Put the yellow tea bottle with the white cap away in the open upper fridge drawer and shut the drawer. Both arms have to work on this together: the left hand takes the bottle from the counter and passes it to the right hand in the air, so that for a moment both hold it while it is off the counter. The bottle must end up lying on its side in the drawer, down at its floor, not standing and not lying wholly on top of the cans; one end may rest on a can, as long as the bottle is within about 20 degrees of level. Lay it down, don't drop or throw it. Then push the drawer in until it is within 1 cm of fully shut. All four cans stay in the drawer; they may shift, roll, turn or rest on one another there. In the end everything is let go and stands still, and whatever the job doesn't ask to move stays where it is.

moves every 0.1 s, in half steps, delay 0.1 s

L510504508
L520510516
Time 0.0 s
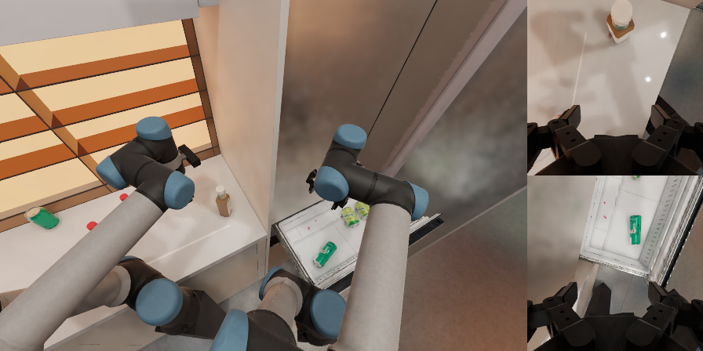C551 R551661352498600501570502429085 L428661360498600500568501427085

L545522538500490500500
L568534554500482500500
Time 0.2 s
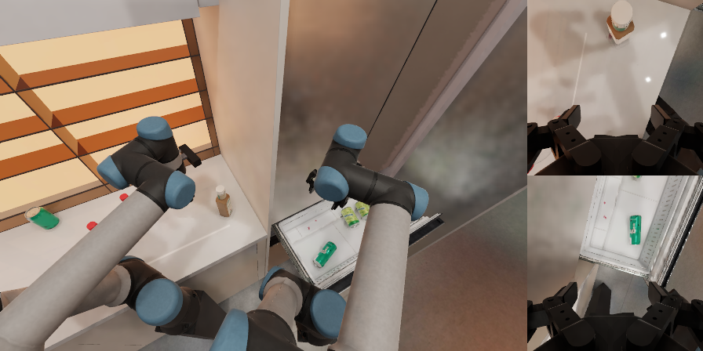C551 R551661352498600501570502429085 L429662360498600500568501427085

L588544572501474497500
L602552582501470497500
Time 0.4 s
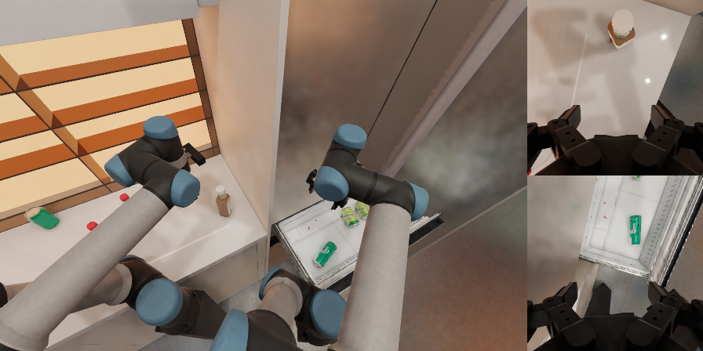C551 R551661352498600501570502429085 L432663363498600500570501429085

L610560587501466497500
L614566589501464497500
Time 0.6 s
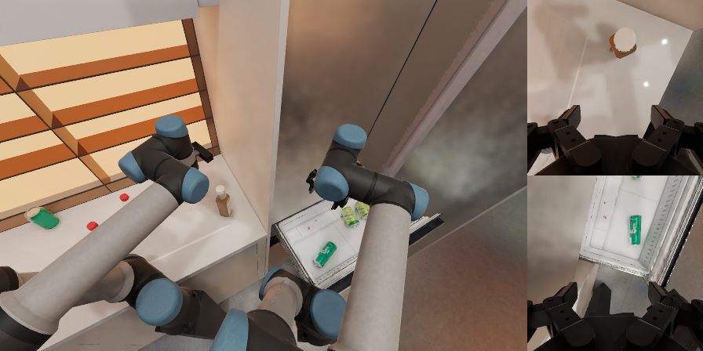C551 R551661352498600501570502429085 L438666368498600500575501433085

L603572579501466497500
L589578569501470497500
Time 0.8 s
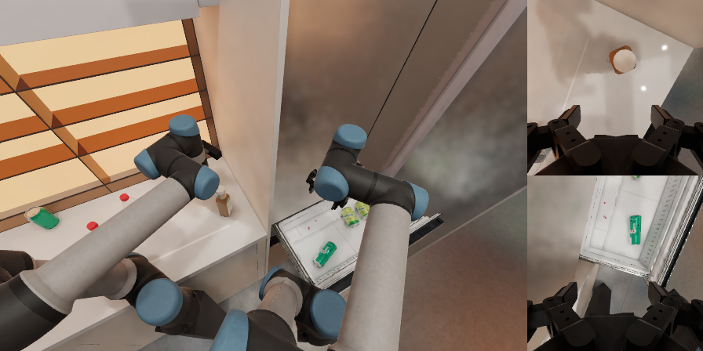C551 R551661352498600501570502429085 L445670374499600500579501439085

L564570549499478498500
L544564531499486498500
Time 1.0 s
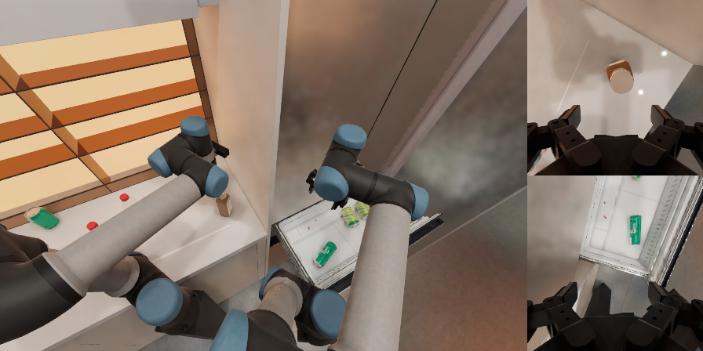C551 R551661352498600501570502429085 L451674378500600500583500445085

L525546517500492500500
L512532507
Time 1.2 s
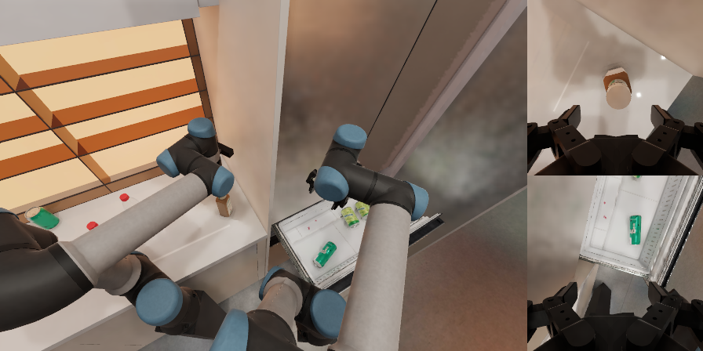C551 R551661352498600501570502429085 L454677381500600501585500448085

L506522501
L502514499
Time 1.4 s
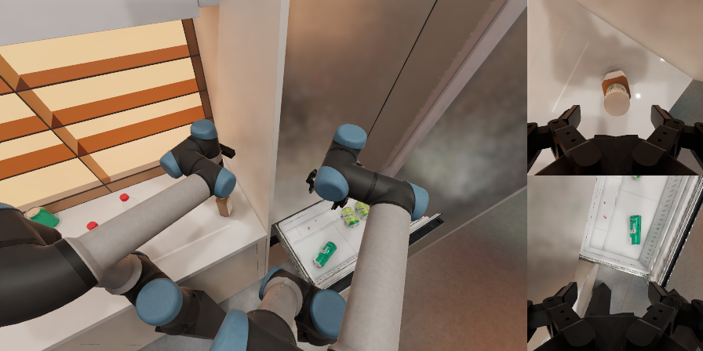C551 R551661352498600501570502429085 L455679382500600501586500448085

L501510497
L499508498
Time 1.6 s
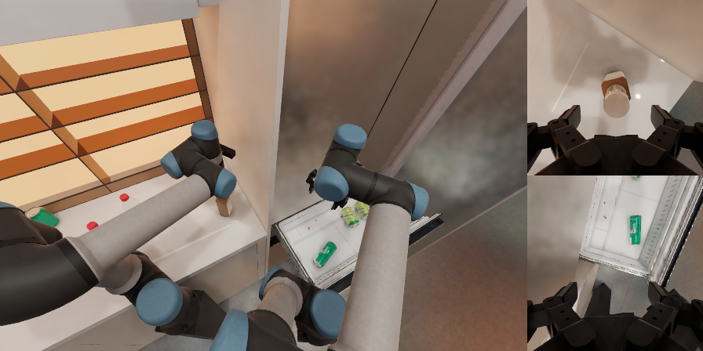C551 R551661352498600501570502429085 L455680382500600501586500449085

L498508497
L499506498
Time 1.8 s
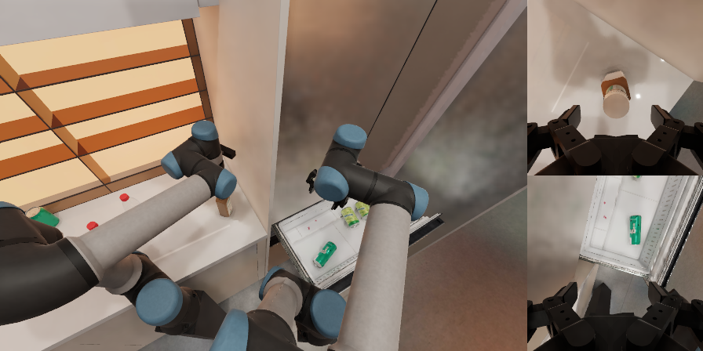C551 R551661352498600501570502429085 L455680382500600501586500449085

L499504498
hold
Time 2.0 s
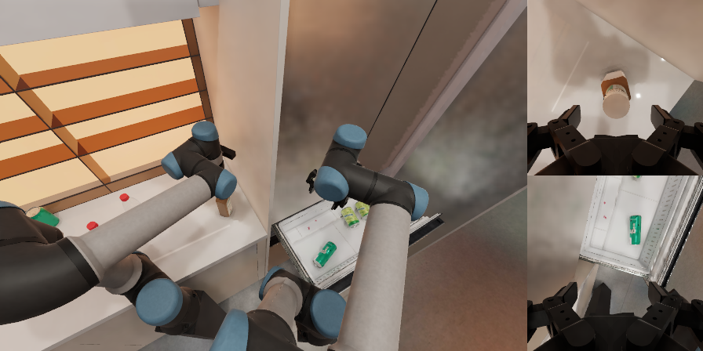C551 R551661352498600501570502429085 L455681381500600501586500449085

hold
hold
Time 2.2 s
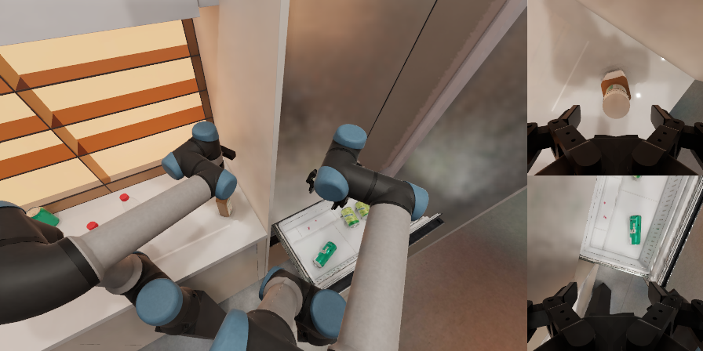C551 R551661352498600501570502429085 L455681381500600500586500449085

hold
L501512502500500500476
L501526502500500500476
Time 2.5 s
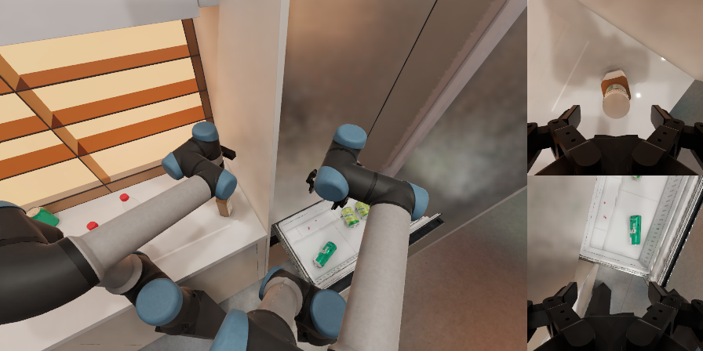C551 R551661352498600501570502429085 L455681381500600500586500449085

L502552503500500500476
L501572502
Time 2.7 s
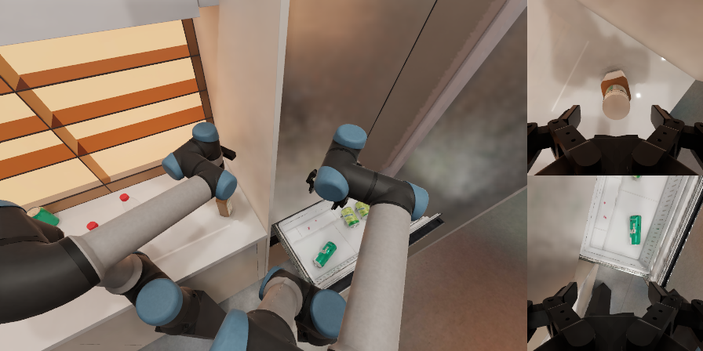C551 R551661352498600501570502429085 L455682381500600500586500449081

L501572502500500500484
L500566500
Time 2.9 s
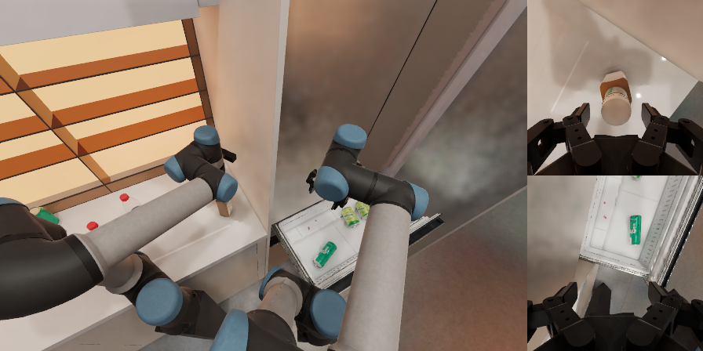C551 R551661352498600501570502429085 L455686382500600500586500449062

L500548500500500500460
L500530500500500500460
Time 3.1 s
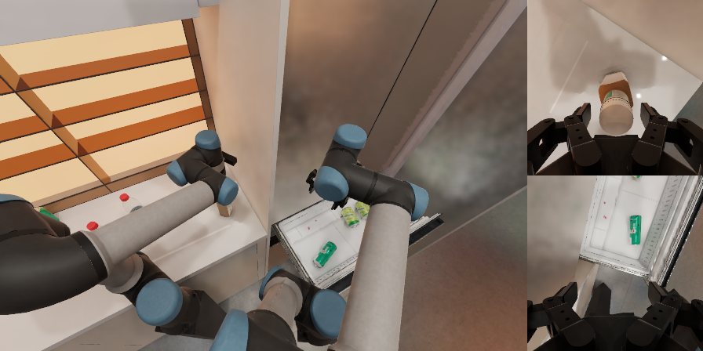C551 R551661352498600501570502429085 L455690382500600500586500449061

L500518500500500500460
L500508500
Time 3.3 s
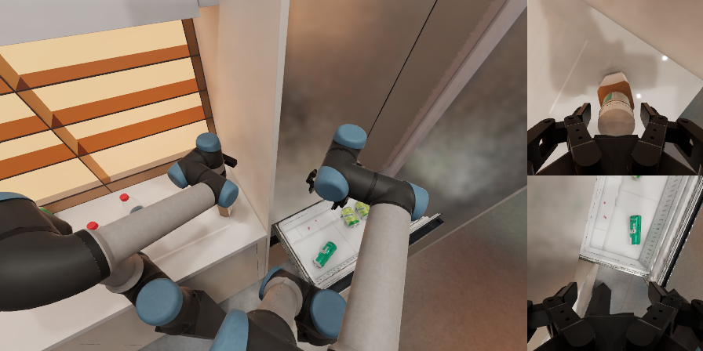C551 R551661352498600501570502429085 L455693382500600500586500449057

L500504500500500500460
L500502500500500500461
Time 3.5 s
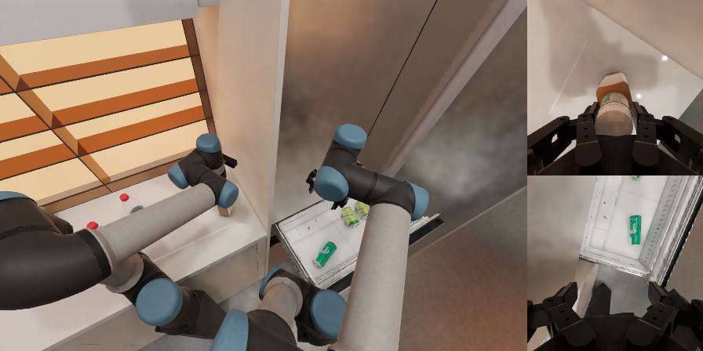C551 R551661352498600501570502429085 L455693382500600500586500449039

L500502500498500501462
L499502498498500501462
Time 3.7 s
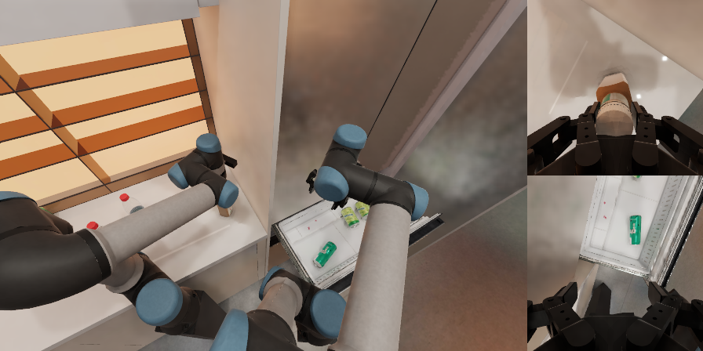C551 R551661352498600501570502429085 L455693382500600501586500449038

R497504495498502504500 L501488497498500501462
R492508491496502505500 L500474496
R488512484491506515500 L508446479
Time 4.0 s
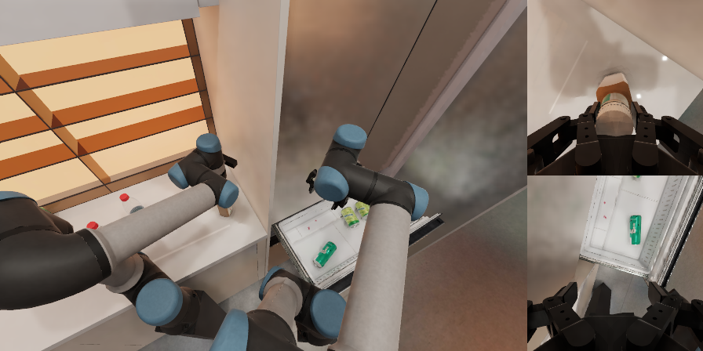C551 R551661352498600500570502428085 L455693382500600500586500449038

R485516481486510523500 L517418463
R481518477478516536500 L537412424501498494490
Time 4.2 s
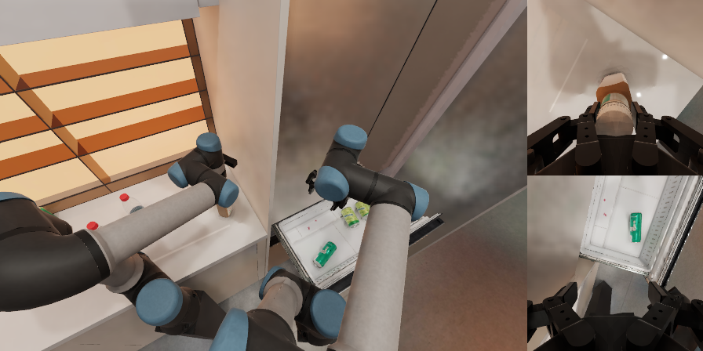C551 R551662351496600499569502428085 L455691381499600499586500449038

R479518475471522544500 L553414390502496492490
R476518473467524552500 L569426359503484475490
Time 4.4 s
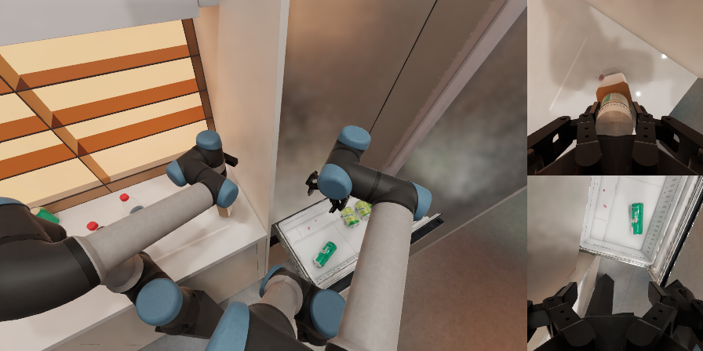C551 R550663350489599495567504426085 L457686377499600499586500449038

R475518471464526556500 L579438338501474461490
R475518471463528557500 L584450326502464447490
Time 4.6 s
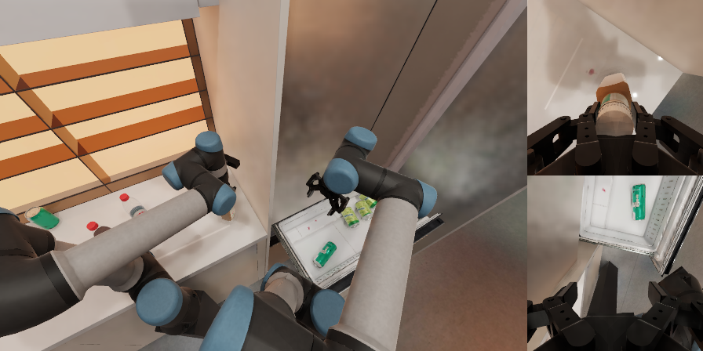C551 R548664348479597489563505422085 L461682369503600500587498451038

R475518471462528560500 L587456319502458437490
R475516471462528560500 L593458322504454431490
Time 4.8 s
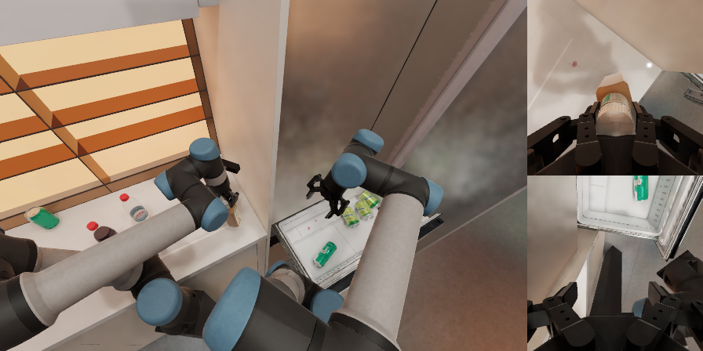C551 R546666346466593483558506419085 L466679359513599501590489457037

R476516473462528560500 L601458327502454428490
R476516473462528560500 L617456345502454428490
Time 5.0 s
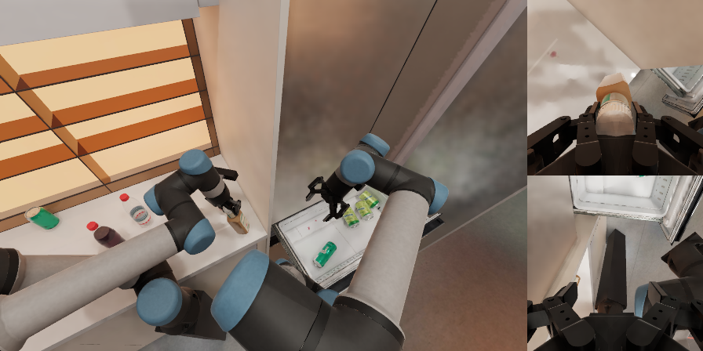C551 R545667344454586478552506415085 L472677348526597505591477465037

R476516473462528560500 L631452362500454426490
R477514475465526553500 L652450396500454426490
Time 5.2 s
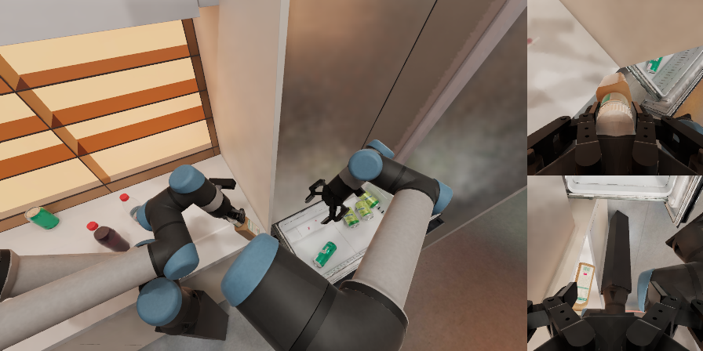C551 R543668343443578474546505412085 L478674338539592509590465474037

R478514476467524549500 L669446423499452425490
R482514479475518539500 L669448456499458432490
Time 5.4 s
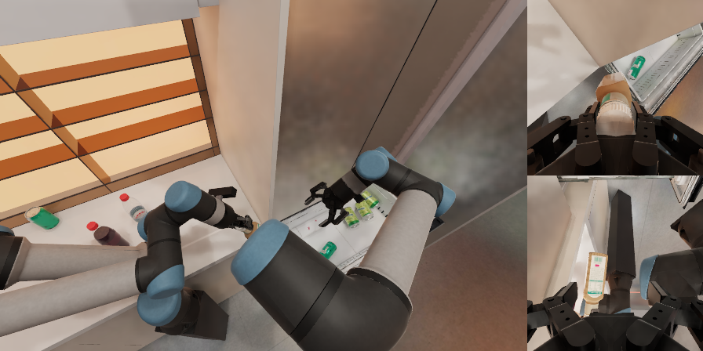C551 R542669341433568472541503409085 L487672332550585514586452482037

R483514480481514529500 L665450480500464441490
R488510484488508519500 L634458495499474458490
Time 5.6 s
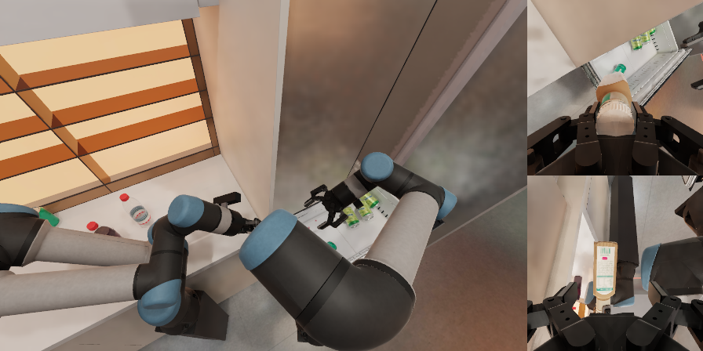C551 R541670340426561472537501407085 L498669329561577520579440490037

R491508489493506512500 L606466503499484472490
R494504494497504507500 L570476503499490484490
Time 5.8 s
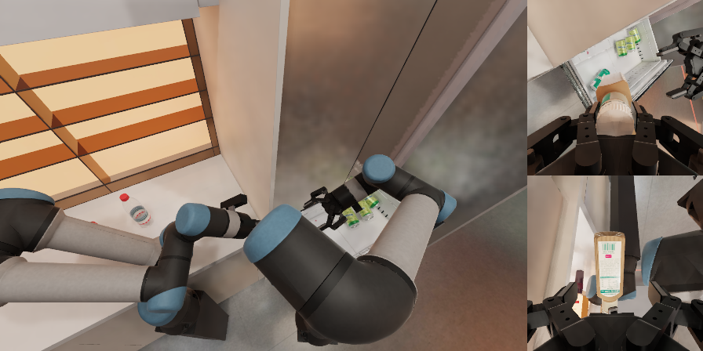C551 R540670339422556471535500406085 L506667328567571523574432494037

R498502497 L543482504499496491490
L524486501498498494490
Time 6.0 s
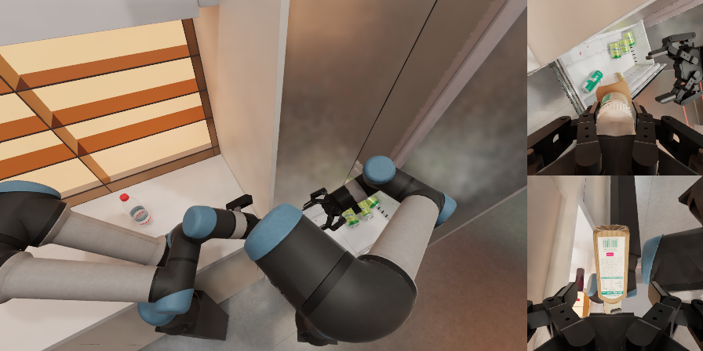C551 R540671338421555472534500406085 L511666329568568525571430496037

L513486501
L508488502
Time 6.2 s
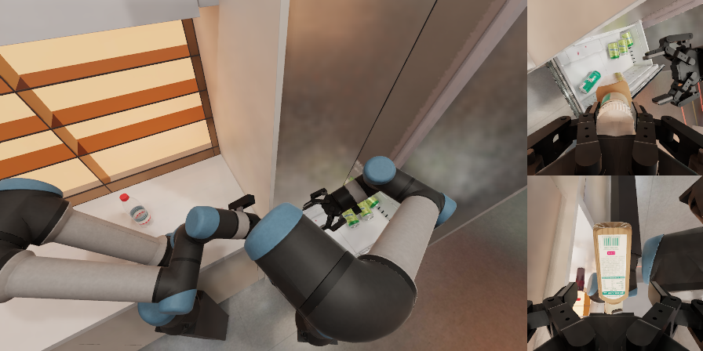C551 R539671338421555472534500406085 L513666329569568525571429497037

L506488501
L504488500
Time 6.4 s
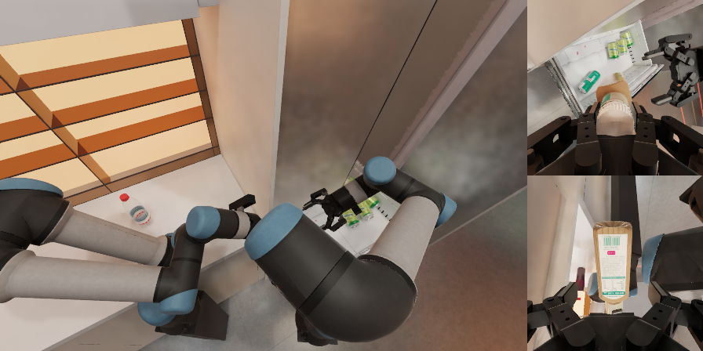C551 R539671338421554472533500406085 L513666329569568525571429497037

L503490501
L500494500
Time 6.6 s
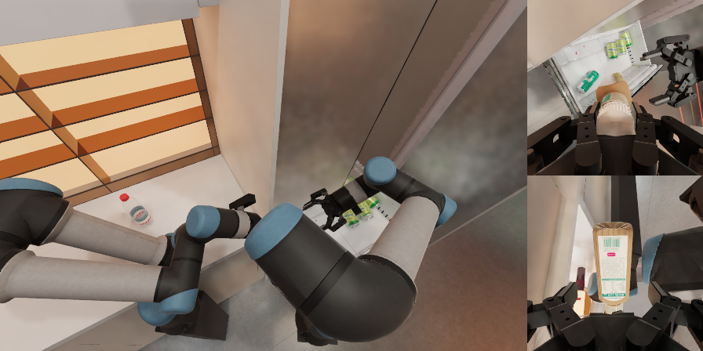C551 R539671338421554472533500406085 L513665329570567525570429497037

hold
hold
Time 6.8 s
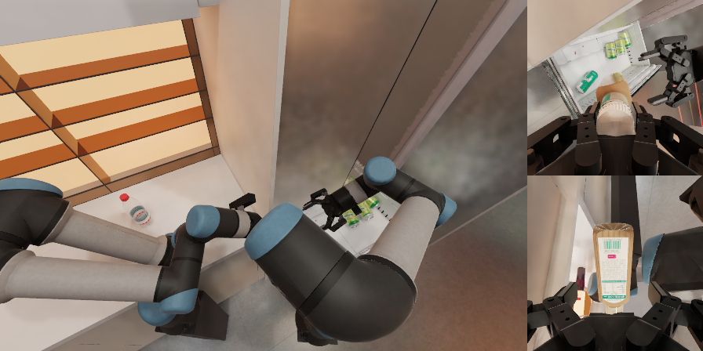C551 R539671338421554472533500406085 L514664329570567525570428497037

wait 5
R486512497500498500490
R473522491500498500490
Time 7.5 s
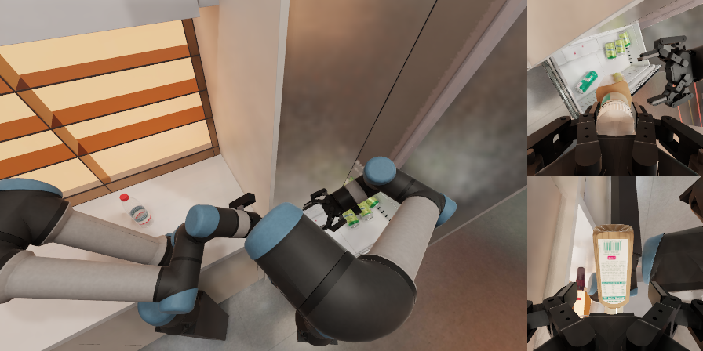C551 R539671338421554472533500406085 L513664329570567525570428497037

R452538483500500500490
R433552476
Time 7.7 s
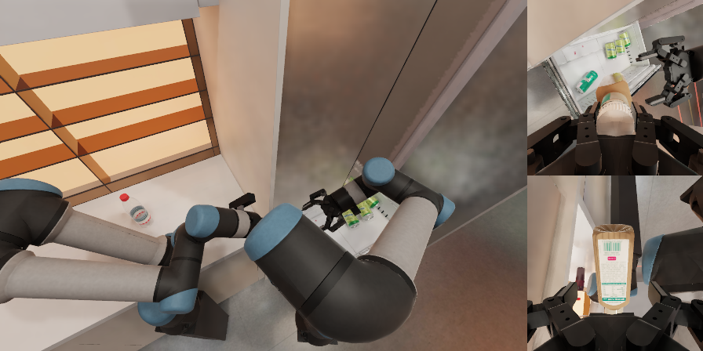C551 R538672338421554472534500406081 L513664329570567525570428497037

R433552476
R438546478
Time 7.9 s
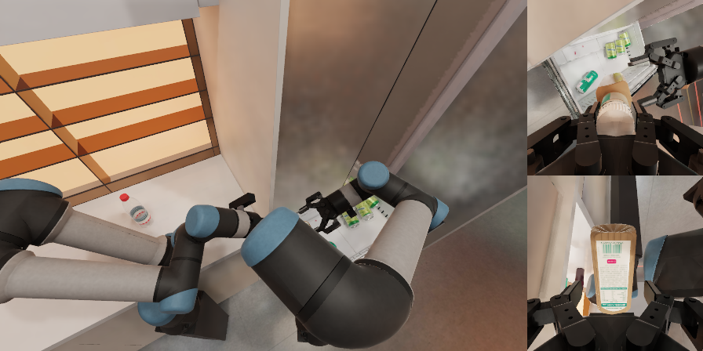C551 R535675336421554472534500406075 L513664329570567525570428497037

R454534484500500500460
R469520489500500500460
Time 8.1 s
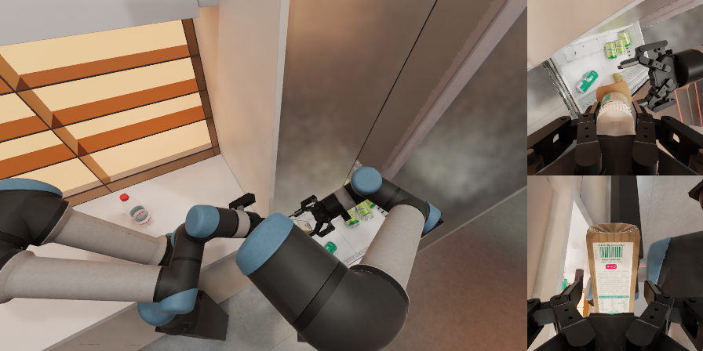C551 R531678335421554472534500406075 L513664329570567525570428497037

R482512495500500500460
R491506496
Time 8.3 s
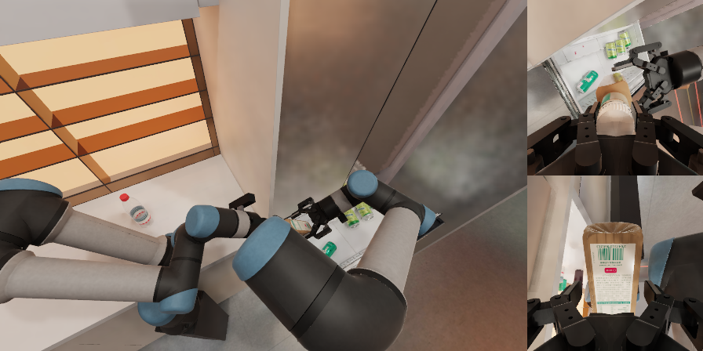C551 R529679334421554472534500406069 L513665329570567525570428497037

R496504498500500500460
R497502499500500500460
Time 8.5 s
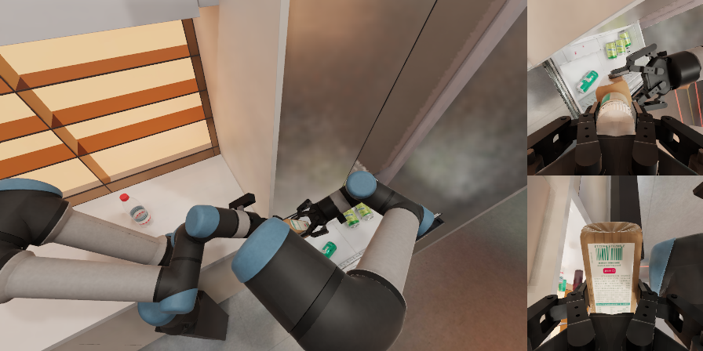C551 R528680334421554472534500406050 L513665329570567525570428497037

R497500499500500500460
R497500499500500500460
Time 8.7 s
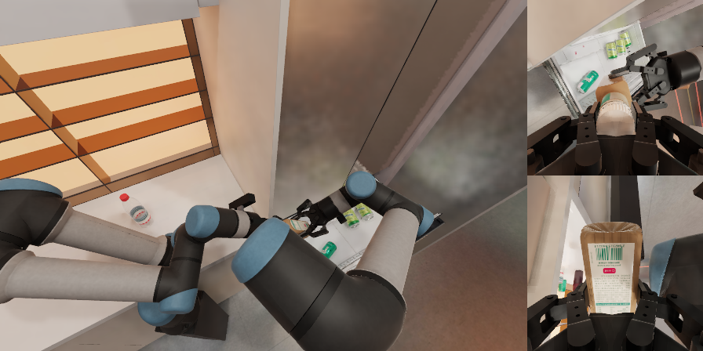C551 R528680334421554472534500406050 L513665329570567525570429497037

hold
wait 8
L502498499502500499540
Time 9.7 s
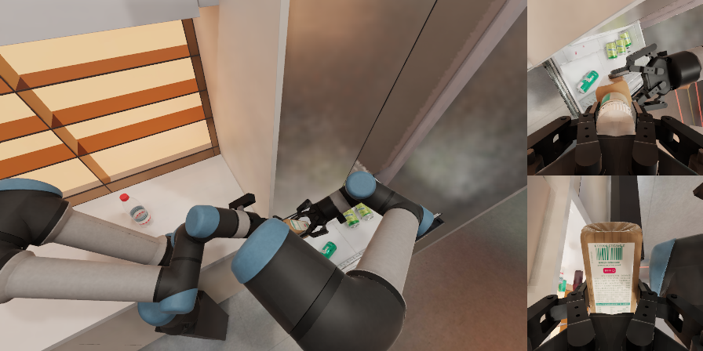C551 R528680334421555472534500406050 L513665329570567525570429497037

L502496499502500499540
L502496499502500499540
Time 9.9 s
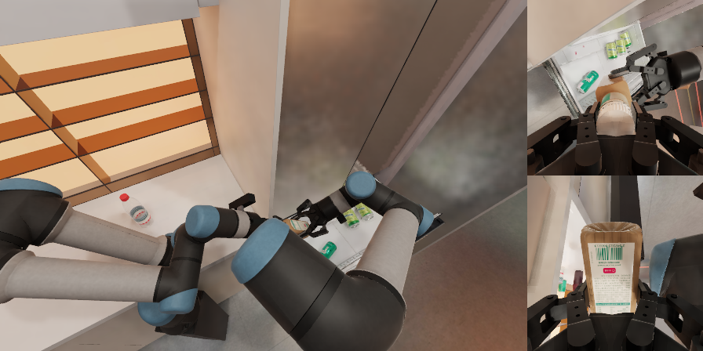C551 R528680334421555472534500406050 L513665329570567525570429497037

L502496499500500500540
R508510502 L496492498500500500540
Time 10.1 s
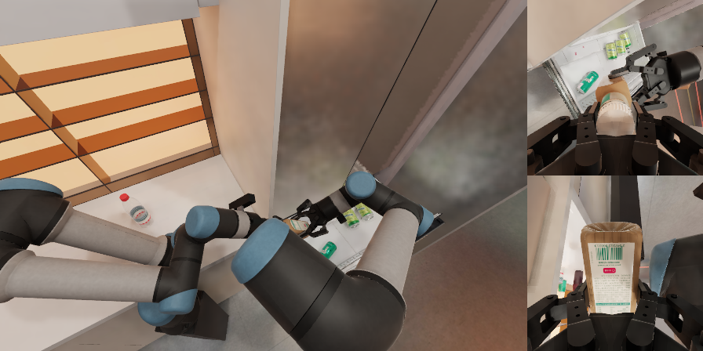C551 R528680334421555472534500406050 L513665329570567525570429497046

R520522506 L492490498500500500532
R546548520501500497490 L480480494498500501518
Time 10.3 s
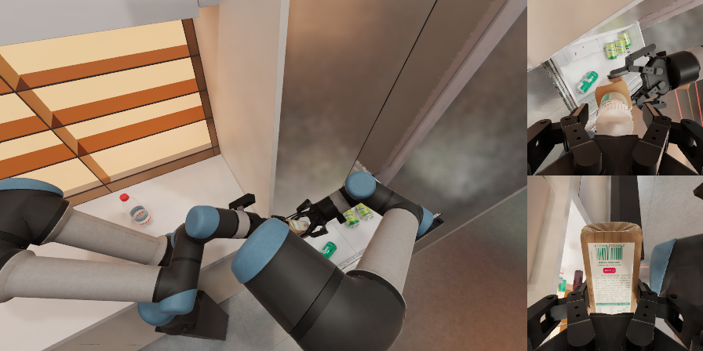C551 R528680334421554472534500406050 L513665329570567525570429497072

R569570534501498494490 L469470492498500504508
R598598556507496481490 L450460489495498510507
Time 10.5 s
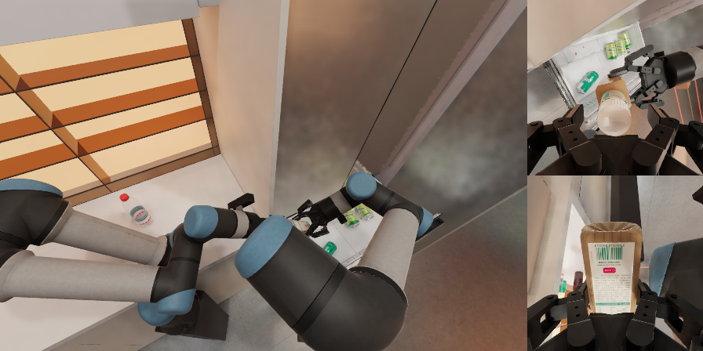C551 R530682335421555472534500406050 L512664328570567525570429497080

R618618577513494468490 L436450489494498516500
R631632594520492457490 L425448491491498520500
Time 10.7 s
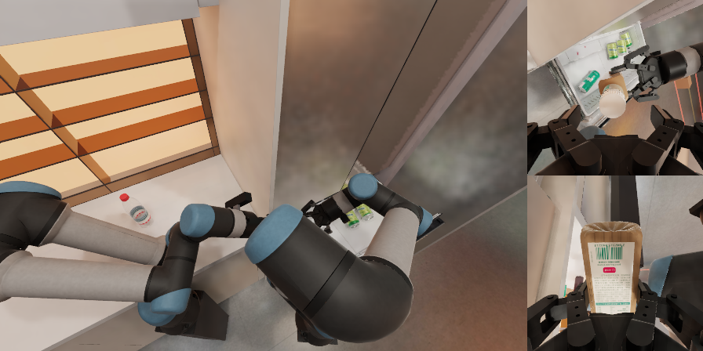C551 R535688338423557472534500406050 L510662328569568525571430497085

R639640606523490447490 L419448495491498523500
R639650611525488442490 L422454497491498520500
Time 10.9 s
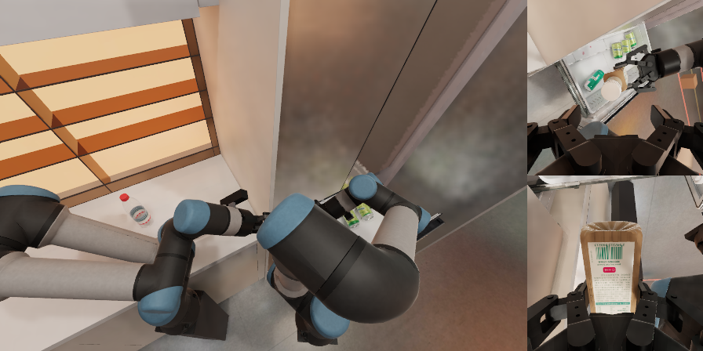C551 R543696343428564473536501407050 L505659327566572524574433499085

R635656611527488438490 L429460500493498519500
R623670604527488438490 L443470500494498513500
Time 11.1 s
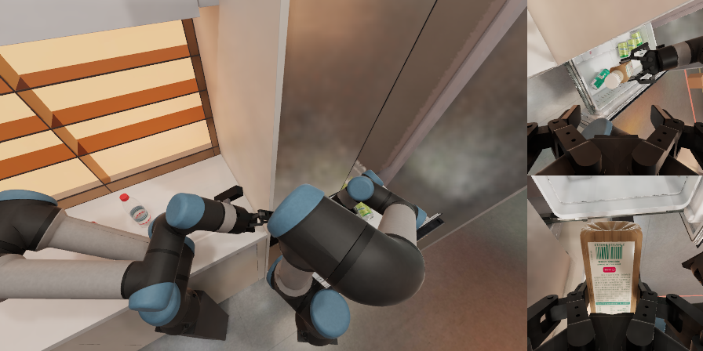C551 R551705349437574475538501408050 L501656327562575523577436500085

R611682596529488437490 L456476502496498509500
R589696581528488440490 L472484501496498505500
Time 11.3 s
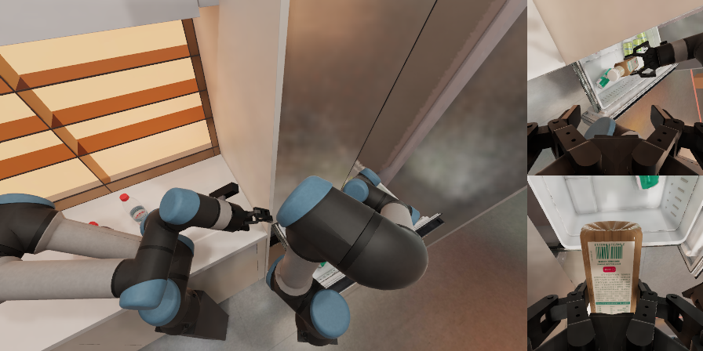C551 R559715356448583478541501409050 L497654327560577522579439501085

R573706567526488441490 L481490500
R551714550520492454490 L490494499
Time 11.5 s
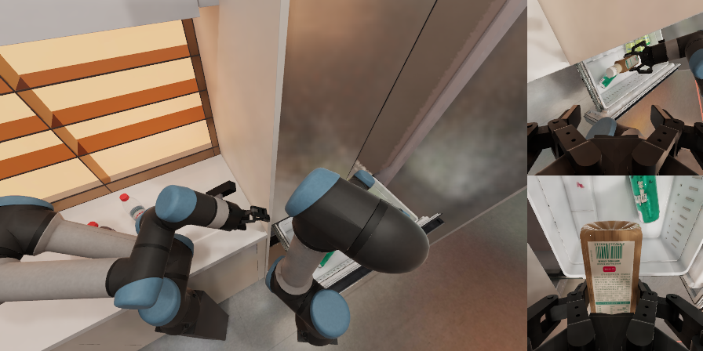C551 R565726361460590482543501410050 L495653327559578522580440502085

R533720536515494467490 L494496499
R518720524509496480490 L497496499
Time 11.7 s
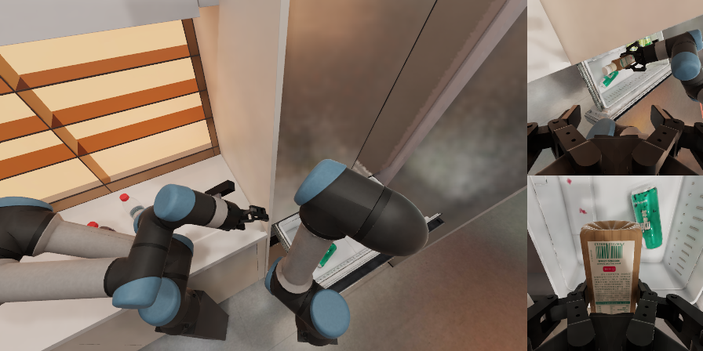C551 R568739365470594485545501411050 L494653327558578522580440502085

R505720516504498488490
R501706509503498493490
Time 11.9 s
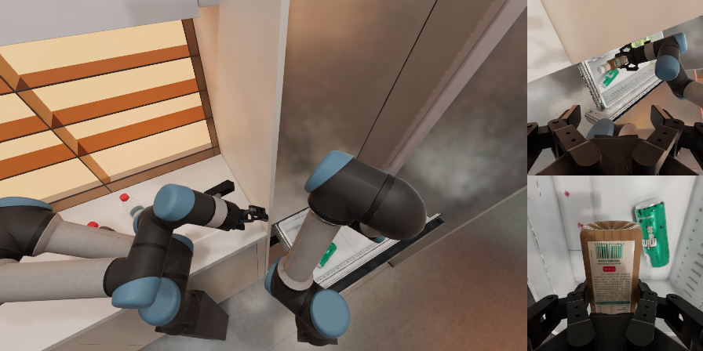C551 R570752367475596487546500411050 L494653327558578522580440502085

R497692507
R496664505
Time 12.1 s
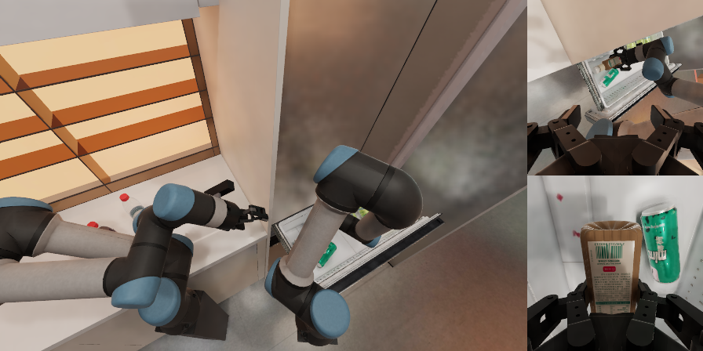C551 R570765368476596488547500412050 L494652327558578522580440503085

R498642504
R499610503
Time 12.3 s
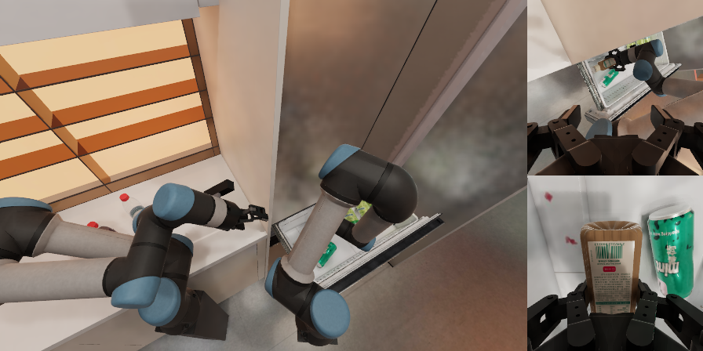C551 R569775368477597488547500412050 L494652327558578521580440503085

R499586503
R502556503500500500526
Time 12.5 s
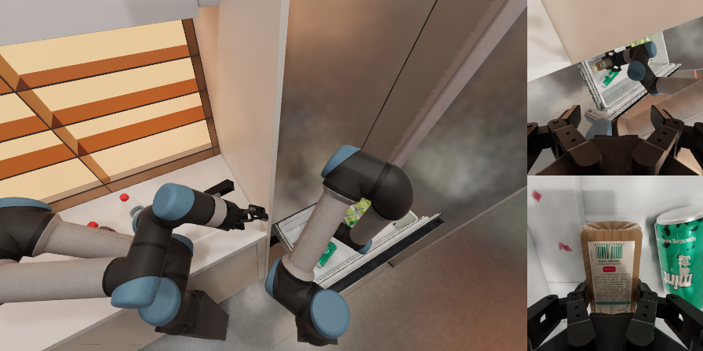C551 R569783368477597488547500412050 L494652327558578521580440503085

R502536503500500500526
R502520503500502500526
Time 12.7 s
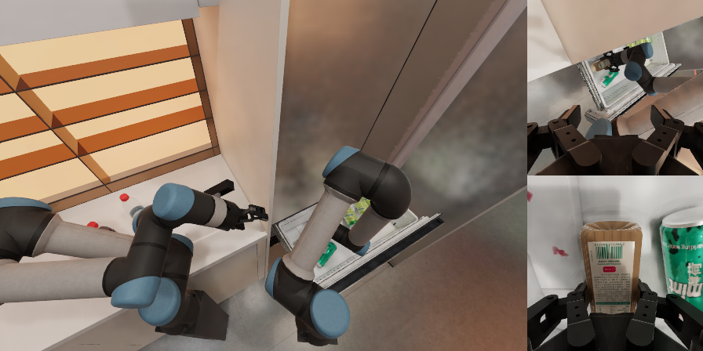C551 R569786368477597488547500412050 L494652327558578521580440503085

R502510503500502500526
R502506503500500500523
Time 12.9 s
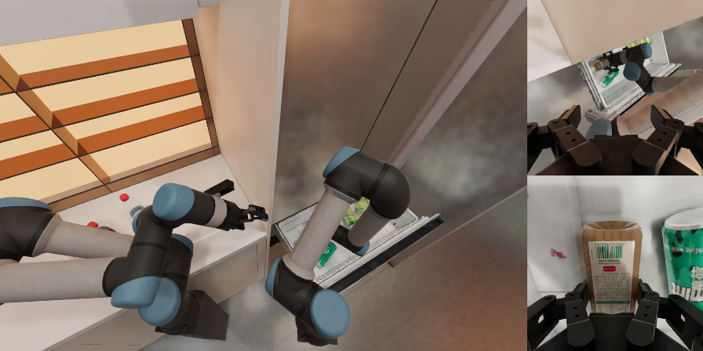C551 R569788368477597488547500412060 L494652327558578521580440503085

R502504503500500500508
R503504501
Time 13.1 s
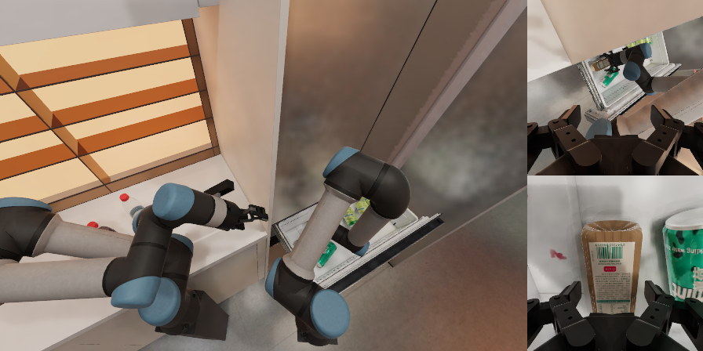C551 R569788368477597488546500411076 L494652327558578521580440503085

R503502501
hold
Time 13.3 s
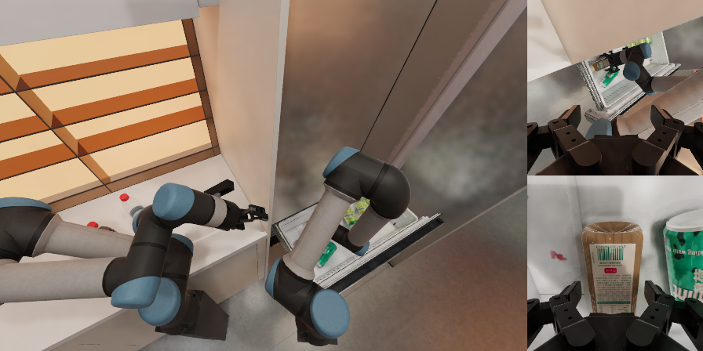C551 R569788368477597488547500411076 L494652327558578521580440503085

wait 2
R501482497
R502464496
R507420493
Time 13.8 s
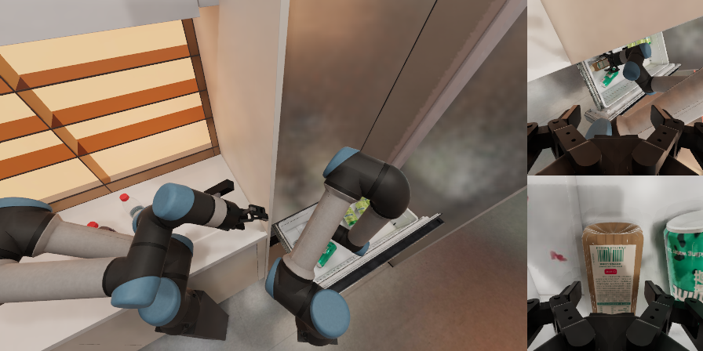C551 R569788368477597488547500412076 L494652327558578522580440503085

R512384492
R517338489
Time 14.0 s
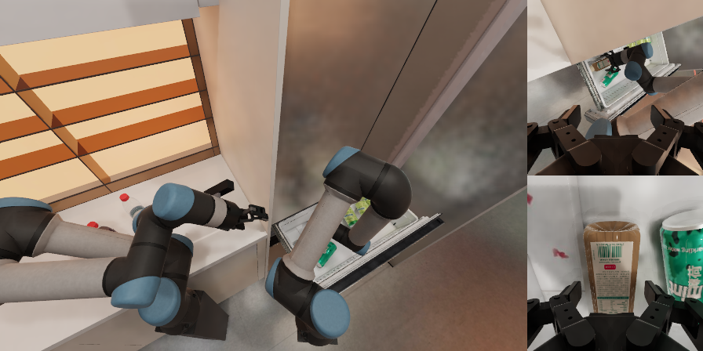C551 R570785368477596488547500412076 L494652327558578522580440503085

R520304487
R527282478506502501460
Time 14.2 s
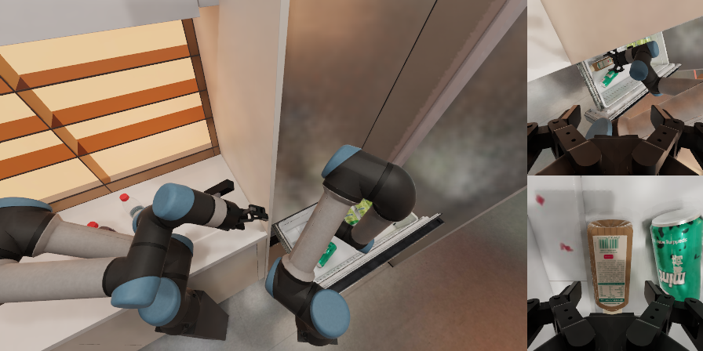C551 R571776368477596488547500412076 L494652327558578522580440503085

R533270470513502501460
R550276449530504507460
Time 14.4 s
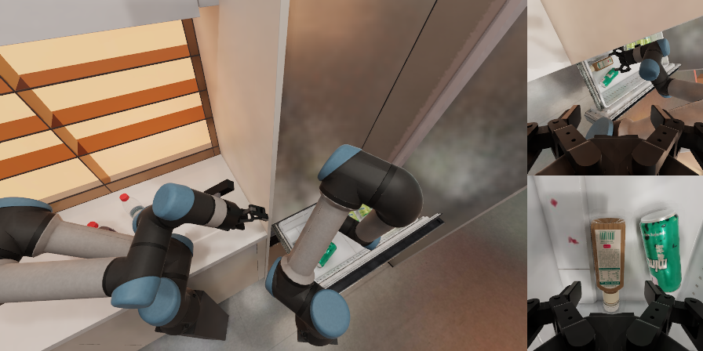C551 R572763367477597488547501412076 L494652327558578522580440503085

R566284429545506512490
R591316402558508513460
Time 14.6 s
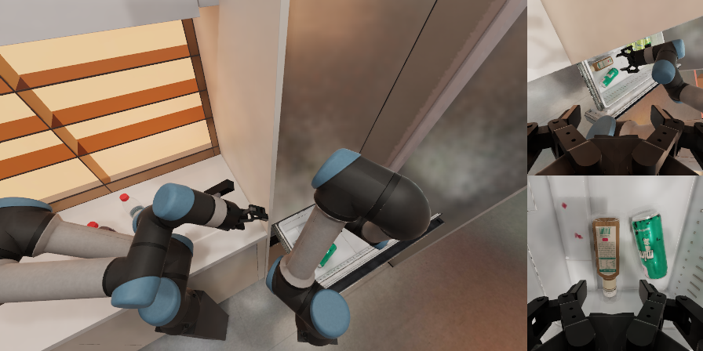C551 R575749365475597493546505411056 L494652327558578522580440503085

R612346379566510515460
R630388358572510516464
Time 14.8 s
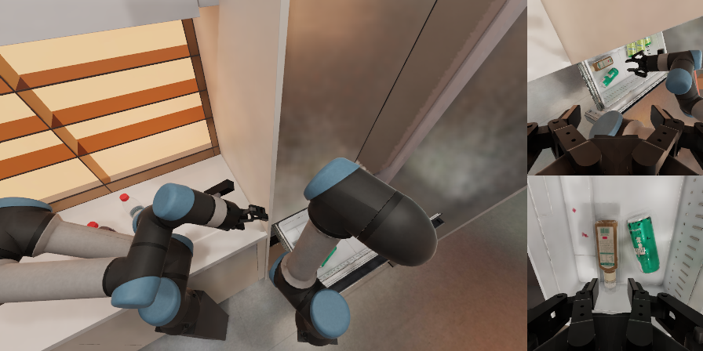C551 R581737359472596504544517412036 L494652327558578522580440503085

R642422343575510517464
R648452334576510515474
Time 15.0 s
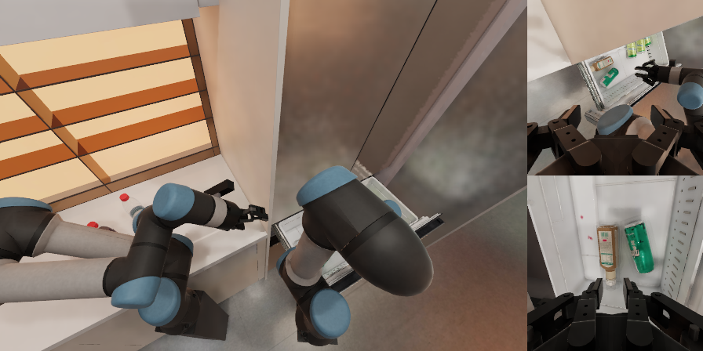C551 R589730351469593519542531415019 L494652327558578522580440503085

R652472330576512515487
R656484327578512514500
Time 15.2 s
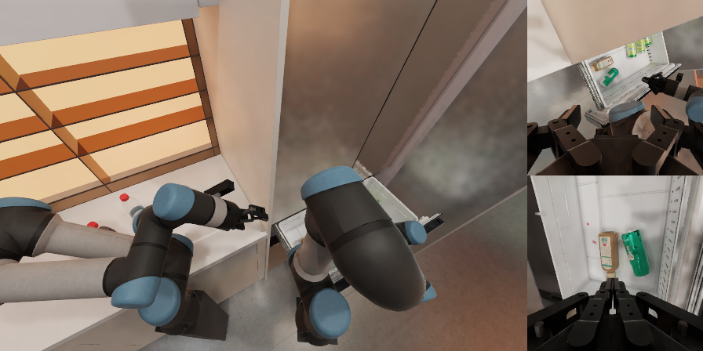C551 R598726341465588533539545420002 L494652327558578522580440503085

R656488325578514514500
R653516331572512513500
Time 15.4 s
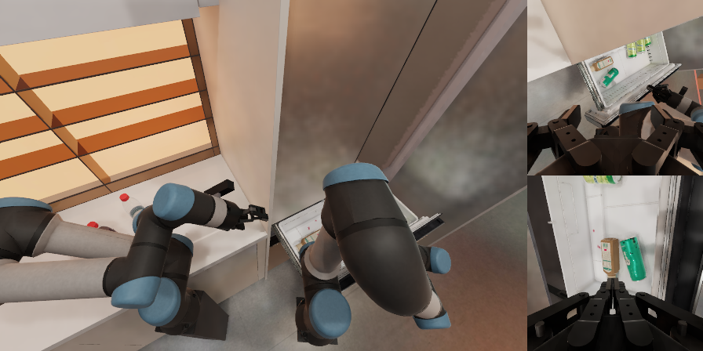C551 R607726331463580547535559427001 L494652327558578522580440503085

R651542335567512512500
R615600375549508509499
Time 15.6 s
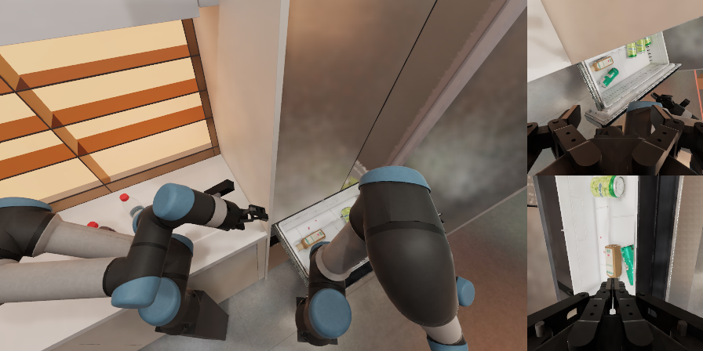C551 R617726321462571560531571436001 L494652327558578522580440503085

R579648412532506506499
R540668458519504504499
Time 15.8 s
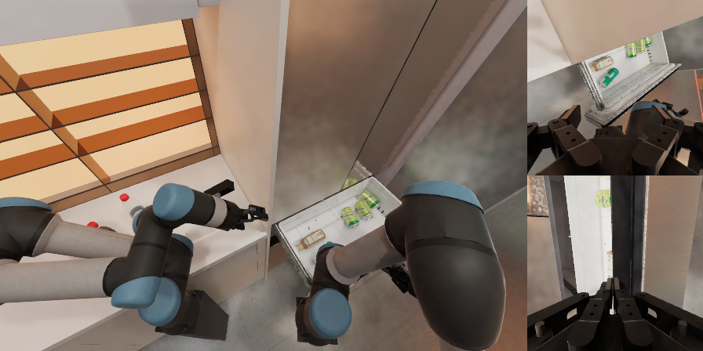C551 R625730312462562568528578445001 L494652327558578522580440503085

R513674494510502501499
R495642518
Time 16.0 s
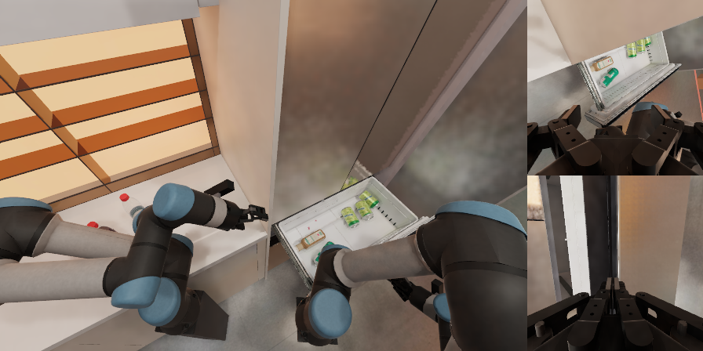C551 R628740309462559571527581448001 L494652327558578522580440503085

R484610531
R483570530
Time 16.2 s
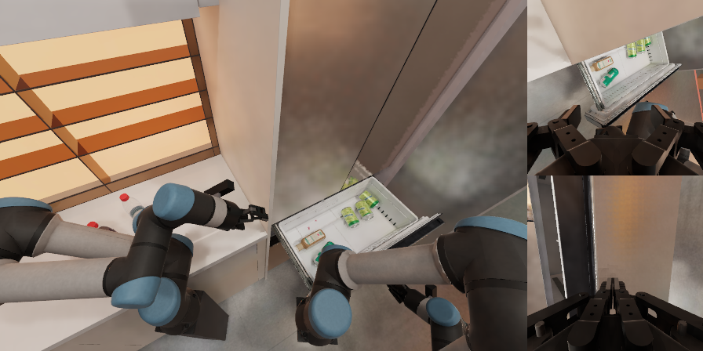C551 R629750309462558572527582449001 L494652327558578522580440503085

R486540523
R491520515
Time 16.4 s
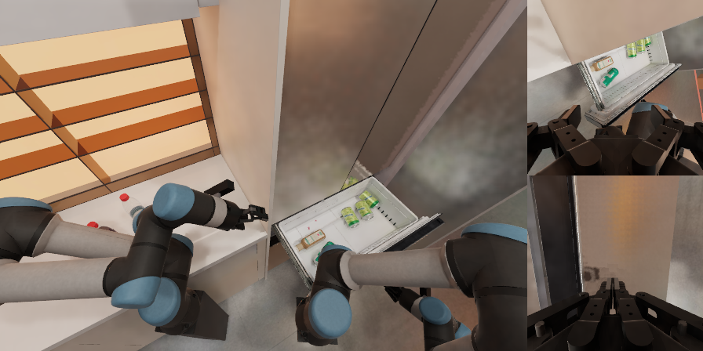C551 R628755311462558572527582449001 L494652327558578522580440503085

R494510509
R496504505
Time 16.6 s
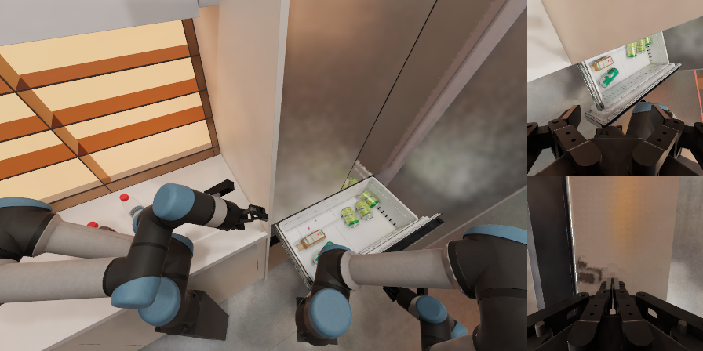C551 R627757312462558572527582449001 L494652327558578522580440503085

hold
hold
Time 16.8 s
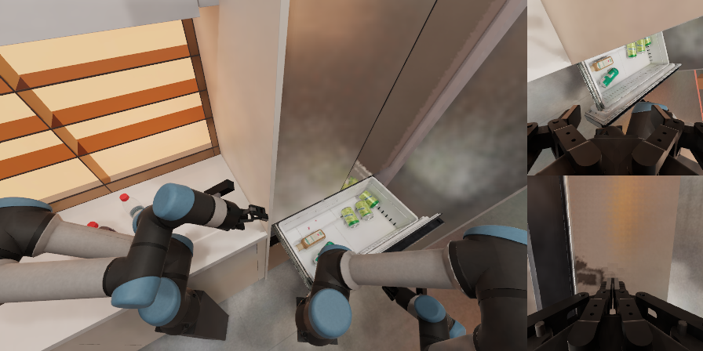C551 R627757313462558572527582449001 L494652327558578522580440503085

R501496497
R501496497
R501496497
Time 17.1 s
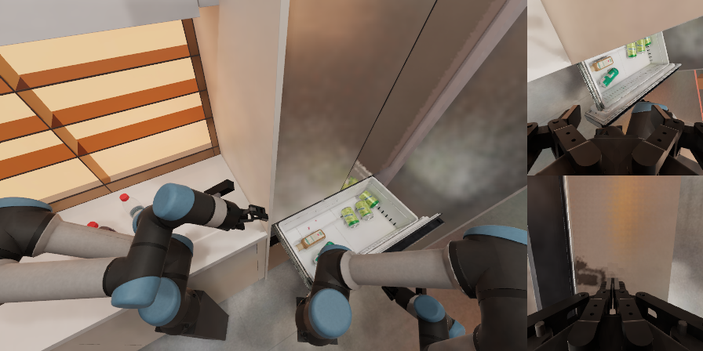C551 R626757313462557573527582449001 L494652327558578522580440503085

R502496496
R503498498
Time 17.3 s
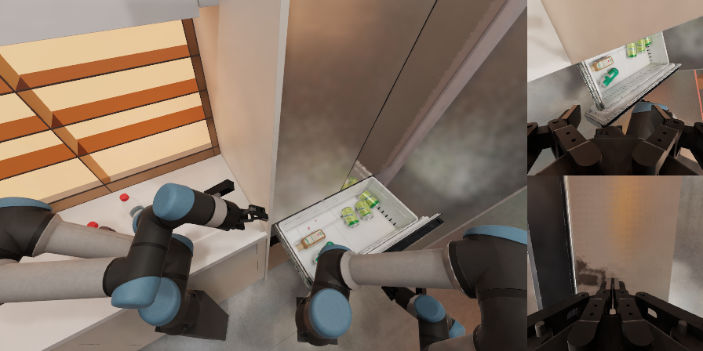C551 R626757313462557573527582449001 L494652327558578522580440503085

hold
hold
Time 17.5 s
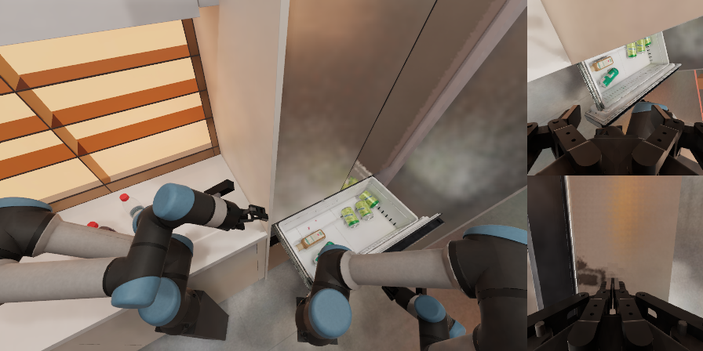C551 R626757313462557573527582449001 L494652327558578522580440503085

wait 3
R498500504
R495500510
R492500514
R488500519
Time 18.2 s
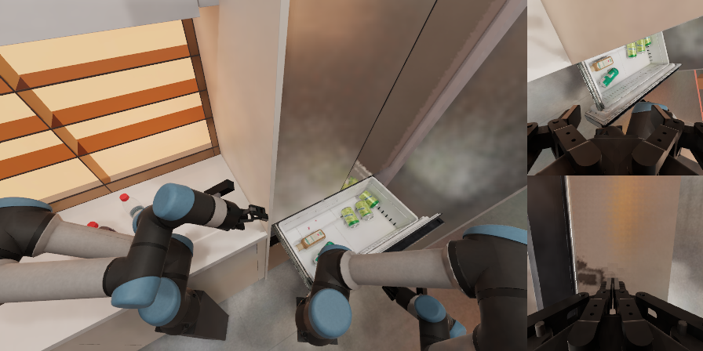C551 R627757313462558572527582449001 L494652327558578522580440503085

R488500522
R486500523
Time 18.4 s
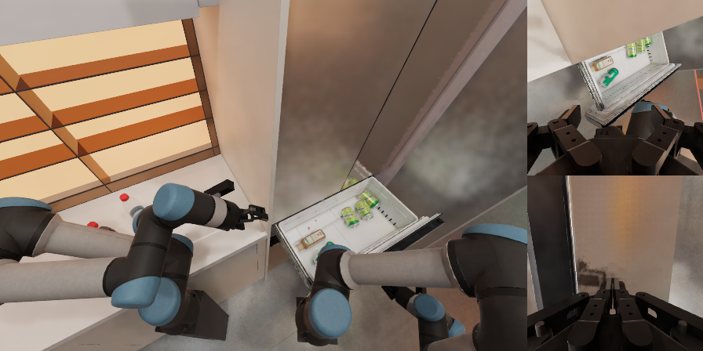C551 R626757314462558572527582449001 L494652327558578522580440503085

R482500531
R479500537
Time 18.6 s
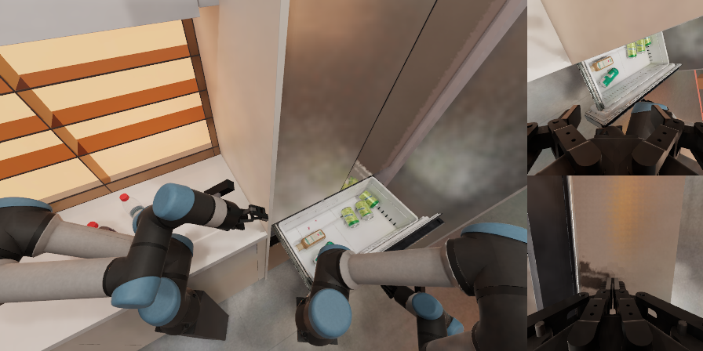C551 R626757315462558572527582449001 L494652327558578522580440503085

R471500552
R464500563
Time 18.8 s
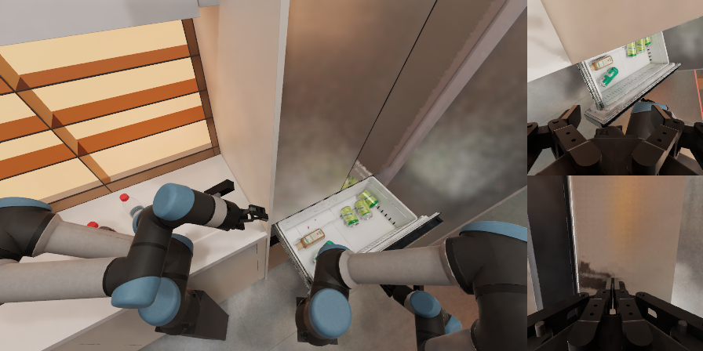C551 R625757317462558572527582449001 L494652327558578522580440503085

R455498578
R448498593
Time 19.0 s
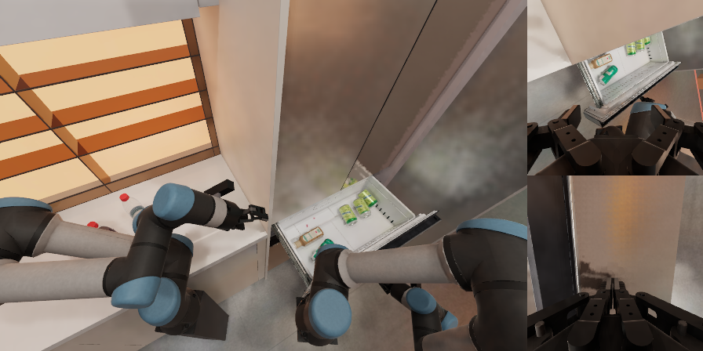C551 R623757320462558572527582449001 L494652327558578522580440503085

R438498608
R431498622
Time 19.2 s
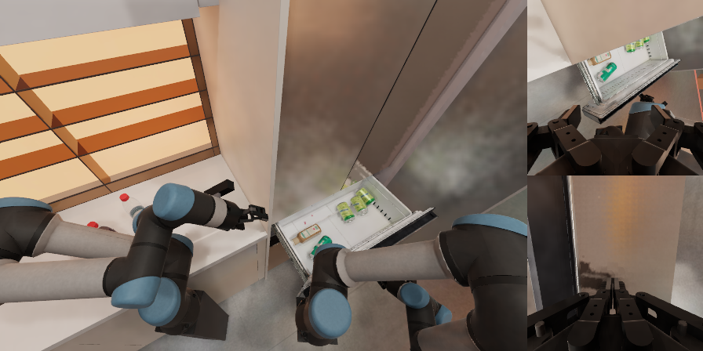C551 R621757325462558572527581449001 L494652327558578522580440503085

R423498639
R416500651
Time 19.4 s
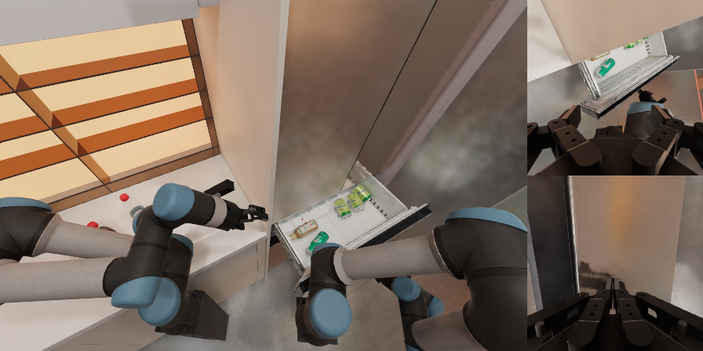C551 R617757332462558572528581449001 L494652327558578522580440503085

R411500658
R407500663
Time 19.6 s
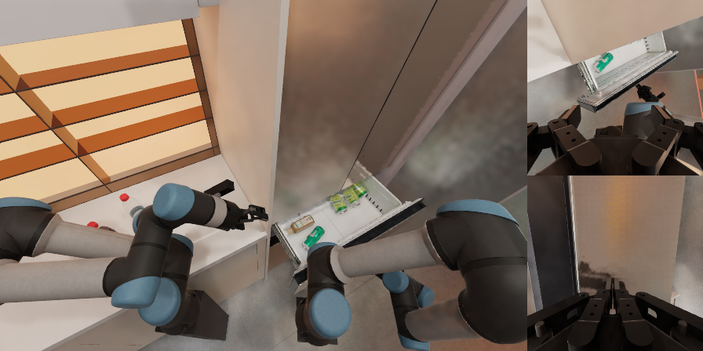C551 R613757340463558572528581449001 L494652327558578522580440503085

R404498666
R401498665
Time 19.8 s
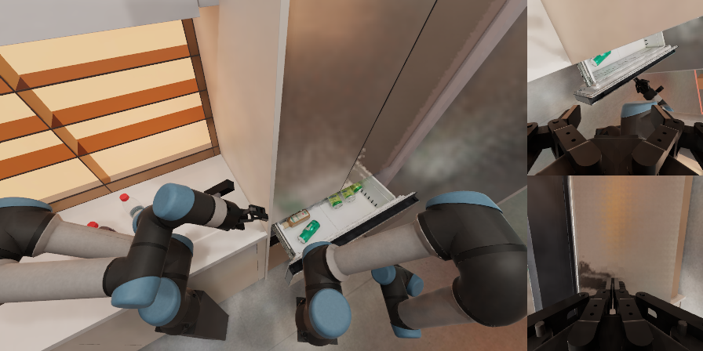C551 R608757350463558572528581449001 L494652327558578522580440503085

R401498665
R401498665
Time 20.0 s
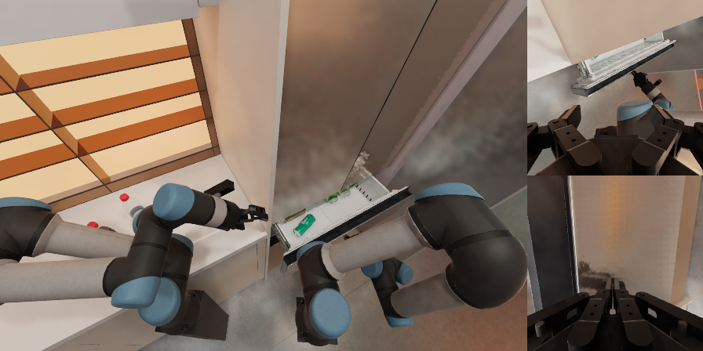C551 R603757360463558572528581449001 L494652327558578522580440503085

R404498658
R408498653
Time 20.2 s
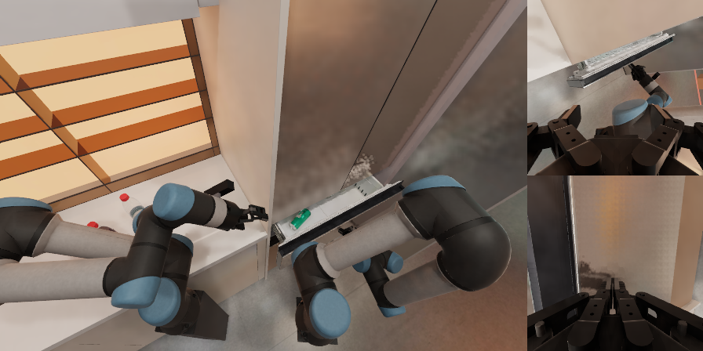C551 R598757370463558572528581449001 L494652327558578522580440503085

R414500637
R421500626
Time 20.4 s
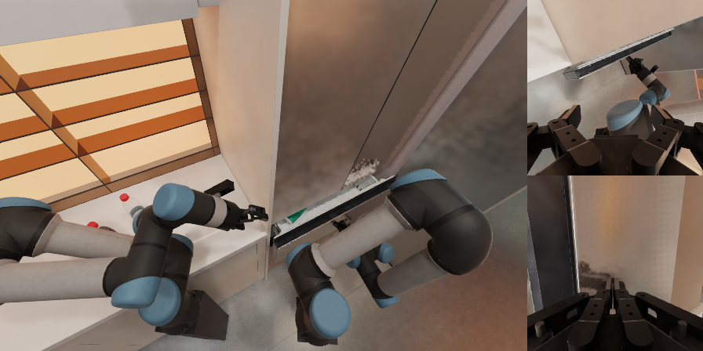C551 R593757379463558572528581449001 L494652327558578522580440503085

R432500605
R441500590
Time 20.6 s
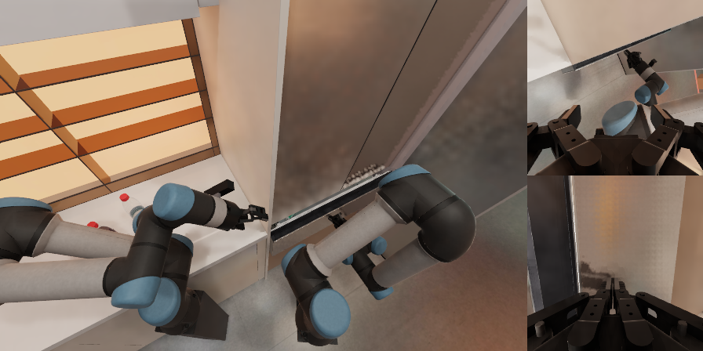C551 R589757387463558572528581449001 L494652327558578522580440503085

R454502569
R462502552
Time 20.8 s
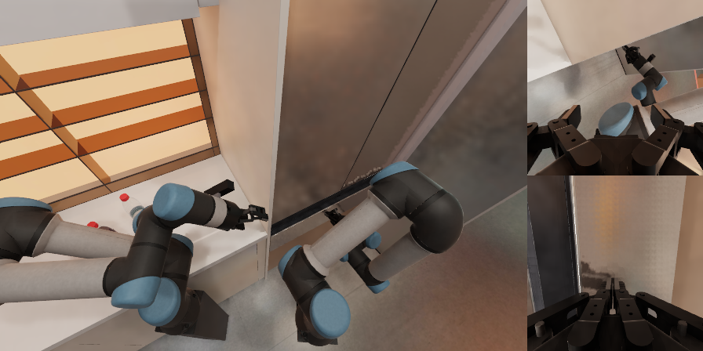C551 R585757393463558573528582449001 L494652327558578522580440503085

R474504533
R482504521
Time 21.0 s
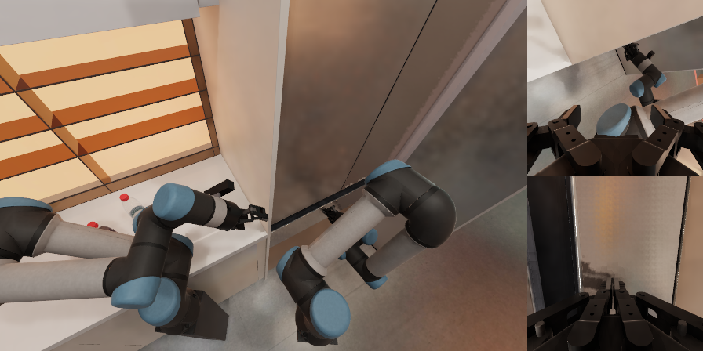C551 R583756396462558573527582449001 L494652327558578522580440503085

R488504510
R490504504
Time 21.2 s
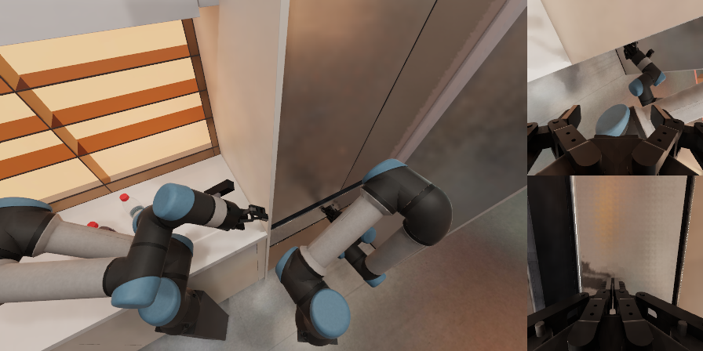C551 R582756398462557573527582449001 L494652327558578522580440503085

R494504502
R493504500
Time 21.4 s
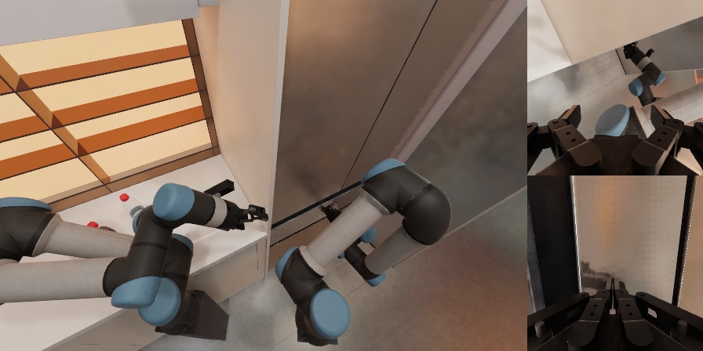C551 R582756398462557573527582449001 L494652327558578522580440503085

R494504499
R494504499
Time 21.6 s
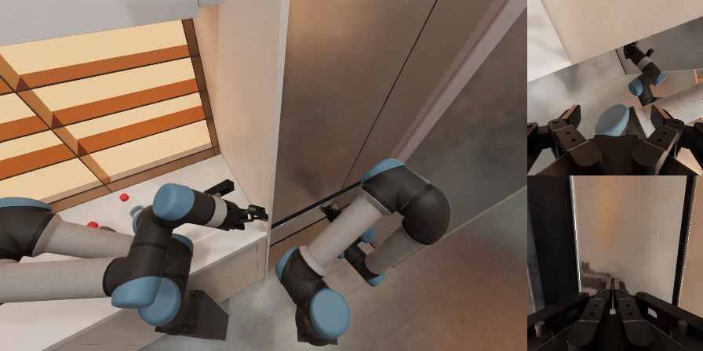C551 R582757398462557573527582449001 L494652327558578522580440503085

R497502499
hold
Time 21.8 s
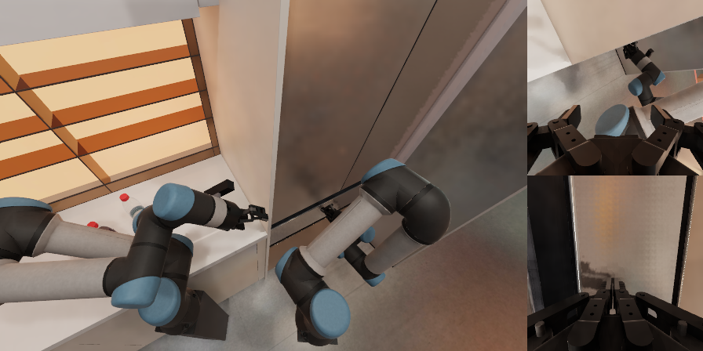C551 R582757398462557573527582449001 L494652327558578522580440503085

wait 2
R506494487
R512488474
R525476451500500500540
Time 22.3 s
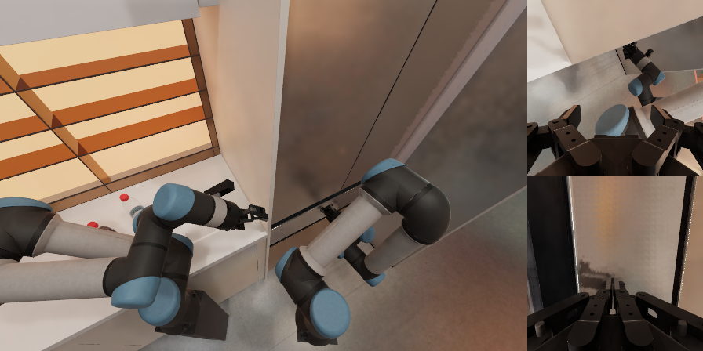C551 R582757398462558572527582449001 L494652327558578522580440503085

R539466430500500500540
R546460419500500500540
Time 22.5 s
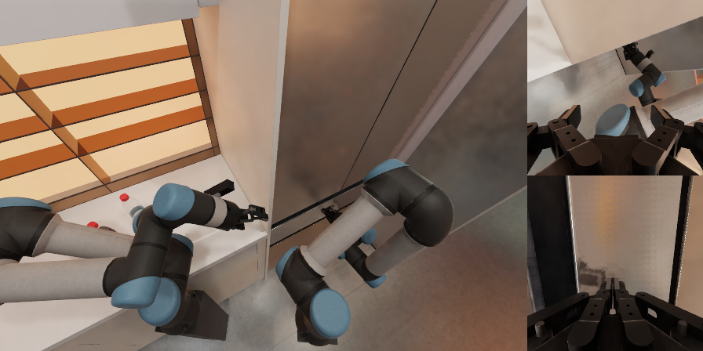C551 R582756395461558572527582449001 L494652327558578522580440503085

R548456412502502499540
R542462424502502499540
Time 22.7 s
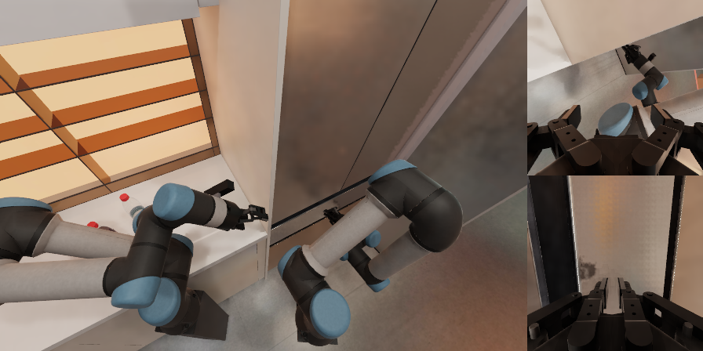C551 R585754391461558572527582449020 L494652327558578522580440503085

R536468437502502499540
R525476458502500499540
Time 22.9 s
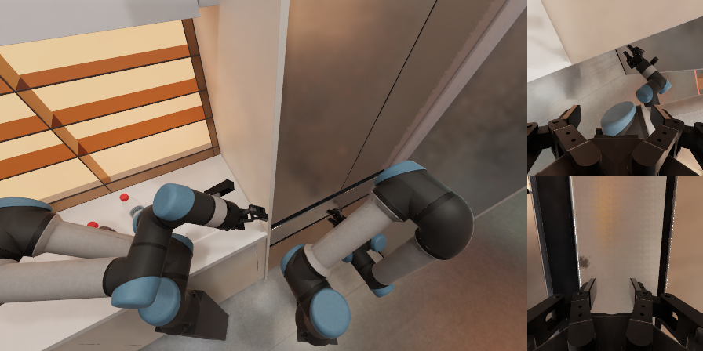C551 R588752386461558572526582449041 L494652327558578522580440503085

R517484475502500499540
R510490486502500499534
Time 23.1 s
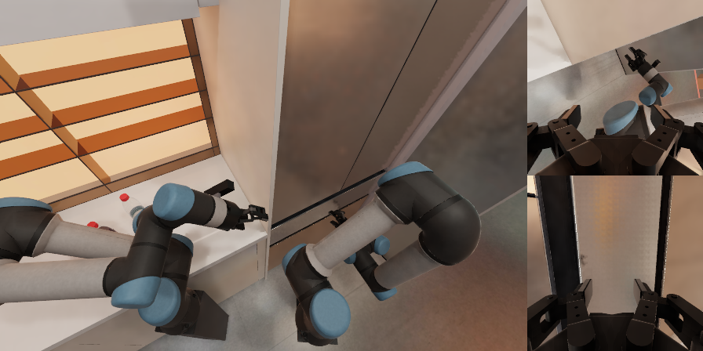C551 R589750383461557572526582449057 L494652327558578522580440503085

R507494493500500500521
R505494497500500500507
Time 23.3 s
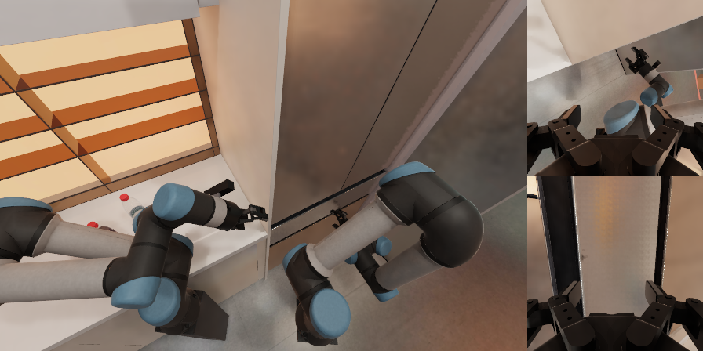C551 R590750382461557572526582449079 L494652327558578522580440503085

R505496497
R504496500
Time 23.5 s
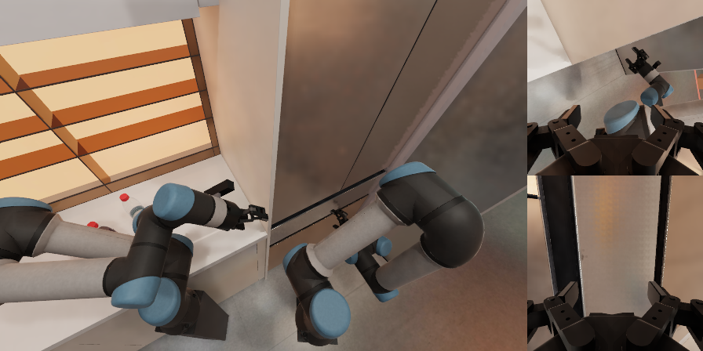C551 R590750382461557572526582449084 L494652327558578522580440503085

R504498500
hold
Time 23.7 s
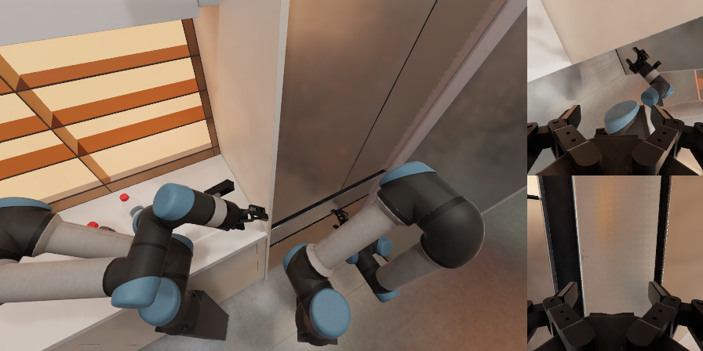C551 R590749382461557572526582449085 L494652327558578522580440503085

hold
hold
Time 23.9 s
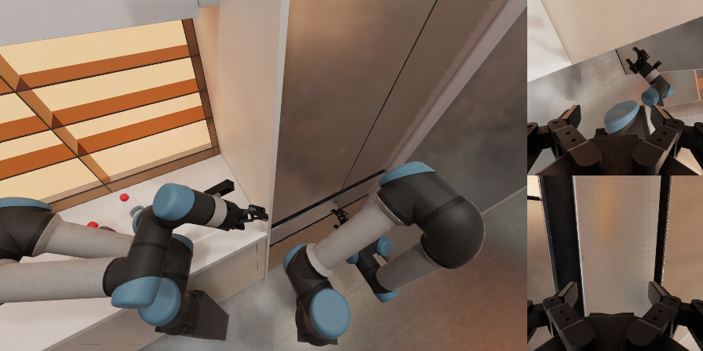C551 R590749382461557572526582449085 L494652327558578522580440503085

hold
hold
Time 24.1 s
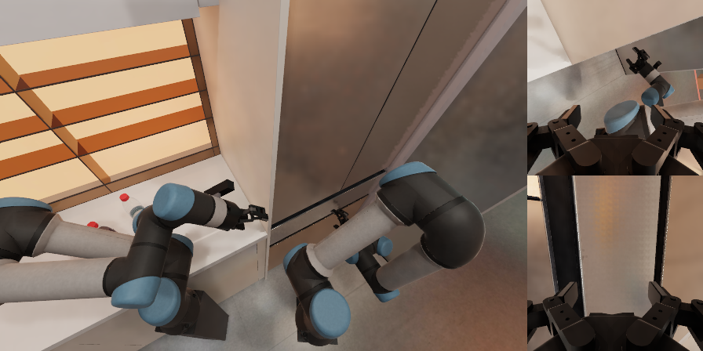C551 R590749382461557572526582449085 L494652327558578522580440503085

hold
hold
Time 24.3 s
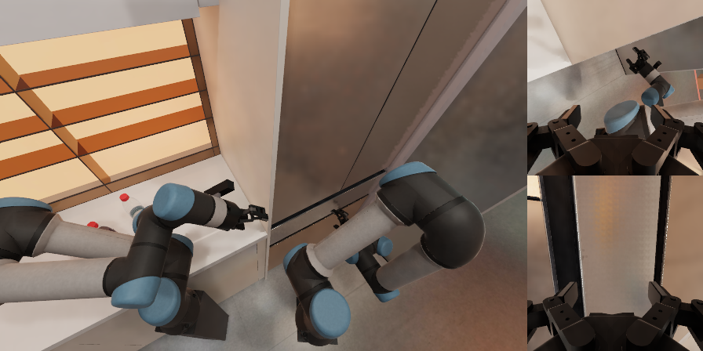C551 R590749382461557572526582449085 L494652327558578522580440503085

hold
hold
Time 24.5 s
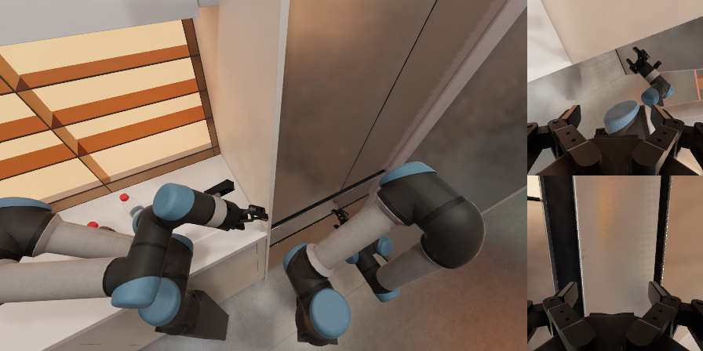C551 R590749382461557572527582449085 L494652327558578522580440503085

hold
hold
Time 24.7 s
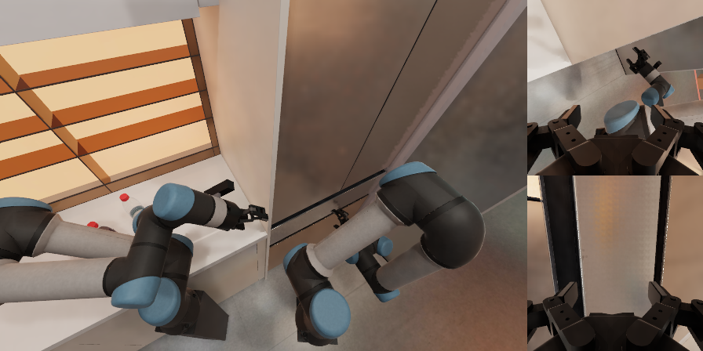C551 R590749382462557572527582449085 L494652327558578522580440503085

hold
hold
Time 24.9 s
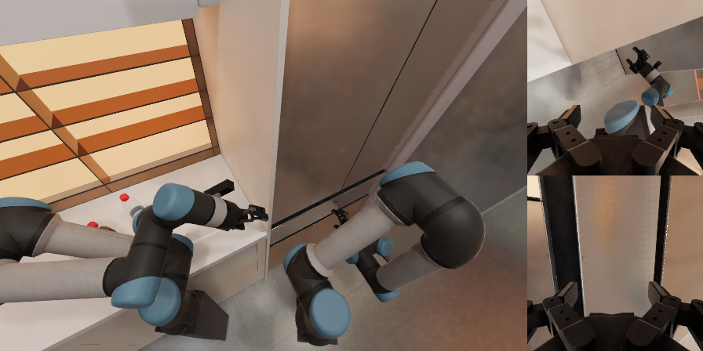C551 R590749382461557572526582449085 L494652327558578522580440503085

done
